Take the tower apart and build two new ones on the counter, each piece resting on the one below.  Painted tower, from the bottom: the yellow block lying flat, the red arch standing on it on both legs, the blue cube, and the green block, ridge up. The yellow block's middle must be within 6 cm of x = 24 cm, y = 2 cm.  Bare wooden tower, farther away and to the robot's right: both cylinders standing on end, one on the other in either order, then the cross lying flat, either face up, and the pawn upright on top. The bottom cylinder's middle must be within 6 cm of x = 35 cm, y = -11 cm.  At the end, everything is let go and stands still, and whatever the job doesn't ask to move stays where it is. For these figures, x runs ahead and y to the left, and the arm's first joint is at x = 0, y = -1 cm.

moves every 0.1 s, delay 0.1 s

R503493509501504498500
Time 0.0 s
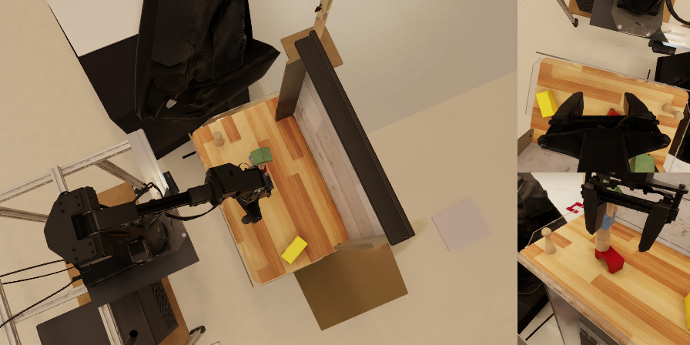C579 R490718275480597485439499579050

R506486518503507496500
R515485534505513491500
R521488548507517489500
R521491552507517489500
R519493550506516490500
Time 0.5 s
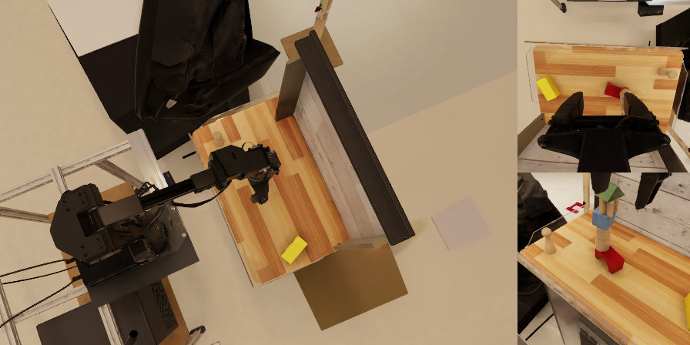C579 R498711288492599494459502591050

R513494539504511493500
R510495530504508495500
R503498512502504498500
R498499500500500500500
R497499497
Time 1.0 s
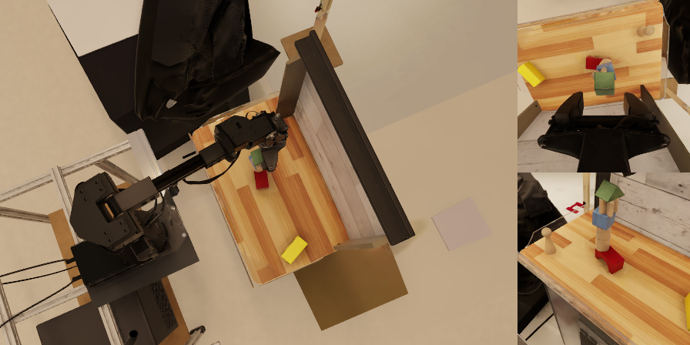C579 R504709301501600499475501597050

R498498499
R498499499
R498499499
R498499499
R498499499
R498499499
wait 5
R497508501501500501500
R494517501501500502500
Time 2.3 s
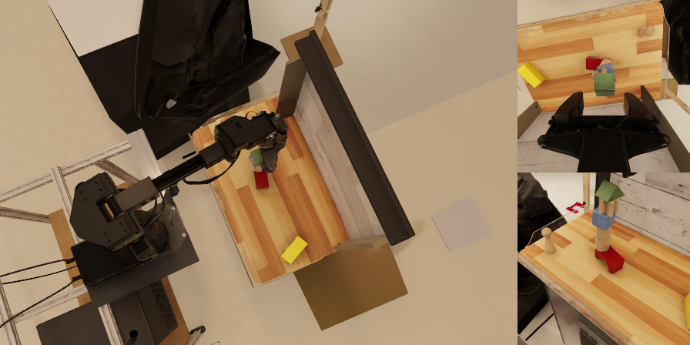C579 R503710301501600499475501597050

R495521501500500502500
R498521501500500502500
R499515502
R500513502
R501505501501500500490
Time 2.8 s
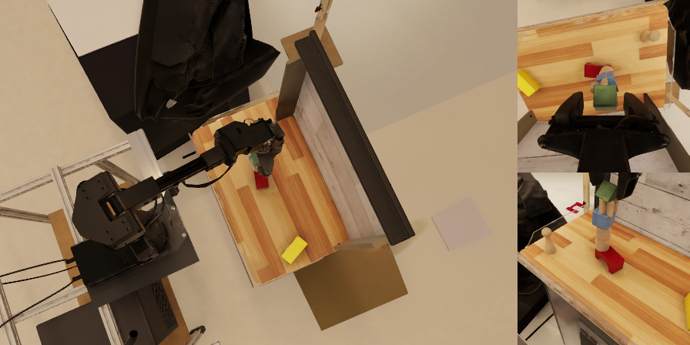C579 R502717300499600499476501597050

R501498501501500499490
R501497501501500499460
R501499501500500500460
R501499501500500500471
R500500501500500500471
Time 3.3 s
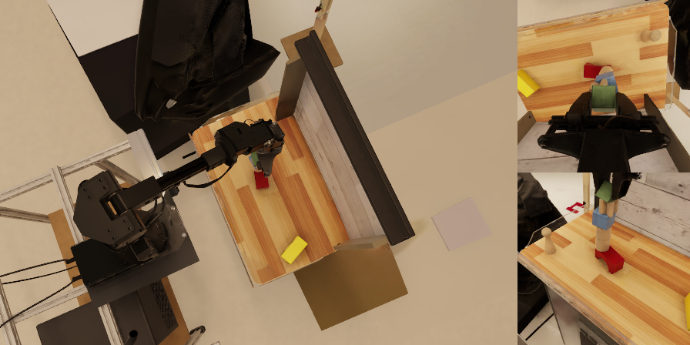C579 R502718300499600499476501597029

R500499501501500500471
hold
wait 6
R501494500
R502487500500500498490
R502482493500502498490
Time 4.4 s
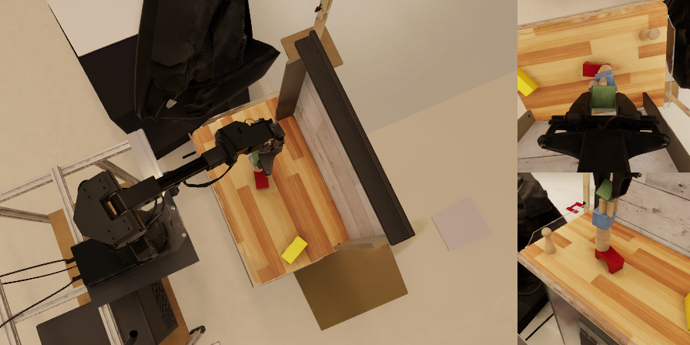C579 R502717301500600500476500597029

R502480485500504499490
R504495466500508499490
R505512448500512499490
R504524440499515500490
R506526440499516499490
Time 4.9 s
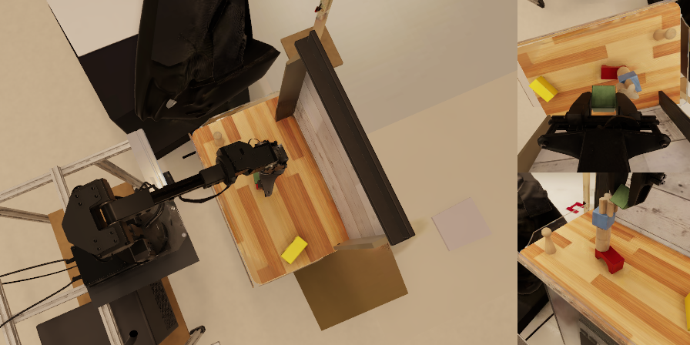C579 R503717288498600500486500599029

R504538452500516501490
R502551463500517502490
R499554480499515503490
R496553491499513504490
R497545497500511502490
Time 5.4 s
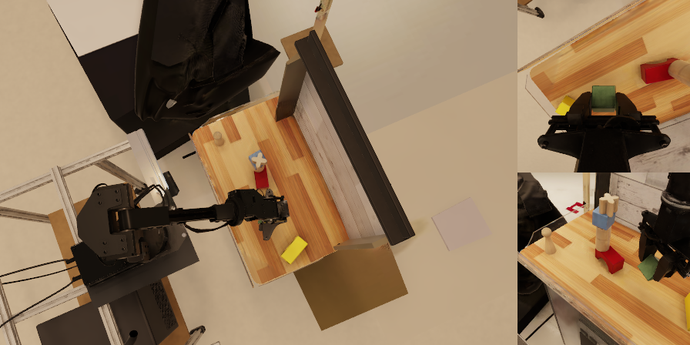C579 R505736271500600500508500600029

R496540498500509502490
R497532498499506502490
R496526498499504502490
R497519499
R497515498
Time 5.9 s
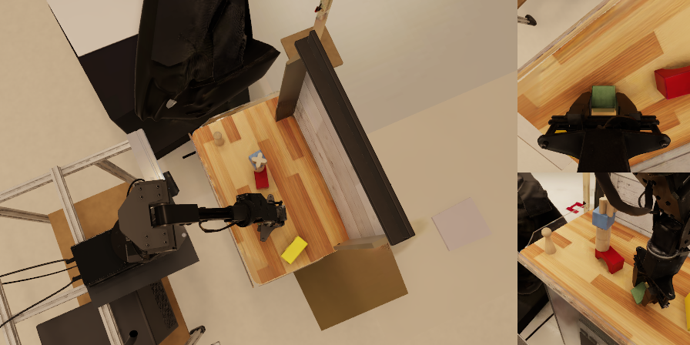C579 R505751271500600500518500598029

R500506500500500500490
R502500502500499500490
R502499501
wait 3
R500500500500500500522
R500500500500500500522
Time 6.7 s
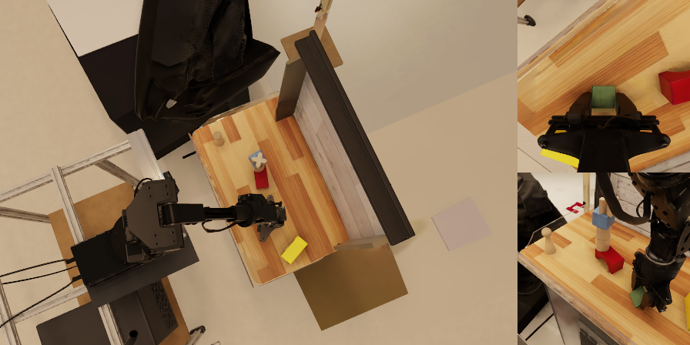C579 R505754271499600500518500598030

R500499500500500500518
hold
R502488500500500499500
R504477500500499498500
R503462500500491498500
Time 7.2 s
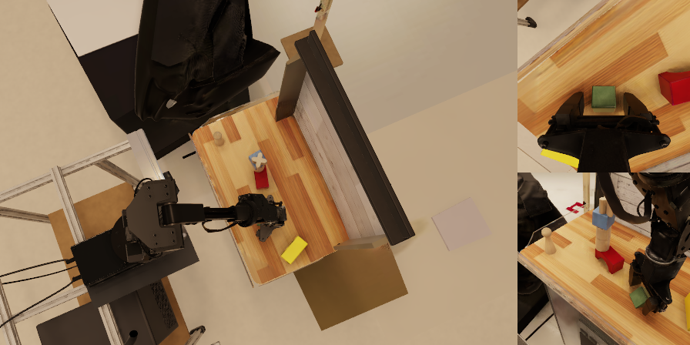C579 R505752271498600500518500598049

R502448500500483498500
R502440499499479497500
R502436499499478497500
R500436509500477497500
R499440520500477497500
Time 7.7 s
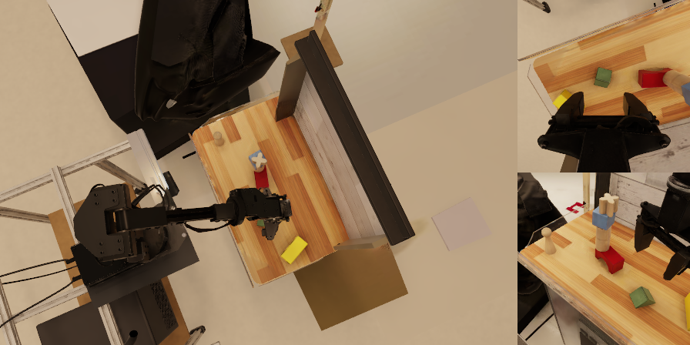C579 R505727271497600500489499599049

R498461539499477499500
R496480554499477500500
R494494557499478501500
R494498553499479500500
R497506540499484500500
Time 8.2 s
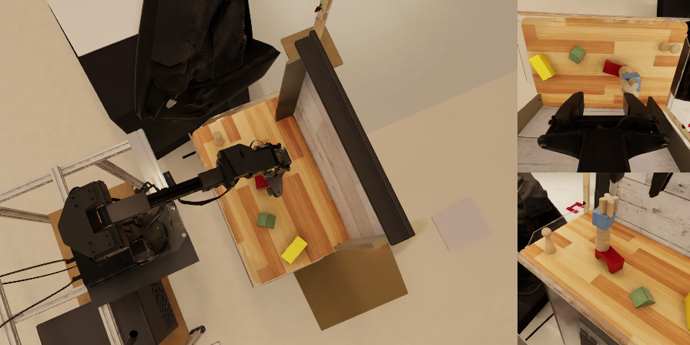C579 R504711292501600501454499589049

R499510529499487499500
R499508512499494500500
R498502501500499501500
R499500497
R499501498
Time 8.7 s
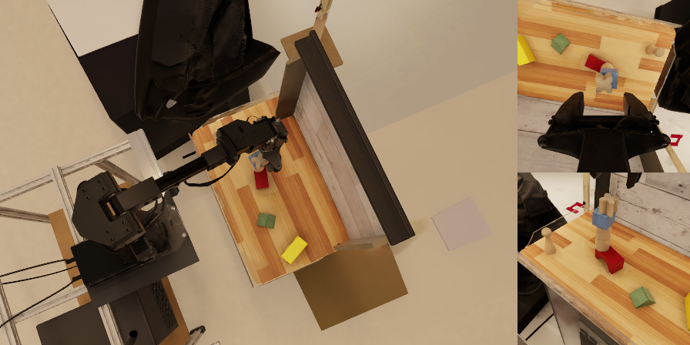C579 R503713301499600500444499583049

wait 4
R495507497
R490513496500500499500
R492522498500500499500
R497528500499500501500
R499523501
R499516501
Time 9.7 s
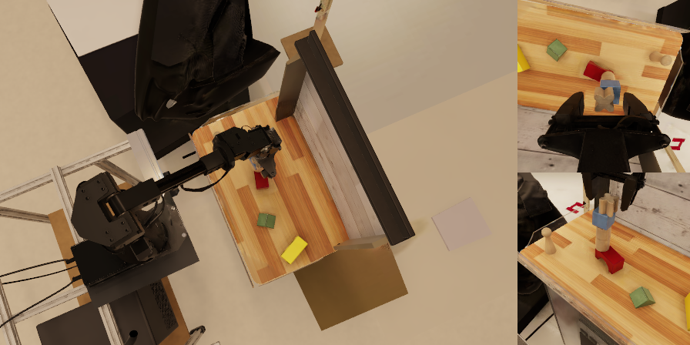C579 R501722299499600500444500583049

R500506500500500500491
R502498500501501499491
R502497501501500499460
R502499500500500499460
R501499500500500499472
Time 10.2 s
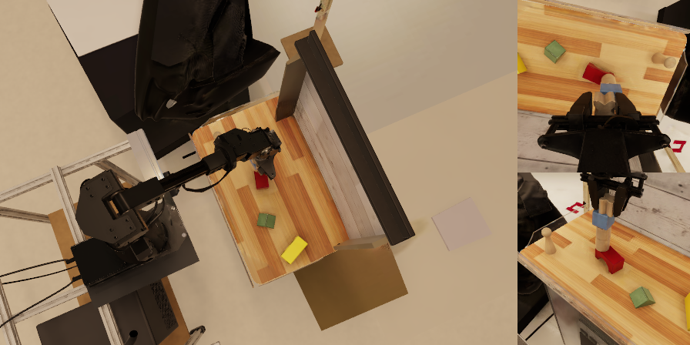C579 R500724299499600499444500583026

R501499501500500500476
R501500500500501500476
R501500500500501500476
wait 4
R501493500500500499490
R502486501
R505480498501501499490
R508477494500502499490
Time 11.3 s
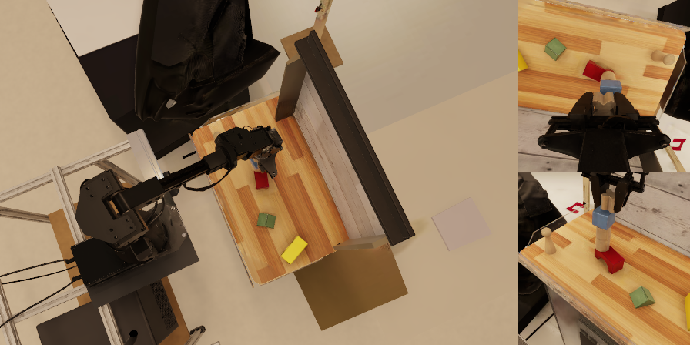C579 R501722299499600500444500583025

R524485484500504500490
R540494474499506501490
R547513469499508501490
R546530471500508501490
R525549480499509502490
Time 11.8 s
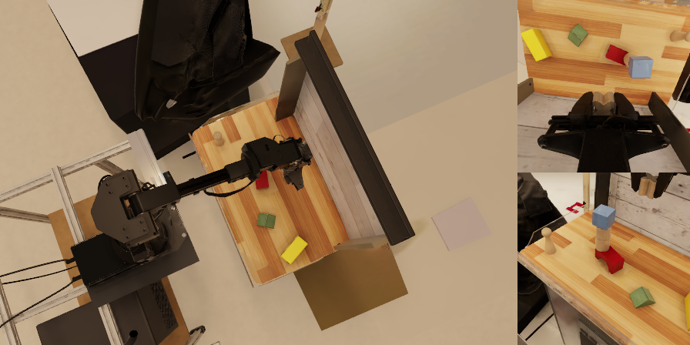C579 R516718292501600501449500586025

R507560488499510503490
R496558494499508505490
R496552498500507503490
R498543498500506502490
R497538498500505502490
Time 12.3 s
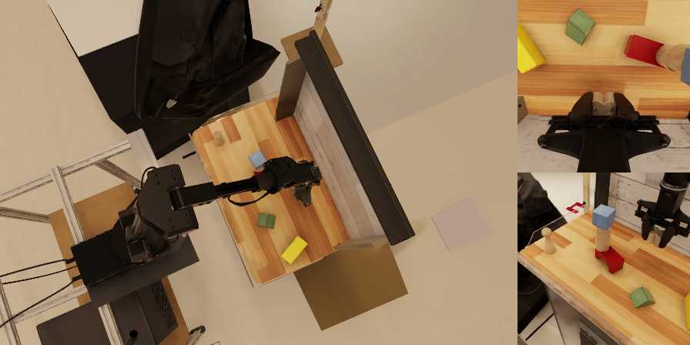C579 R521742288500600500459500591025

R497531498499504502490
R497525499500503502490
R498518498
R498515499
R500506500500500500490
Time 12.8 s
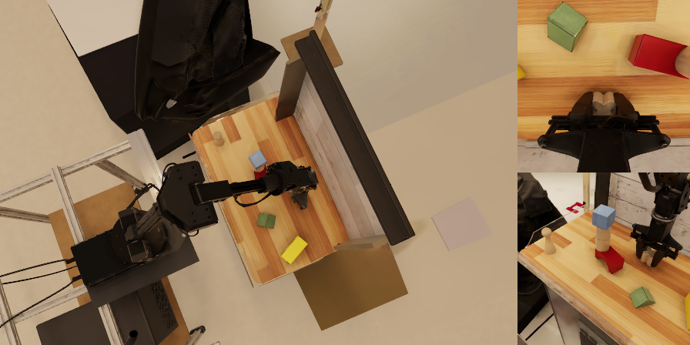C579 R521753288499600500462500592025

R501499502500498499490
R501498501
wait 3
R500500500500500500526
R500500500500500500526
R500500500500500500522
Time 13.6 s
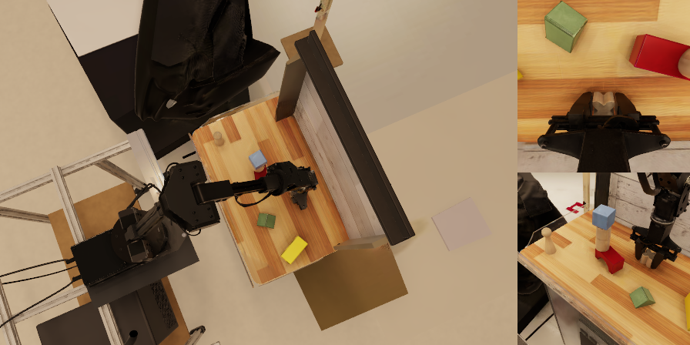C579 R521754288499600500462500592036

R500499500500500500505
R501487500
R503474501500500498500
R503457500500498498500
R502441500500495498500
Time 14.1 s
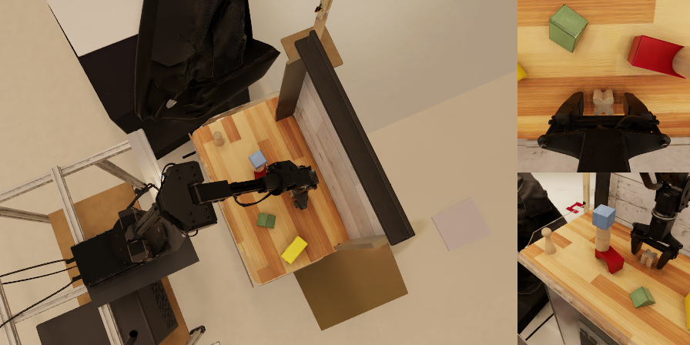C579 R521749288498600500462500592049

R501433500500494498500
R500430501500494497500
R481445512500494498500
R462461521499495500500
R454485529500494500500
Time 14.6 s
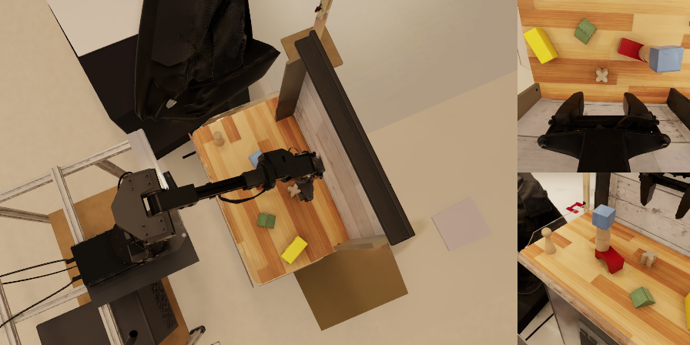C579 R518721290500600500455500589049

R456501533501493497500
R464506525500495498500
R473503520500495498500
R488501509500498499500
R497500502
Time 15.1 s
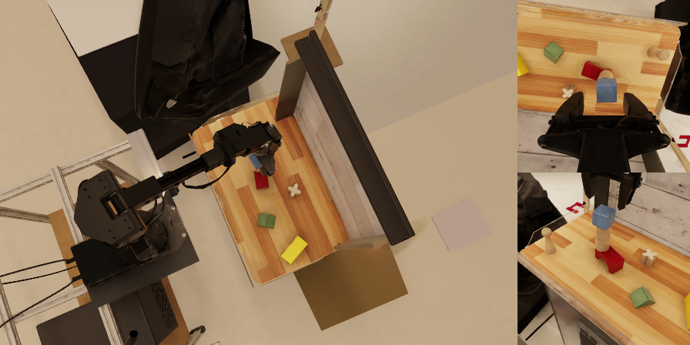C579 R500721301499600499449500586049

hold
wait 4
R500511500500500502500
R499524499499500503500
R498528498
R497528499
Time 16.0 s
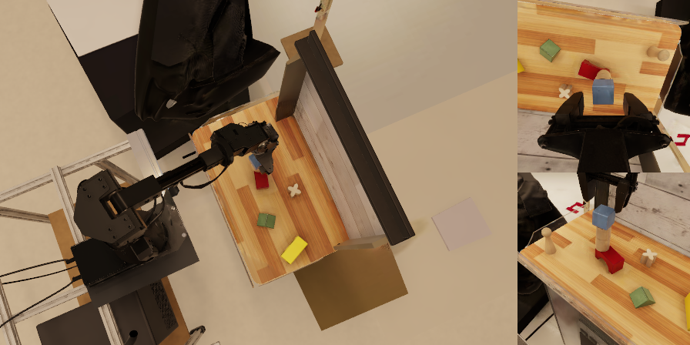C579 R500724301501600500448500586049

R498522500
R498517500
R500507500500500501490
R501500500500500500490
R500499500500500500460
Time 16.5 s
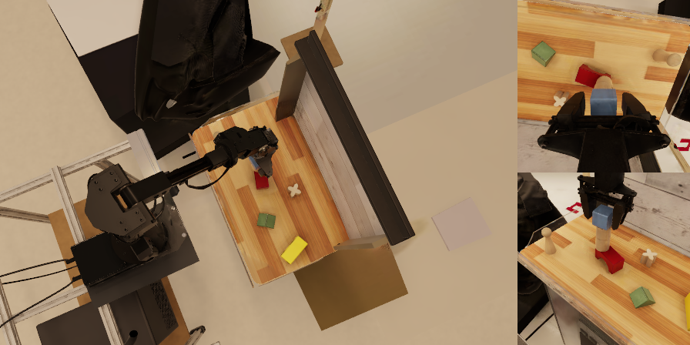C579 R500731301500600499448501586043

R500500500500500500460
R499501500500500501471
R499501501500500501471
R499501500500500501471
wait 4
R501494501
R502487501501500499490
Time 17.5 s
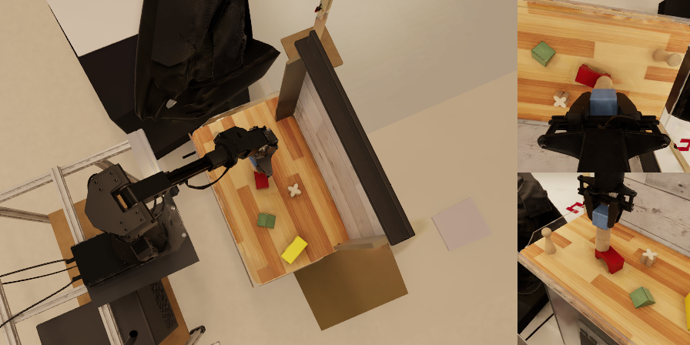C579 R500731301500600499448501586029

R491484500500499500490
R478485497498497502490
R464498498500494499490
R452515498502493498490
R458534498501493500490
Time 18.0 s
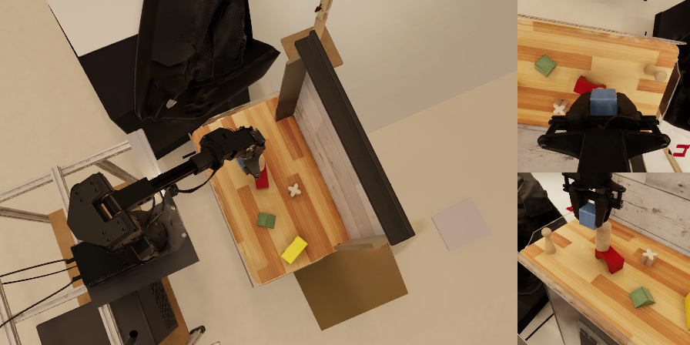C579 R493728300498600498446501584029

R469543499500493501490
R482544499499494502490
R490541499499494502490
R495534499499496502490
R495528499498498502490
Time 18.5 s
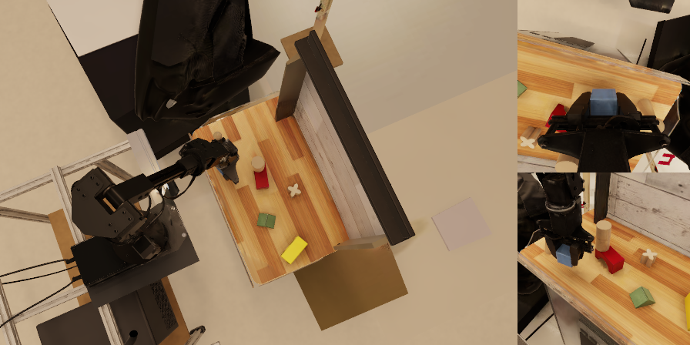C579 R481746299501600500437500578029

R497520500
R497515500
R500506500500500500490
R503499500
R502498501
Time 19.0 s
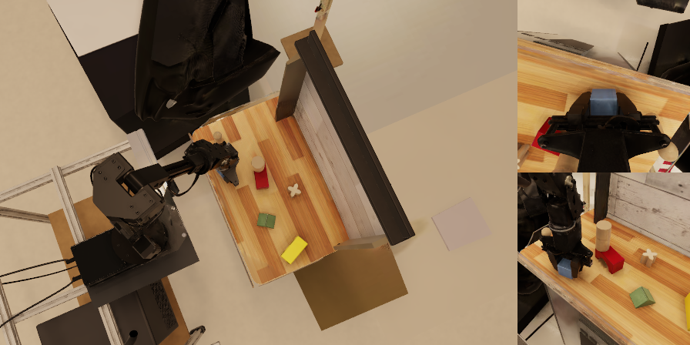C579 R481753299500600499436500577029

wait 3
R501500501501500500522
R501499500501500499522
R500499500500500500519
hold
R501489501
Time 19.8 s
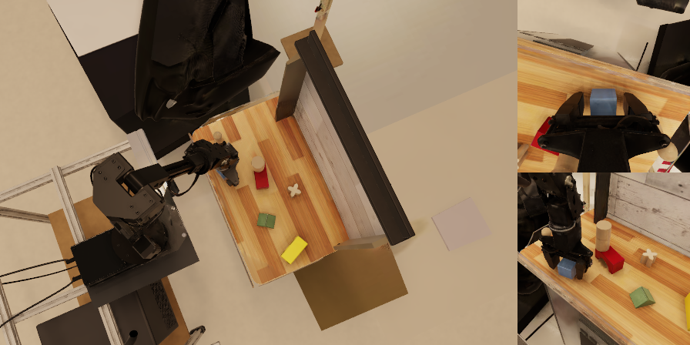C579 R481753299499600499436500577049

R503477502501501499500
R503459501501498498500
R502445500501495498500
R514441499501495498500
R527442498502495497500
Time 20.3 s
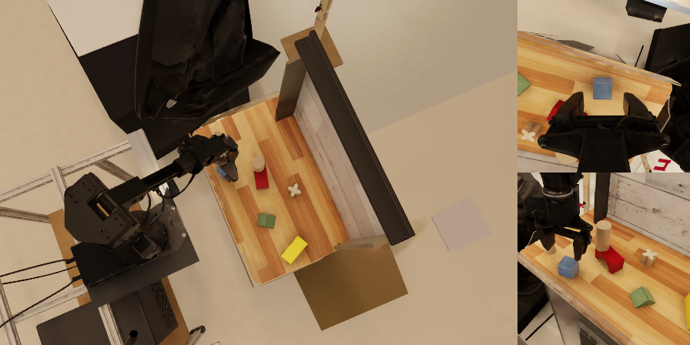C579 R481737300498600498433500575049

R541469496500497499500
R549493495499497501500
R541509495498498501500
R530517495498500501500
R511511498
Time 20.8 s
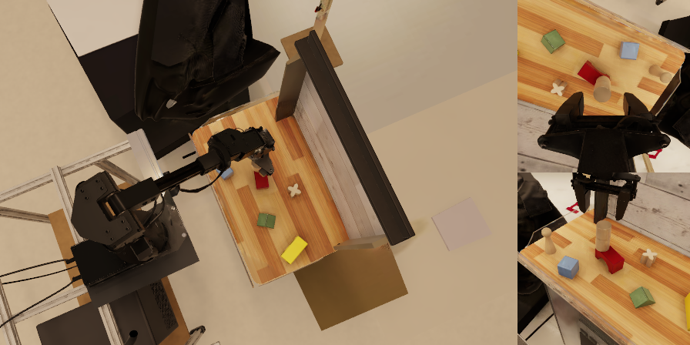C579 R499726300500600500428500569049

R499504499
R496501499
hold
hold
hold
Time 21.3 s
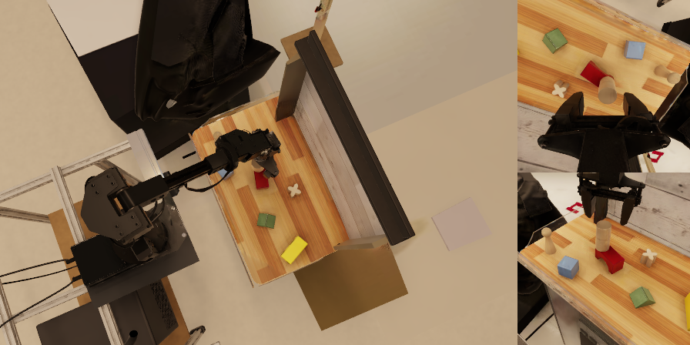C579 R500728299499600499428500569049

hold
R500511499500490501500
R498521499500480502500
R497524499500481502500
R497526500500487502500
R498520500499494502500
R498515500
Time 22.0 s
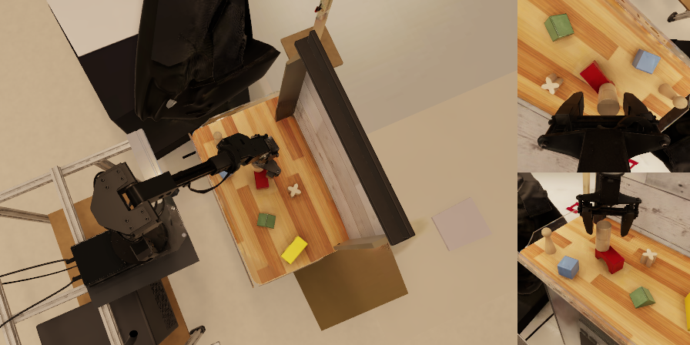C579 R500736299500600499413500549049

R500506501500500500490
R501499501500501500490
R502497501501501500460
R500499501501500500460
R500500500500500500472
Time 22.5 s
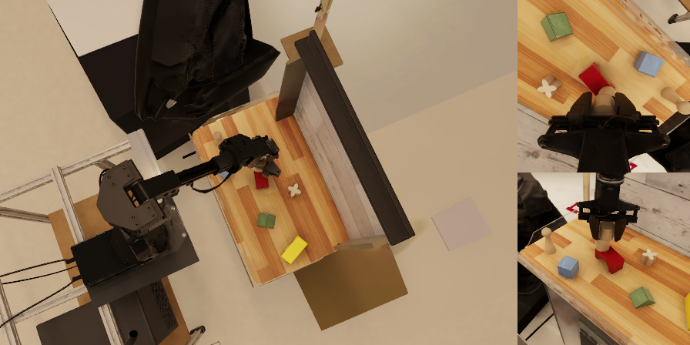C579 R500739299500600499413500549028

R500499501500500500473
R500499501500500500473
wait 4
R501493501
R503487501501500499490
R507481497501497499490
R509478491500495499490
R524492478501488499490
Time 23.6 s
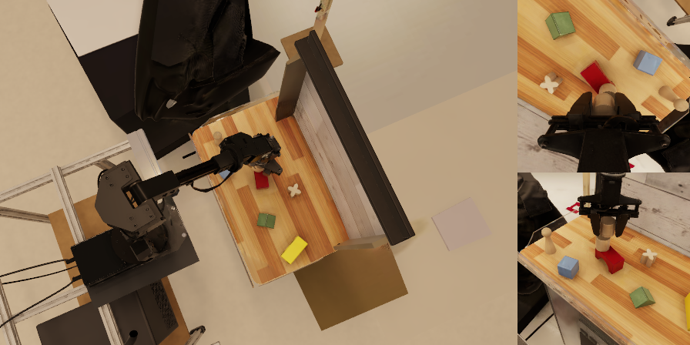C579 R501735299499600499411500546028

R537509466501482500490
R543519459500482500490
R541524456499483501490
R536524462499484501490
R532524465499485501490
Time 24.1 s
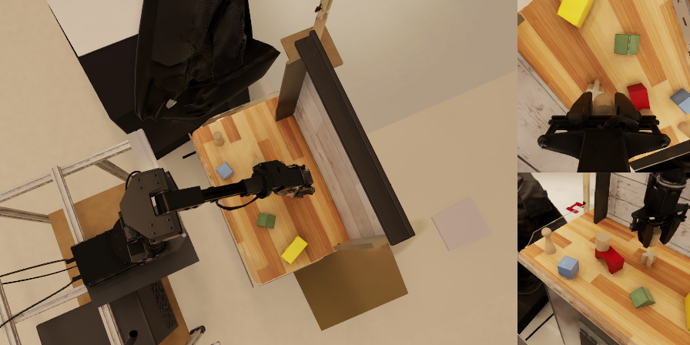C579 R518738284501600499401501511028

R523527475500487501490
R516530483500489500490
R505530490500494501490
R498527496500498502490
R496520498
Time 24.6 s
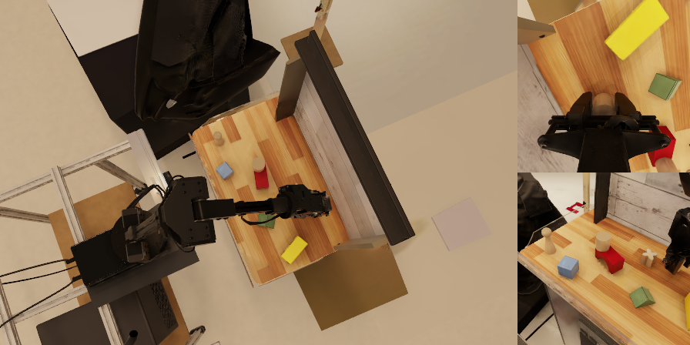C579 R527749275502600499400501492028

R495516499
R498507501
R500500503500499501490
R500499503
hold
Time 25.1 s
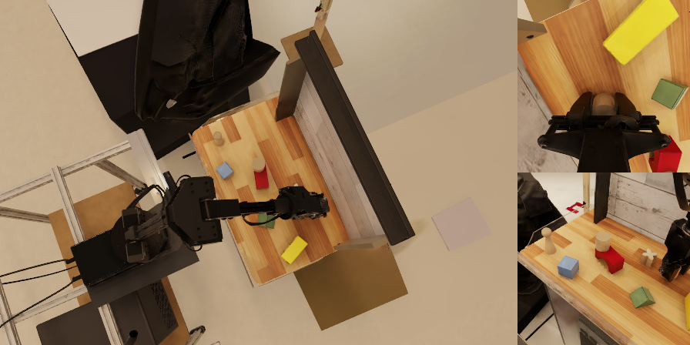C579 R527753275501600499400501491028

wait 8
R499500500500500500523
R499500500500500500523
R500500500500500500520
R500499500
R501488500500500499500
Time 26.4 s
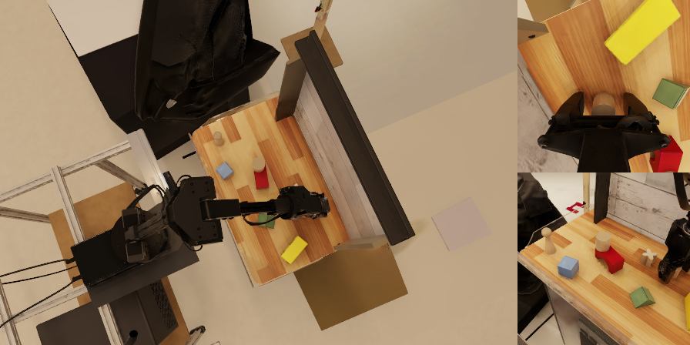C579 R527753275501600499400501491049

R503477500
R500463505501501497500
R497451511501501496500
R480460522500502498500
R464474534499502499500
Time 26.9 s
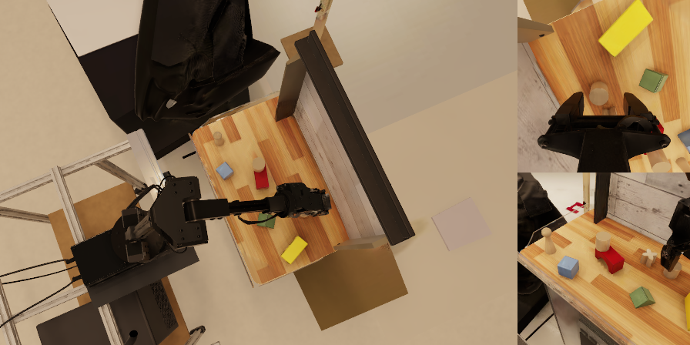C579 R524742276499600499400499493049

R457486543500501499500
R460489546501501497500
R467490542501500496500
R469492537501499496500
R477494528501499497500
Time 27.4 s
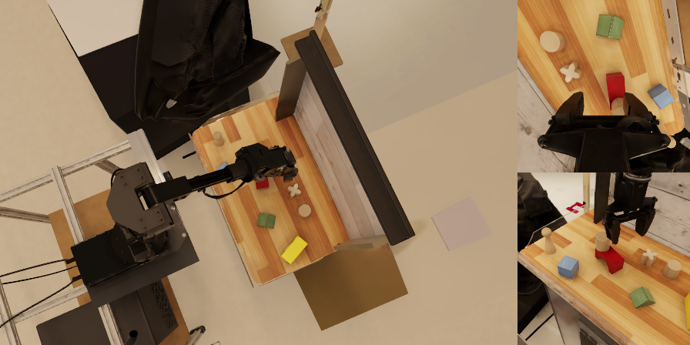C579 R506737295498600498400498499049

R482495521
R493497511501500498500
R499498503501501499500
R502498500
R502498499
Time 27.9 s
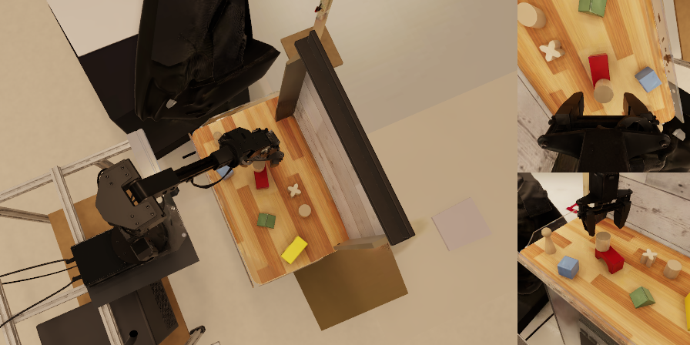C579 R500736301499600498400499498049

R502498500
R501498500
hold
R499511499499501500500
R498523499499501501500
R498527498
R498528498
R499520499
R499514500
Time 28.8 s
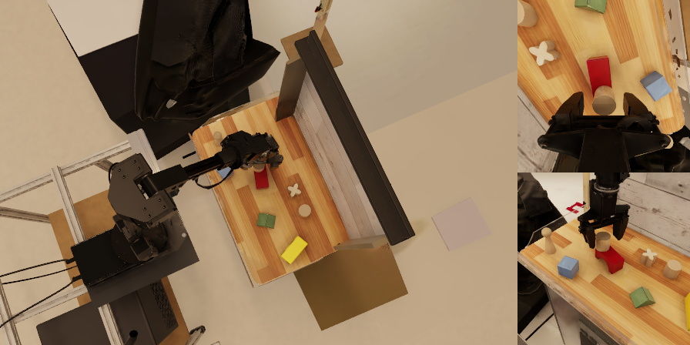C579 R500744301499600498400499498049

R501505501501500499490
R503498501501500499490
R503497500501501499460
R501499500500501499460
R501499501501500498472
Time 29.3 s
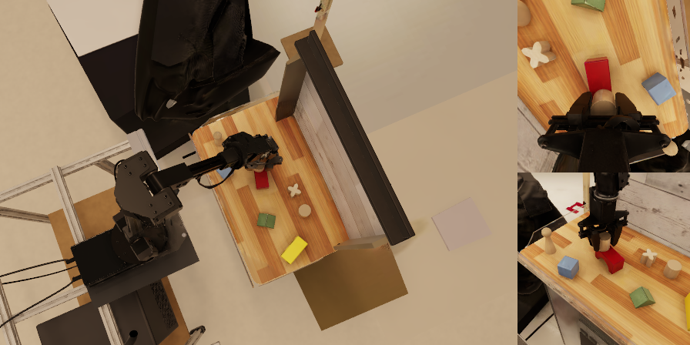C579 R500746301499600498400499498029

R501499501501500499472
R501499500500501499472
R501498501
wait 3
R502494501
R503488501501500498490
R507480498
R508474493
R522481480500498499490
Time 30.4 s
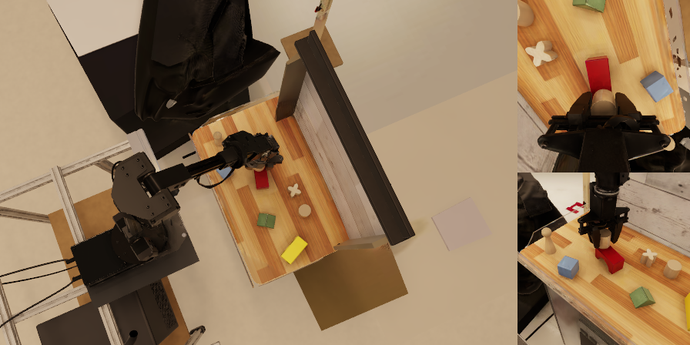C579 R501743301499600498400499498028

R533491466500497500490
R539497458500499501490
R541498456499499501490
R537503459
R533505462500500501490
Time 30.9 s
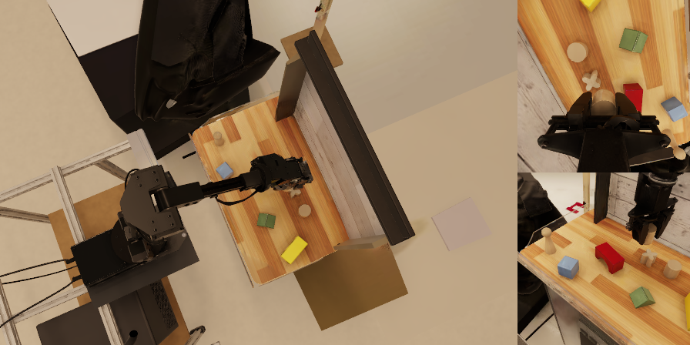C579 R517737287501600500400501492028

R526511469500499500490
R523515475500499498490
R510521486500500500490
R499525493499500502490
R496520497
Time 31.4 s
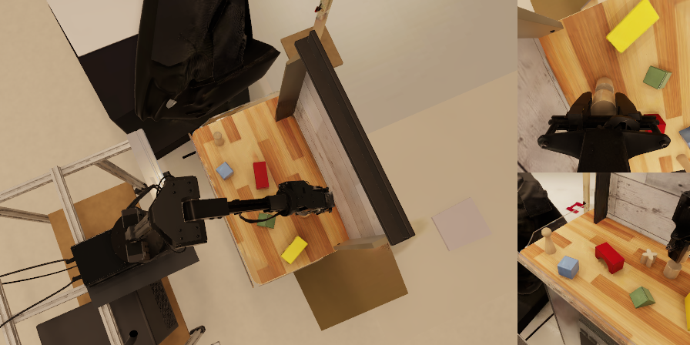C579 R527743276500600499400500490028

R497515498
R500505501
R502497504501500499490
R502498503
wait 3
R500499499499500500523
R500499499499499500523
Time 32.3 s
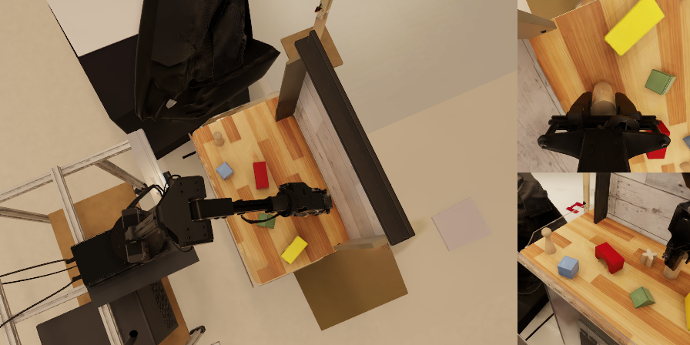C579 R526746276499600499400499490028

R501500500500500500519
R501499500
R502487501500500499500
R503474500500500498500
R500464508500492498500
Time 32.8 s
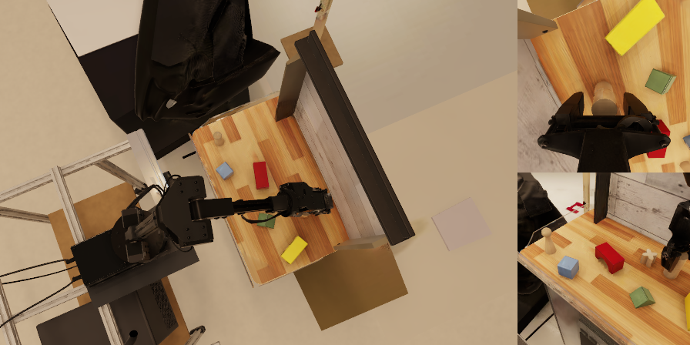C579 R526745276499600499400499490049

R498457516500484498500
R491490528500481499500
R485527536500482501500
R485534532499485502500
R488526525499488502500
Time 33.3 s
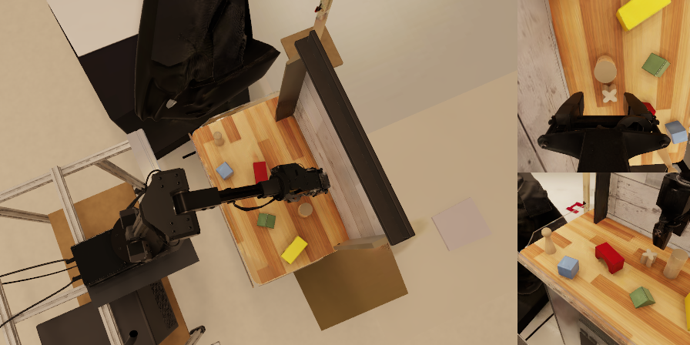C579 R524739286500600499405500469049

R496510512500494500500
R501499502501500499500
R502497499
R502498499
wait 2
R496509494500500500500
R493519488500500501500
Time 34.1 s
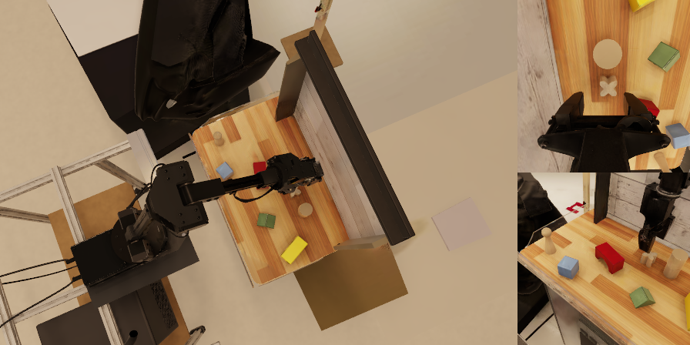C579 R522744290500600499407500462049

R494525490
R498526494
R498523497
R497518499
R500507501500500500491
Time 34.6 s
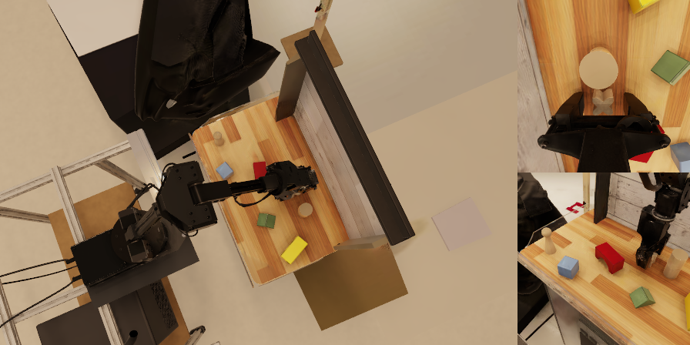C579 R521753287500600499408500462049

R501499503500500500491
R501498503500500500460
R500499502500500500460
R501500501500500499472
R501500500500500499476
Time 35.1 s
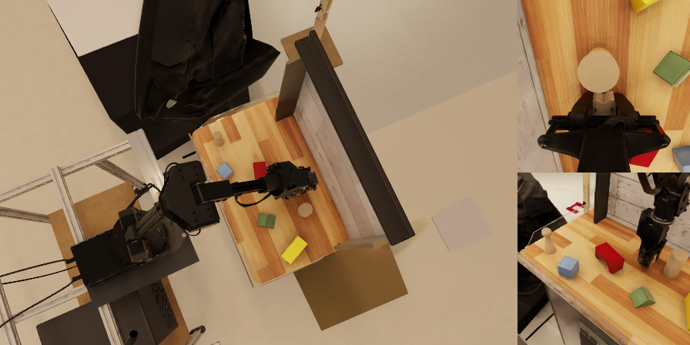C579 R521754287500600499408500462025

R500499500500500500476
R500500500500500500476
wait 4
R502486501
R503474501500502499490
R504456499500508498490
R504443496501513498490
R510445485501514497490
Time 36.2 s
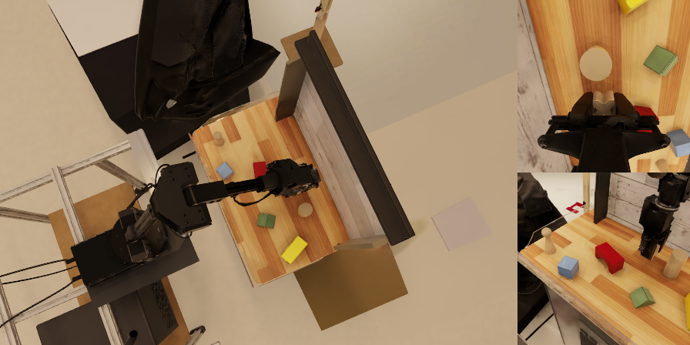C579 R520745288498600498405498468025

R514453476500514497490
R516483467500513499490
R518507465500512499490
R507524476499509501490
R499529488499506503490
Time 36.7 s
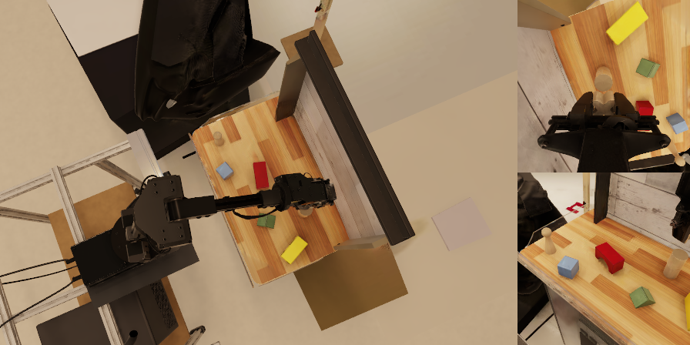C579 R527732277501600499401501488025

R495524496499502503490
R497518499
R501505501500500500490
R502498503501499499490
R501498503
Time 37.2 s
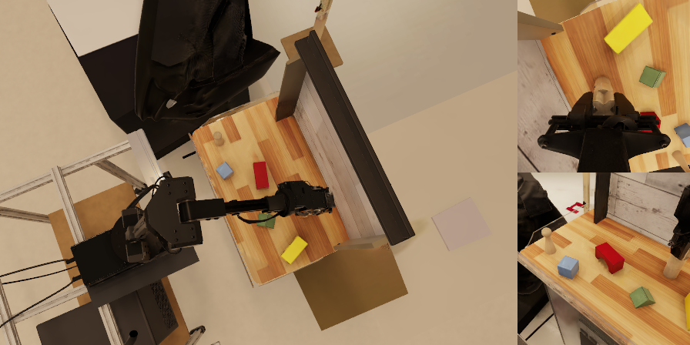C579 R526739276500600499400499490025

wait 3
R501500500500500500526
R500500500500500500526
R500499500500500500522
R500498500500500500505
R502487500
R503476500500500498500
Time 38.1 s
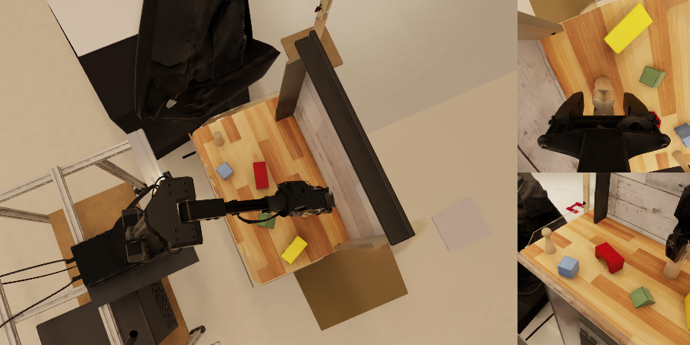C579 R526739276500600499400499490049

R497463505
R491452510500499499500
R474471524
R459497537500498498500
R449510543500496500500
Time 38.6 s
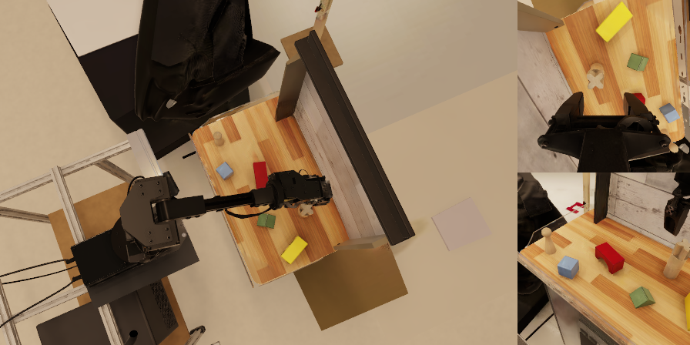C579 R520726281499600499400499491049

R451508544500495499500
R452506543500496498500
R452507544501495499500
R452508543500495499500
R452508543500495499500
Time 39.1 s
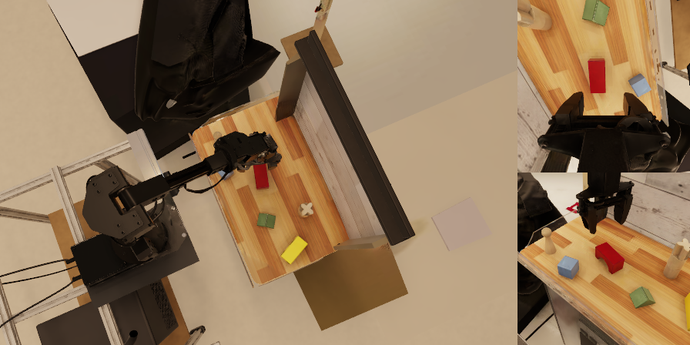C579 R496732300498600498401498489049

R454510539500495500500
R457512534499495501500
R467510526499496501500
R476507521500497500500
R490502511
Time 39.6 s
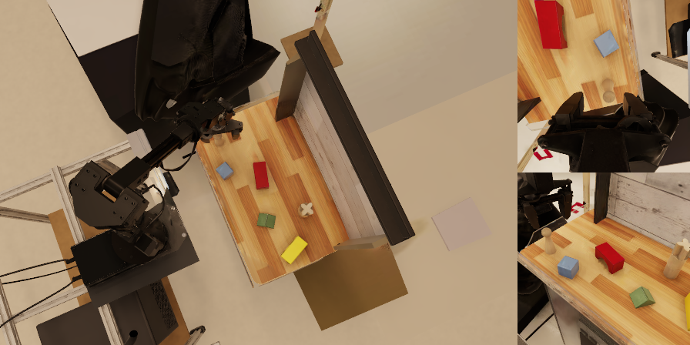C579 R478735316500600499401499484049

R498498504
hold
hold
hold
hold
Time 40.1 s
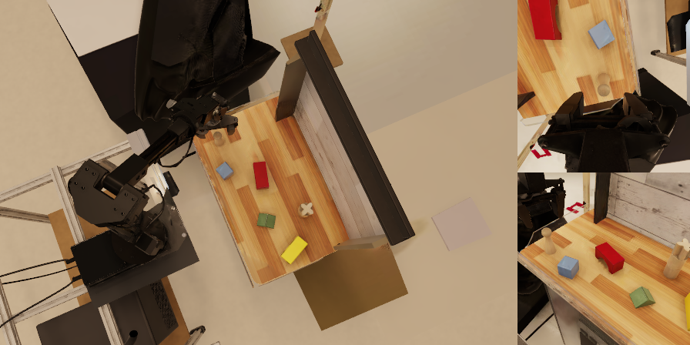C579 R476735318500600499401500483049

R499512499
R498524497
R498530497
R498530497
R498523498
R498518498
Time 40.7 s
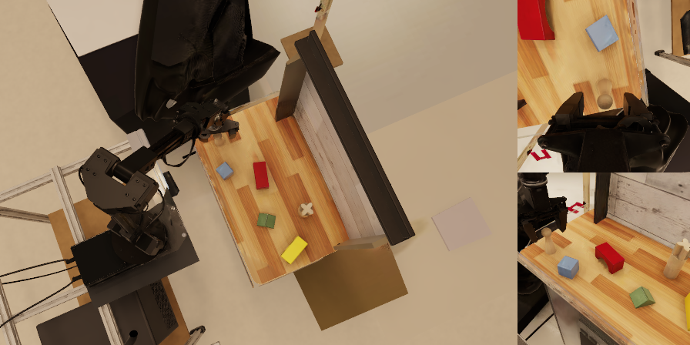C579 R477745318501600499401501484049

R500507500500500501490
R501500501500500500490
R501498501500500500460
R500499499500500500460
R501499500501500500473
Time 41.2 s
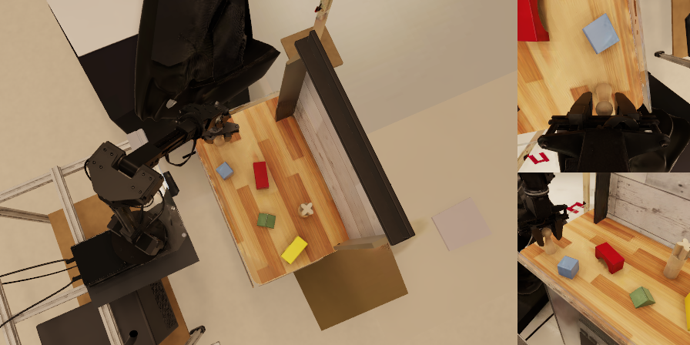C579 R477748318500600499401500484023

R501500501501500500482
R500500500500500500482
R499499500500500500482
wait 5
R502487501
R503474502501500499490
R518469488
R533465474502501498490
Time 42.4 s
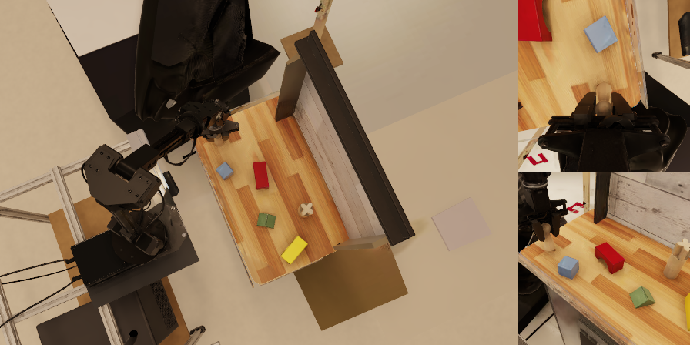C579 R477743318499600498402499482019

R546469462501504498490
R550474457501505499490
R551479454499505500490
R550483453498505501490
R550482453499505501490
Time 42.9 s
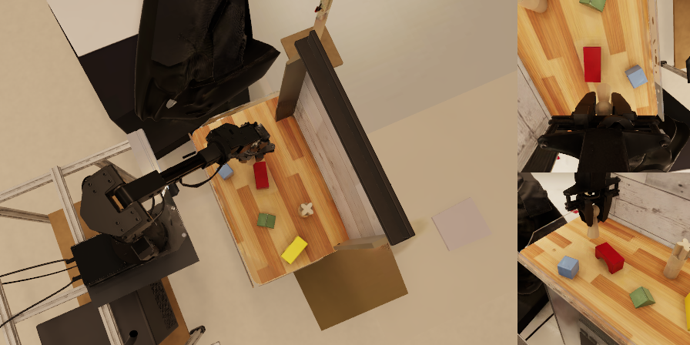C579 R498730301500600499401500484019

R549482453499505501490
R545485455499504501490
R541487458499504501490
R535493463499503501490
R531500468
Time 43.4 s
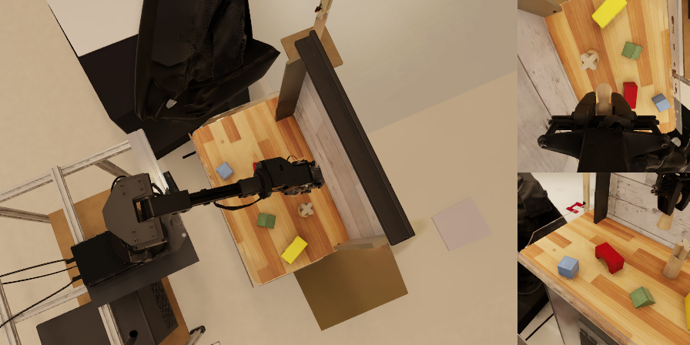C579 R521720283502600500401502488019

R517515478499502502490
R505527488
R499525495
R499519497
R500506500
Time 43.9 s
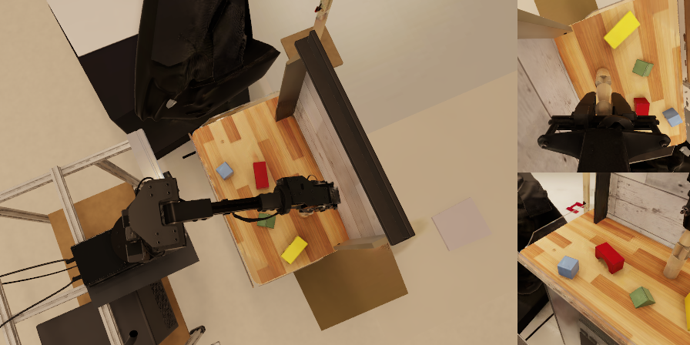C579 R526726276500600499400500490019

R501498502500500499490
R501498502
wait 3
R500500499500500500532
R499500499500500501532
R500500500500500500526
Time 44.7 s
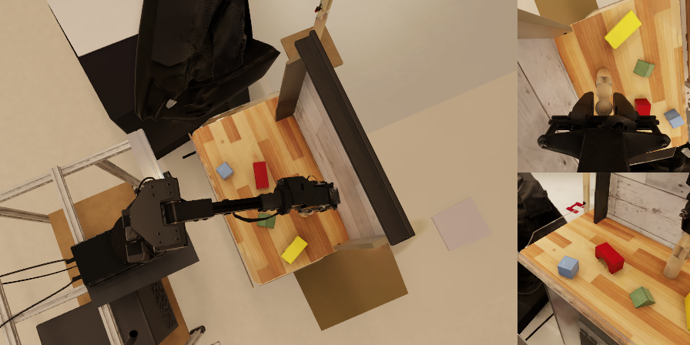C579 R526726276500600499400500490033

R500500500500500500507
R500486500
R501473500500500499500
R499471487500512498500
R495475474500524499500
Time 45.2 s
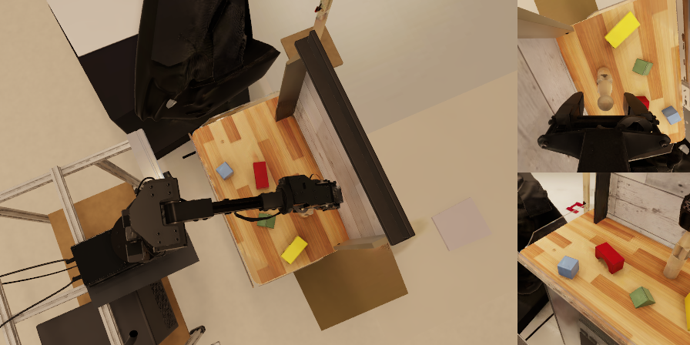C579 R527722276499600499400499492049

R491508463500534500500
R489541456500539501500
R489555464500538503500
R492553474500536503500
R494545487500526502500
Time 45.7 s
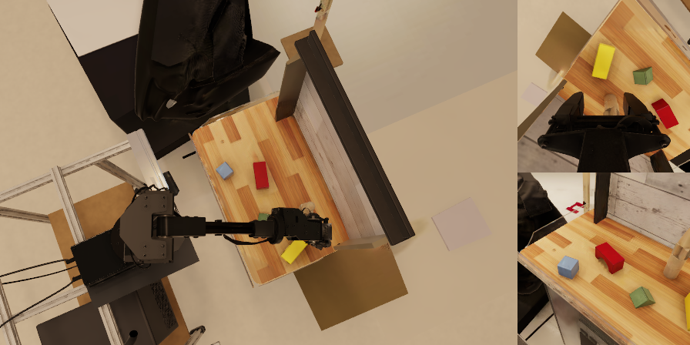C579 R524731261501600499413501549049

R495536494500519502500
R499515499500508501500
R501501501500499500500
R501497501
hold
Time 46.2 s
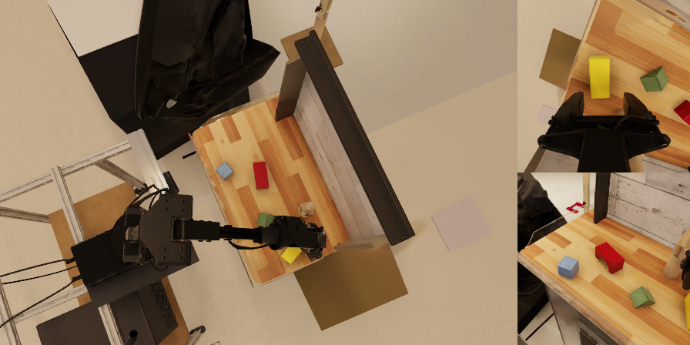C579 R523742259499600499425500566049

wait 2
R497511494500500501491
R495521487500500502491
R496528489500500501494
R496533493
R497526498
R497519500
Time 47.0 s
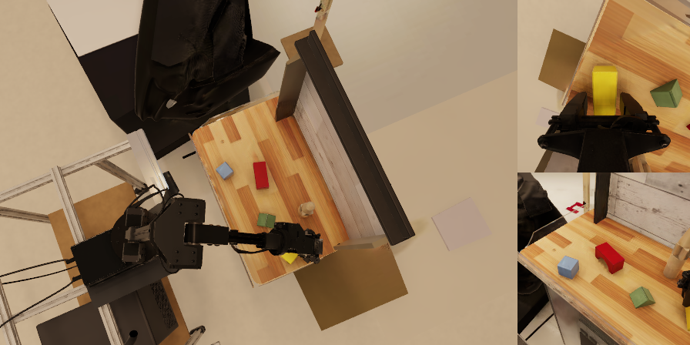C579 R522751256500600499424500565041

R500507501
R503499503500500500500
R502498502500500499460
R501500501500500499460
R500500500501501500472
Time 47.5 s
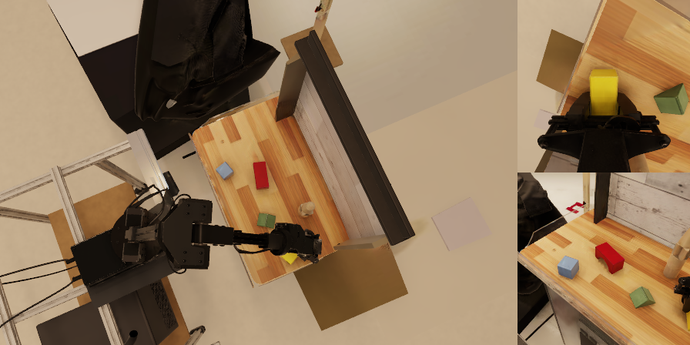C579 R522753256499600499424500565029

R500500500501501500472
R500500500500500500472
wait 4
R502489500500501500490
R503478500500502499490
R486476507500513500490
R469475514499524501490
R457483522500530500490
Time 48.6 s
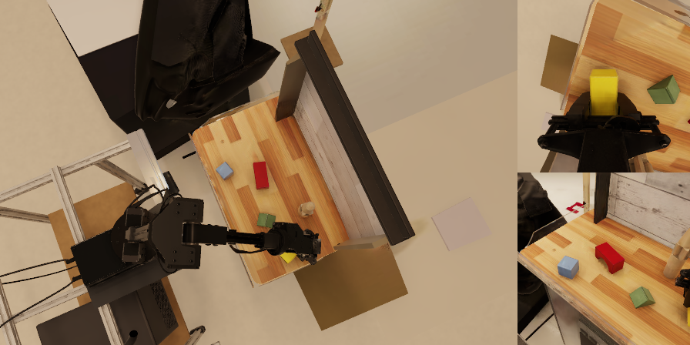C579 R519748256498600499434499575029

R456491528500531497490
R459496533500531497490
R464496538500530498490
R470497541500527498490
R475499540500523498490
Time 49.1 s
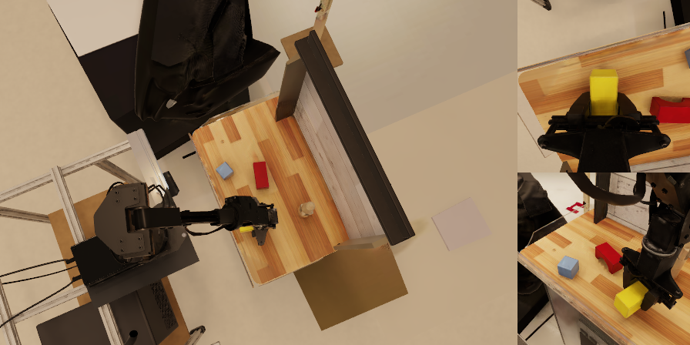C579 R498746270497600499489500599029

R481507532500519499490
R483516525500516501490
R489520514500510502490
R494520506500504501490
R497517501
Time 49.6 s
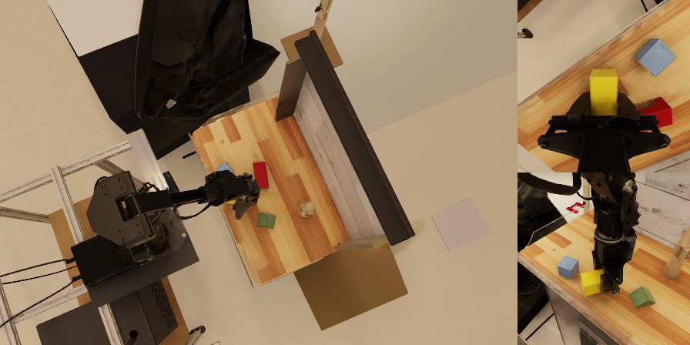C579 R492750282500600501518499598029

R498513500
R500505500
R502500500500500500490
R503499500
hold
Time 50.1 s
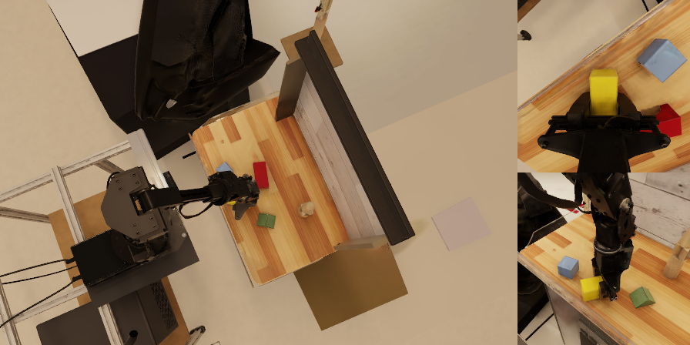C579 R491753282499600501519500598029

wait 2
R501499500500501500522
R500499500500500500522
R500500500500500500519
R500499500
R502488500
R504477501500500498500
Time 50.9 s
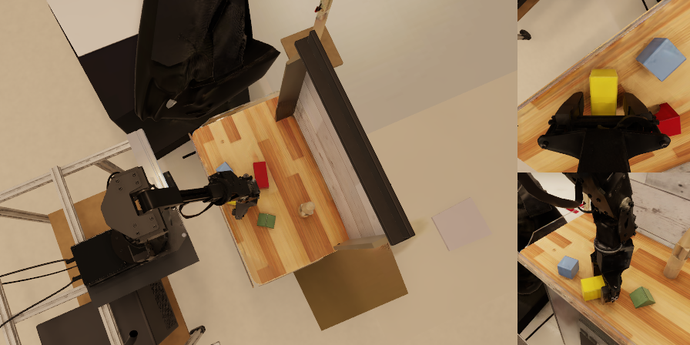C579 R491753282499600500519500598049

R503468500500514498500
R503461500500528498500
R503462504500533498500
R505463509500534498500
R511482517499534499500
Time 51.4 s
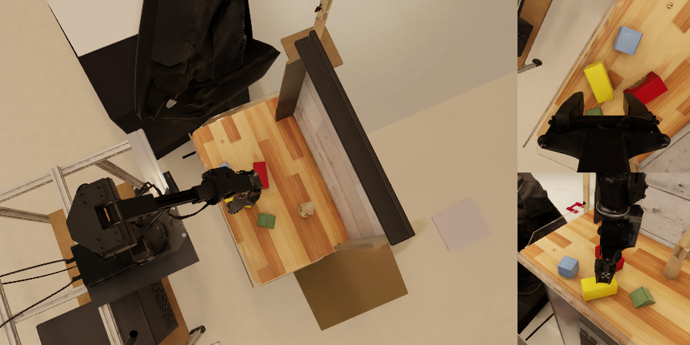C579 R492738283498600501557501582049

R517500524498534500500
R517514526499534501500
R518522526500535501500
R513524520500530501500
R509524515499526501500
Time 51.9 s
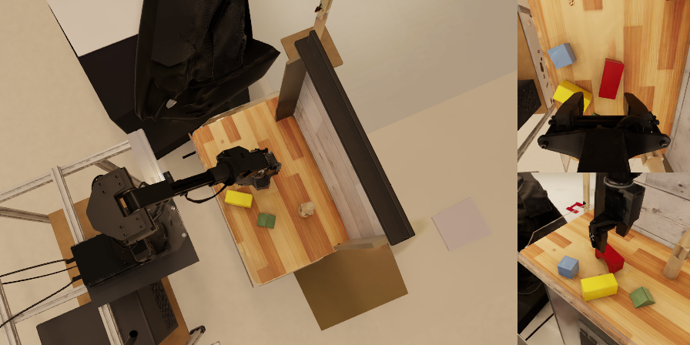C579 R501738293501600501596499530049

R502514505499513502500
R498504498
R498500497
hold
R498501499
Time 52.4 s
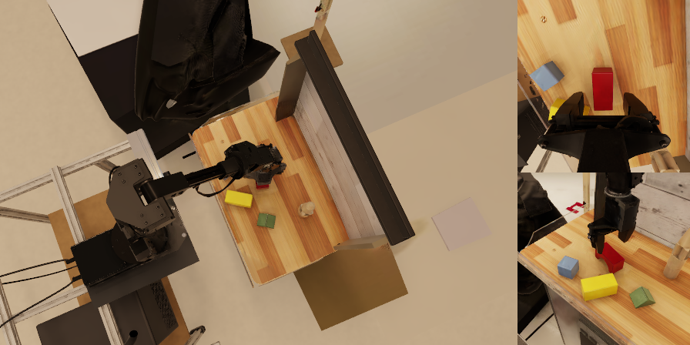C579 R502743296500600501599500513049

hold
R498510499499499501500
R497520498
R496524498
R495526498
R497520499
R497516499
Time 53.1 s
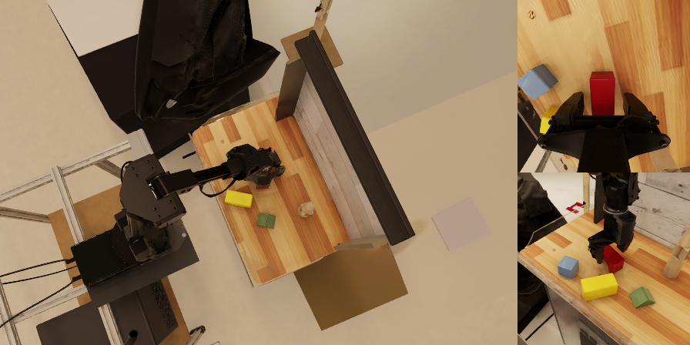C579 R502750295501600501599499513049

R500506500500499501490
R501500500500499500490
R501498500500499500460
R500500500500500500460
R500500500500500499472
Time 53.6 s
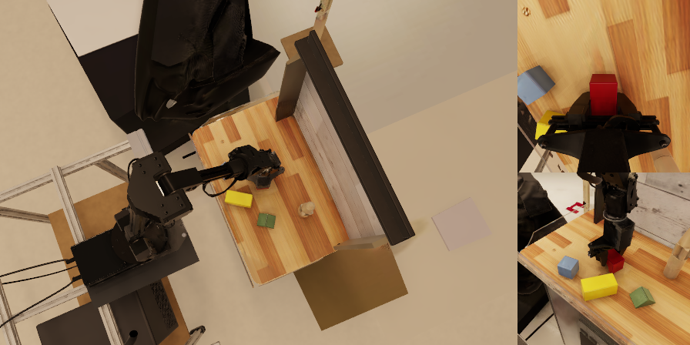C579 R502753295500600500599500514029

R500500500500500500472
R500500500500500500472
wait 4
R501488500500497500490
R503476501500495499490
R497474494500480500490
R491473488500467500490
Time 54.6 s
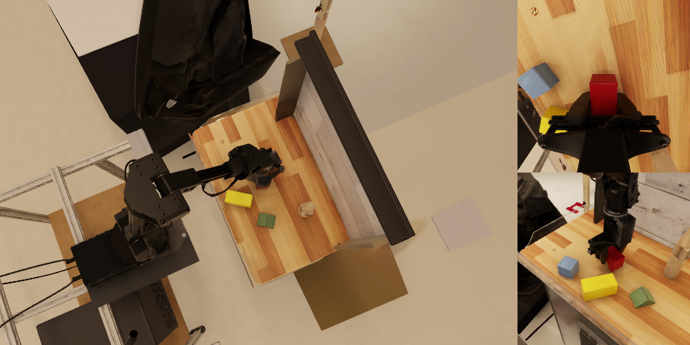C579 R502749295499600500598501521029

R486478484500464500490
R484481482500463500490
R483485479500463499490
R482488478501463499490
R483494479501464499490
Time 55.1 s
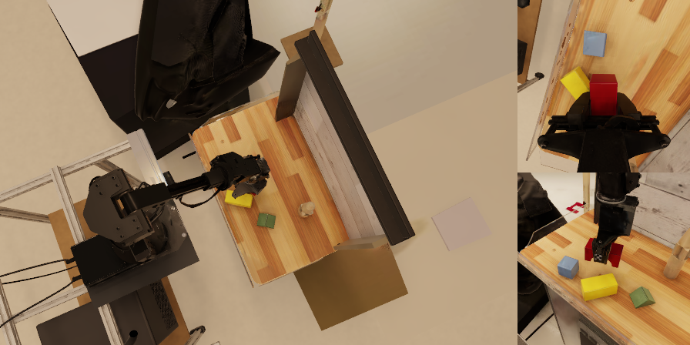C579 R495740289498600500562501579029

R485499480501465497490
R490511487501475499490
R495521493500485501490
R498520497499494501490
R498516498
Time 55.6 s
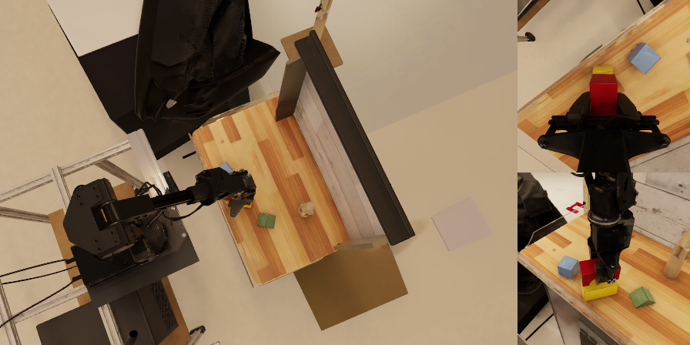C579 R490743283500600500519500598029

R500506501
R501499502501499500490
R501498502
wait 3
R500500500500500500522
R500500500500500500522
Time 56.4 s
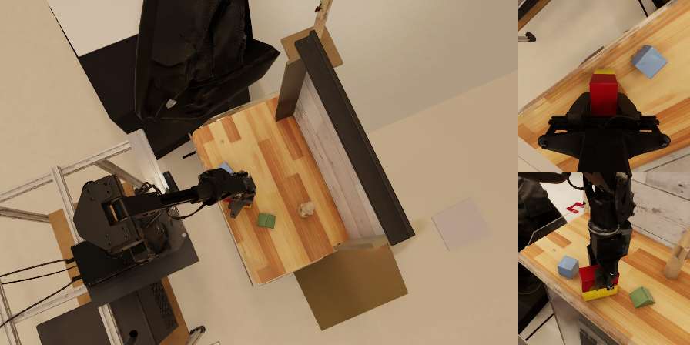C579 R490746283499600500519500598030

R500499500500500500519
hold
R502489501
R503480501500500498500
R501467504500510498500
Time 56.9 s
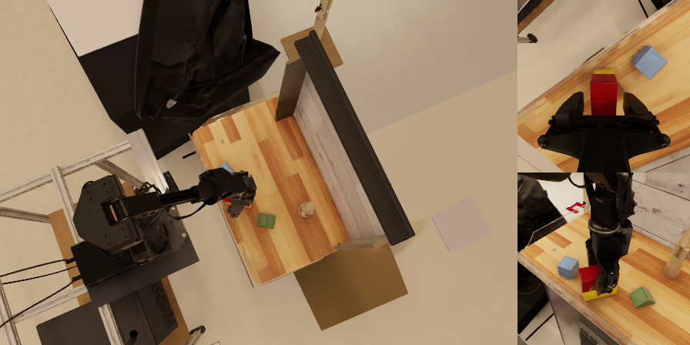C579 R489744283498600500519501598049

R499456507500519498500
R489480521500527498500
R478509535499531499500
R473522538498526502500
R476522536498522501500
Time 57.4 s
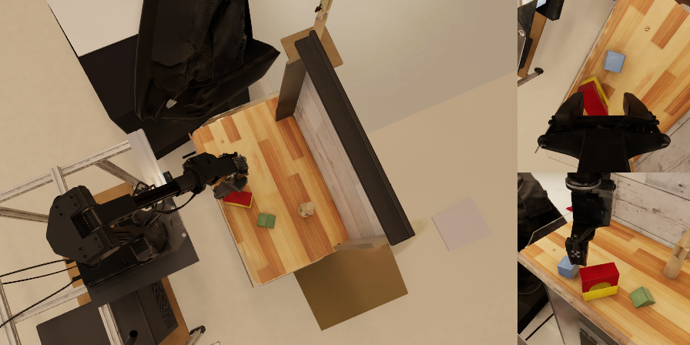C579 R485735292500600501561499579049

R483521525498517501500
R488520515499511501500
R496510506500506500500
R500501502
hold
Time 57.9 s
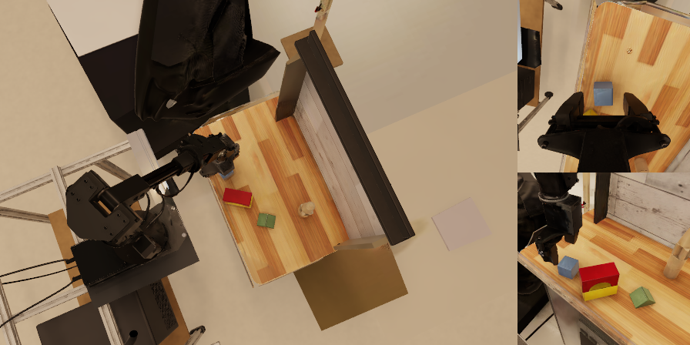C579 R480742300500600500578500563049

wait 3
R502509493
R503518487499499501500
R501526489
R500529492
R499524496
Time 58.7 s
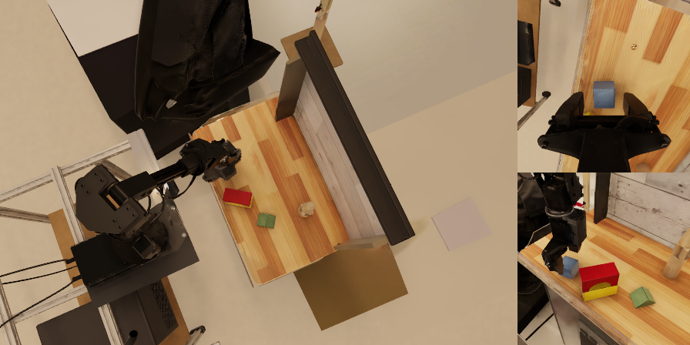C579 R481748299501600501577499563049

R498518497
R500508499500501501490
R500501501500500500490
R500499501501499500460
R500500500500499500460
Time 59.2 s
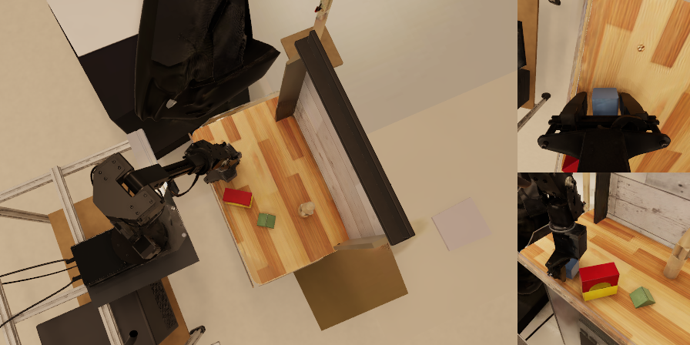C579 R481753298500600500577500563035

R500500500500500500472
R500500500500500500472
R500500500500500500471
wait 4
R501490500500500499490
R504479502501499498490
R503464501501489499490
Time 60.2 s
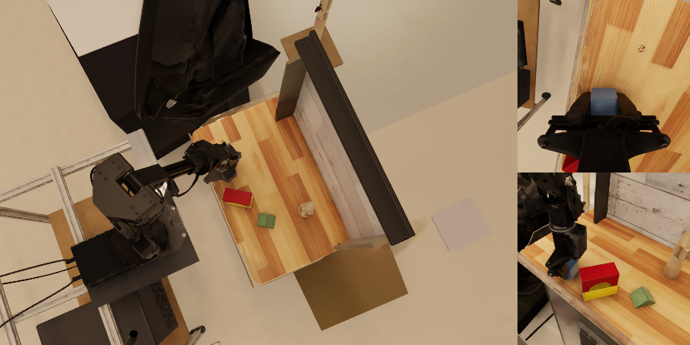C579 R480752298499600500577501564029

R504452501501478498490
R508448491502473498490
R512449481502472498490
R517469469501477498490
R518489462501480499490
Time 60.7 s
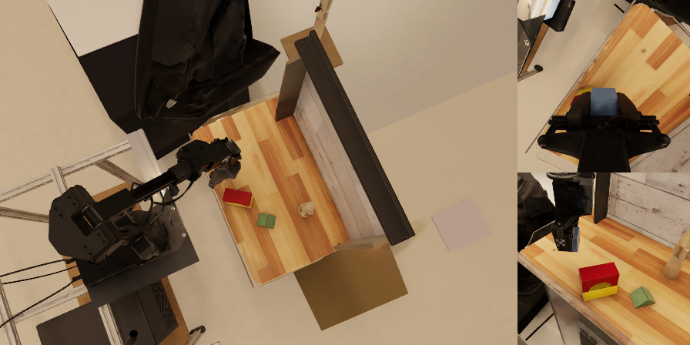C579 R483732294499600500544501590029

R514509465499484501490
R511519471499488502490
R505522484499492502490
R501522492
R499517497
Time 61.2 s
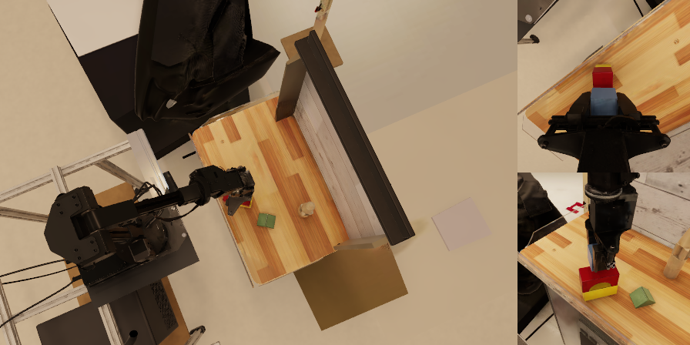C579 R489735283499600500521500598029

R499513498
R500505500500499500490
R501499502
hold
hold
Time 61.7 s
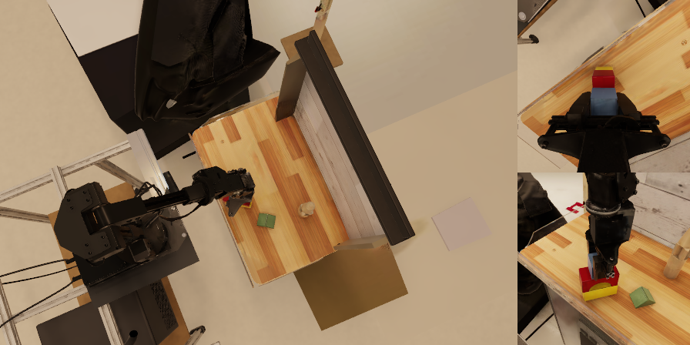C579 R489738283499600500520500598029

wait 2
R501500500500500499522
R500500500501500499522
R500500500501500500519
R500500500
R501490500
R502480500500500499500
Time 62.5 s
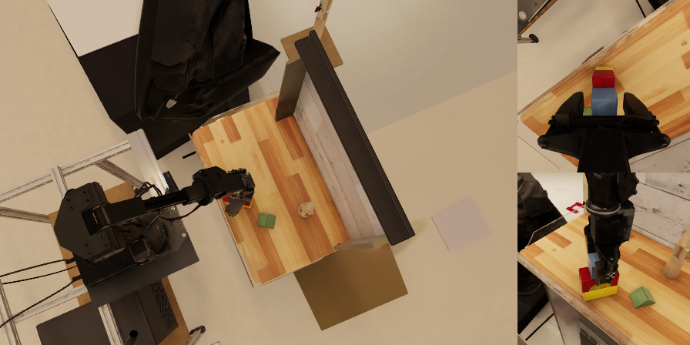C579 R489738283499600500520500598049

R507469497
R513462493
R529485487
R542512482
R528533484499502501500
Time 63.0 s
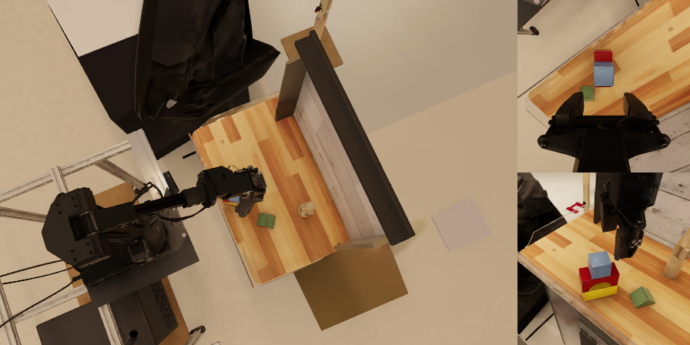C579 R497727281501600501518498598049

R508546488498503505500
R497538494499501504500
R497529496
R499512500
R500501501500500500500
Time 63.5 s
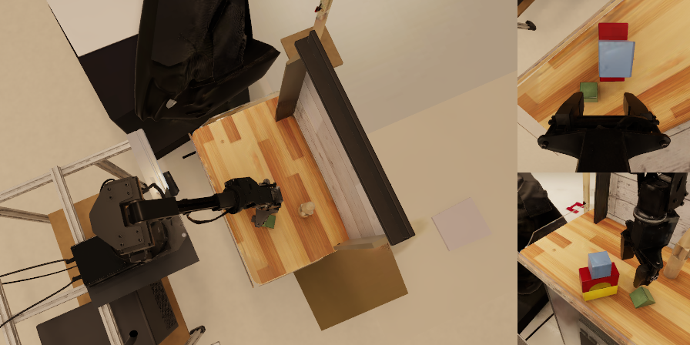C579 R503742277500600500520500598049

R500498501
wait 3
R505502492
R510504485
R510514480
R507524478
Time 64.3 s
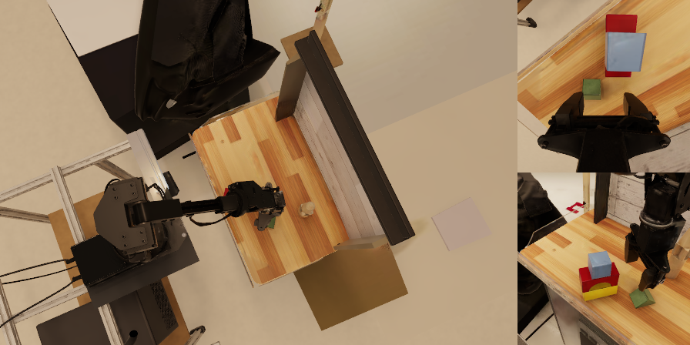C579 R505743275500600500518500598049

R500528486500502502500
R494527493500503503500
R493521497500501503500
R495516498
R499506500500500500490
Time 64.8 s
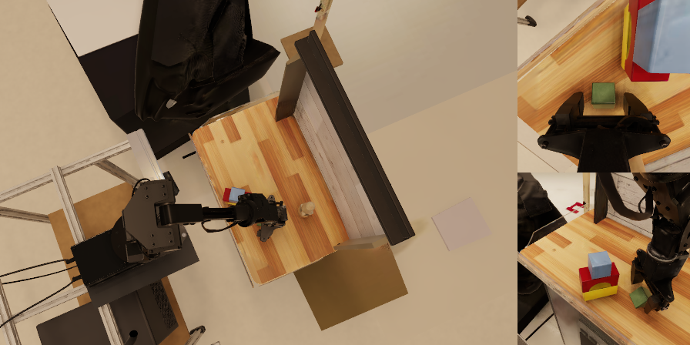C579 R506753270500600500519500598049

R502500502500500500490
R501499501500500500460
R500500500500500500460
R500500500500500500471
R500500501500500500471
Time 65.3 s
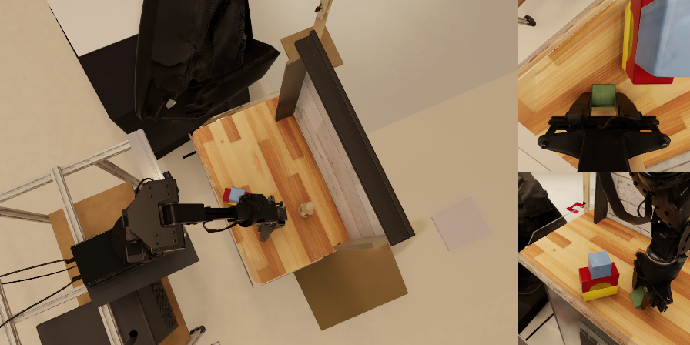C579 R506754270499600500519500598029

R500500501500500500471
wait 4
R502488500
R504476500500501499490
R502460499500502499490
R502446500500503498490
R493440508500502497490
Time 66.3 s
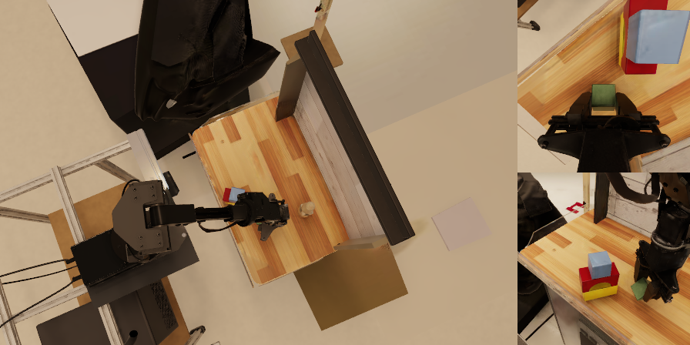C579 R505745271497600500520501598029

R484441516500501497490
R471457522500501498490
R463473526499500499490
R466493524500499499490
R475506521501498497490
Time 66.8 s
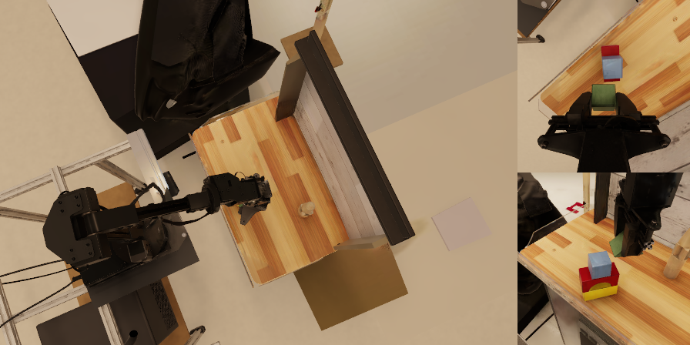C579 R494724279498600500526501596029

R485517512500499500490
R493523505499499501490
R498520501
R498516501
R500506500
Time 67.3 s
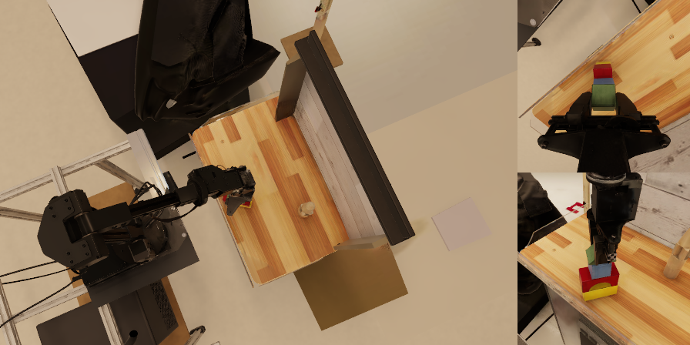C579 R489730283500600500525500597029

R501499500500501500490
hold
hold
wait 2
R500500499500501500522
R500500499500500500522
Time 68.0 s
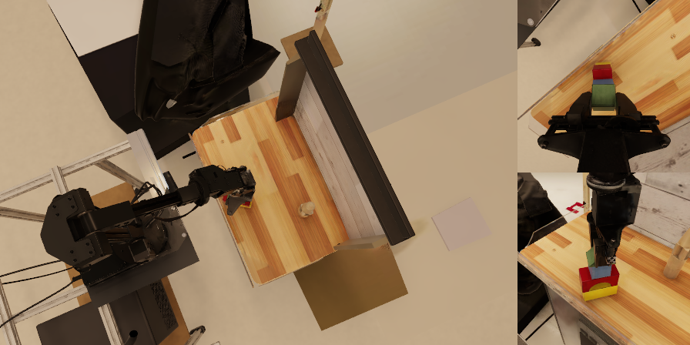C579 R489732283500600500526500597030

R499500500500500500518
R499499500
R500489500
R502480500501500499500
R495469505
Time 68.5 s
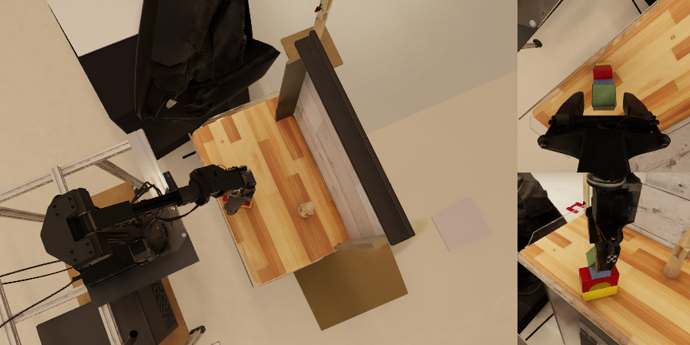C579 R489730283498600500526501597049

R488461510500499498500
R479470519
R473482525500497498500
R476490523500496500500
R482492518500496499500
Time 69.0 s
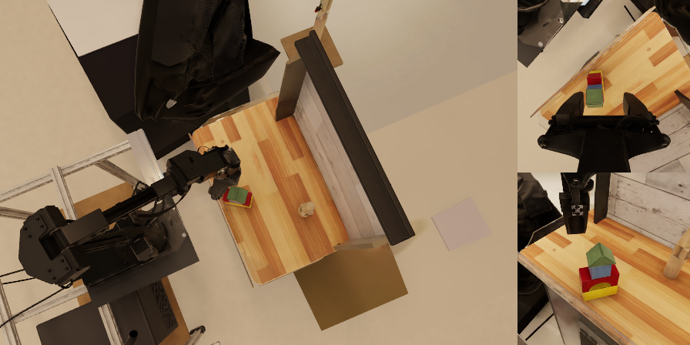C579 R482718290500600500528500596049

R490498508500498500500
R497501501500498501500
R499502498
R500501499
hold
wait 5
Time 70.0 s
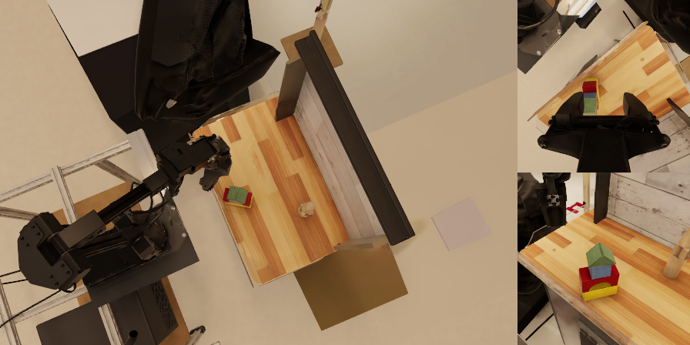C579 R479717293500600500526500597049

hold
hold
hold
hold
hold
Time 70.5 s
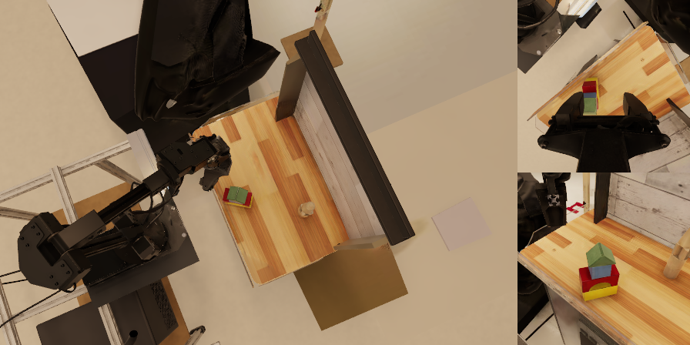C579 R479717293500600500526500597049

hold
hold
hold
hold
hold
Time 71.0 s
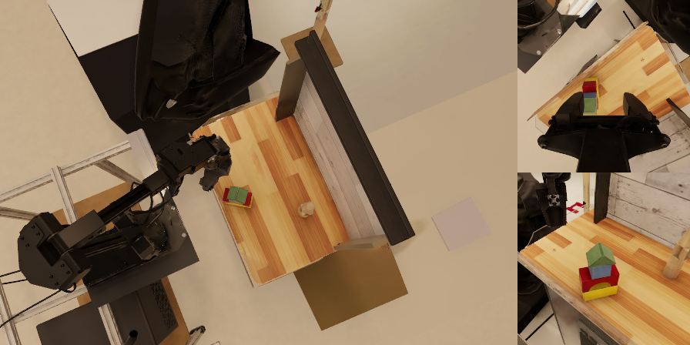C579 R479717293500600500526500597049

done
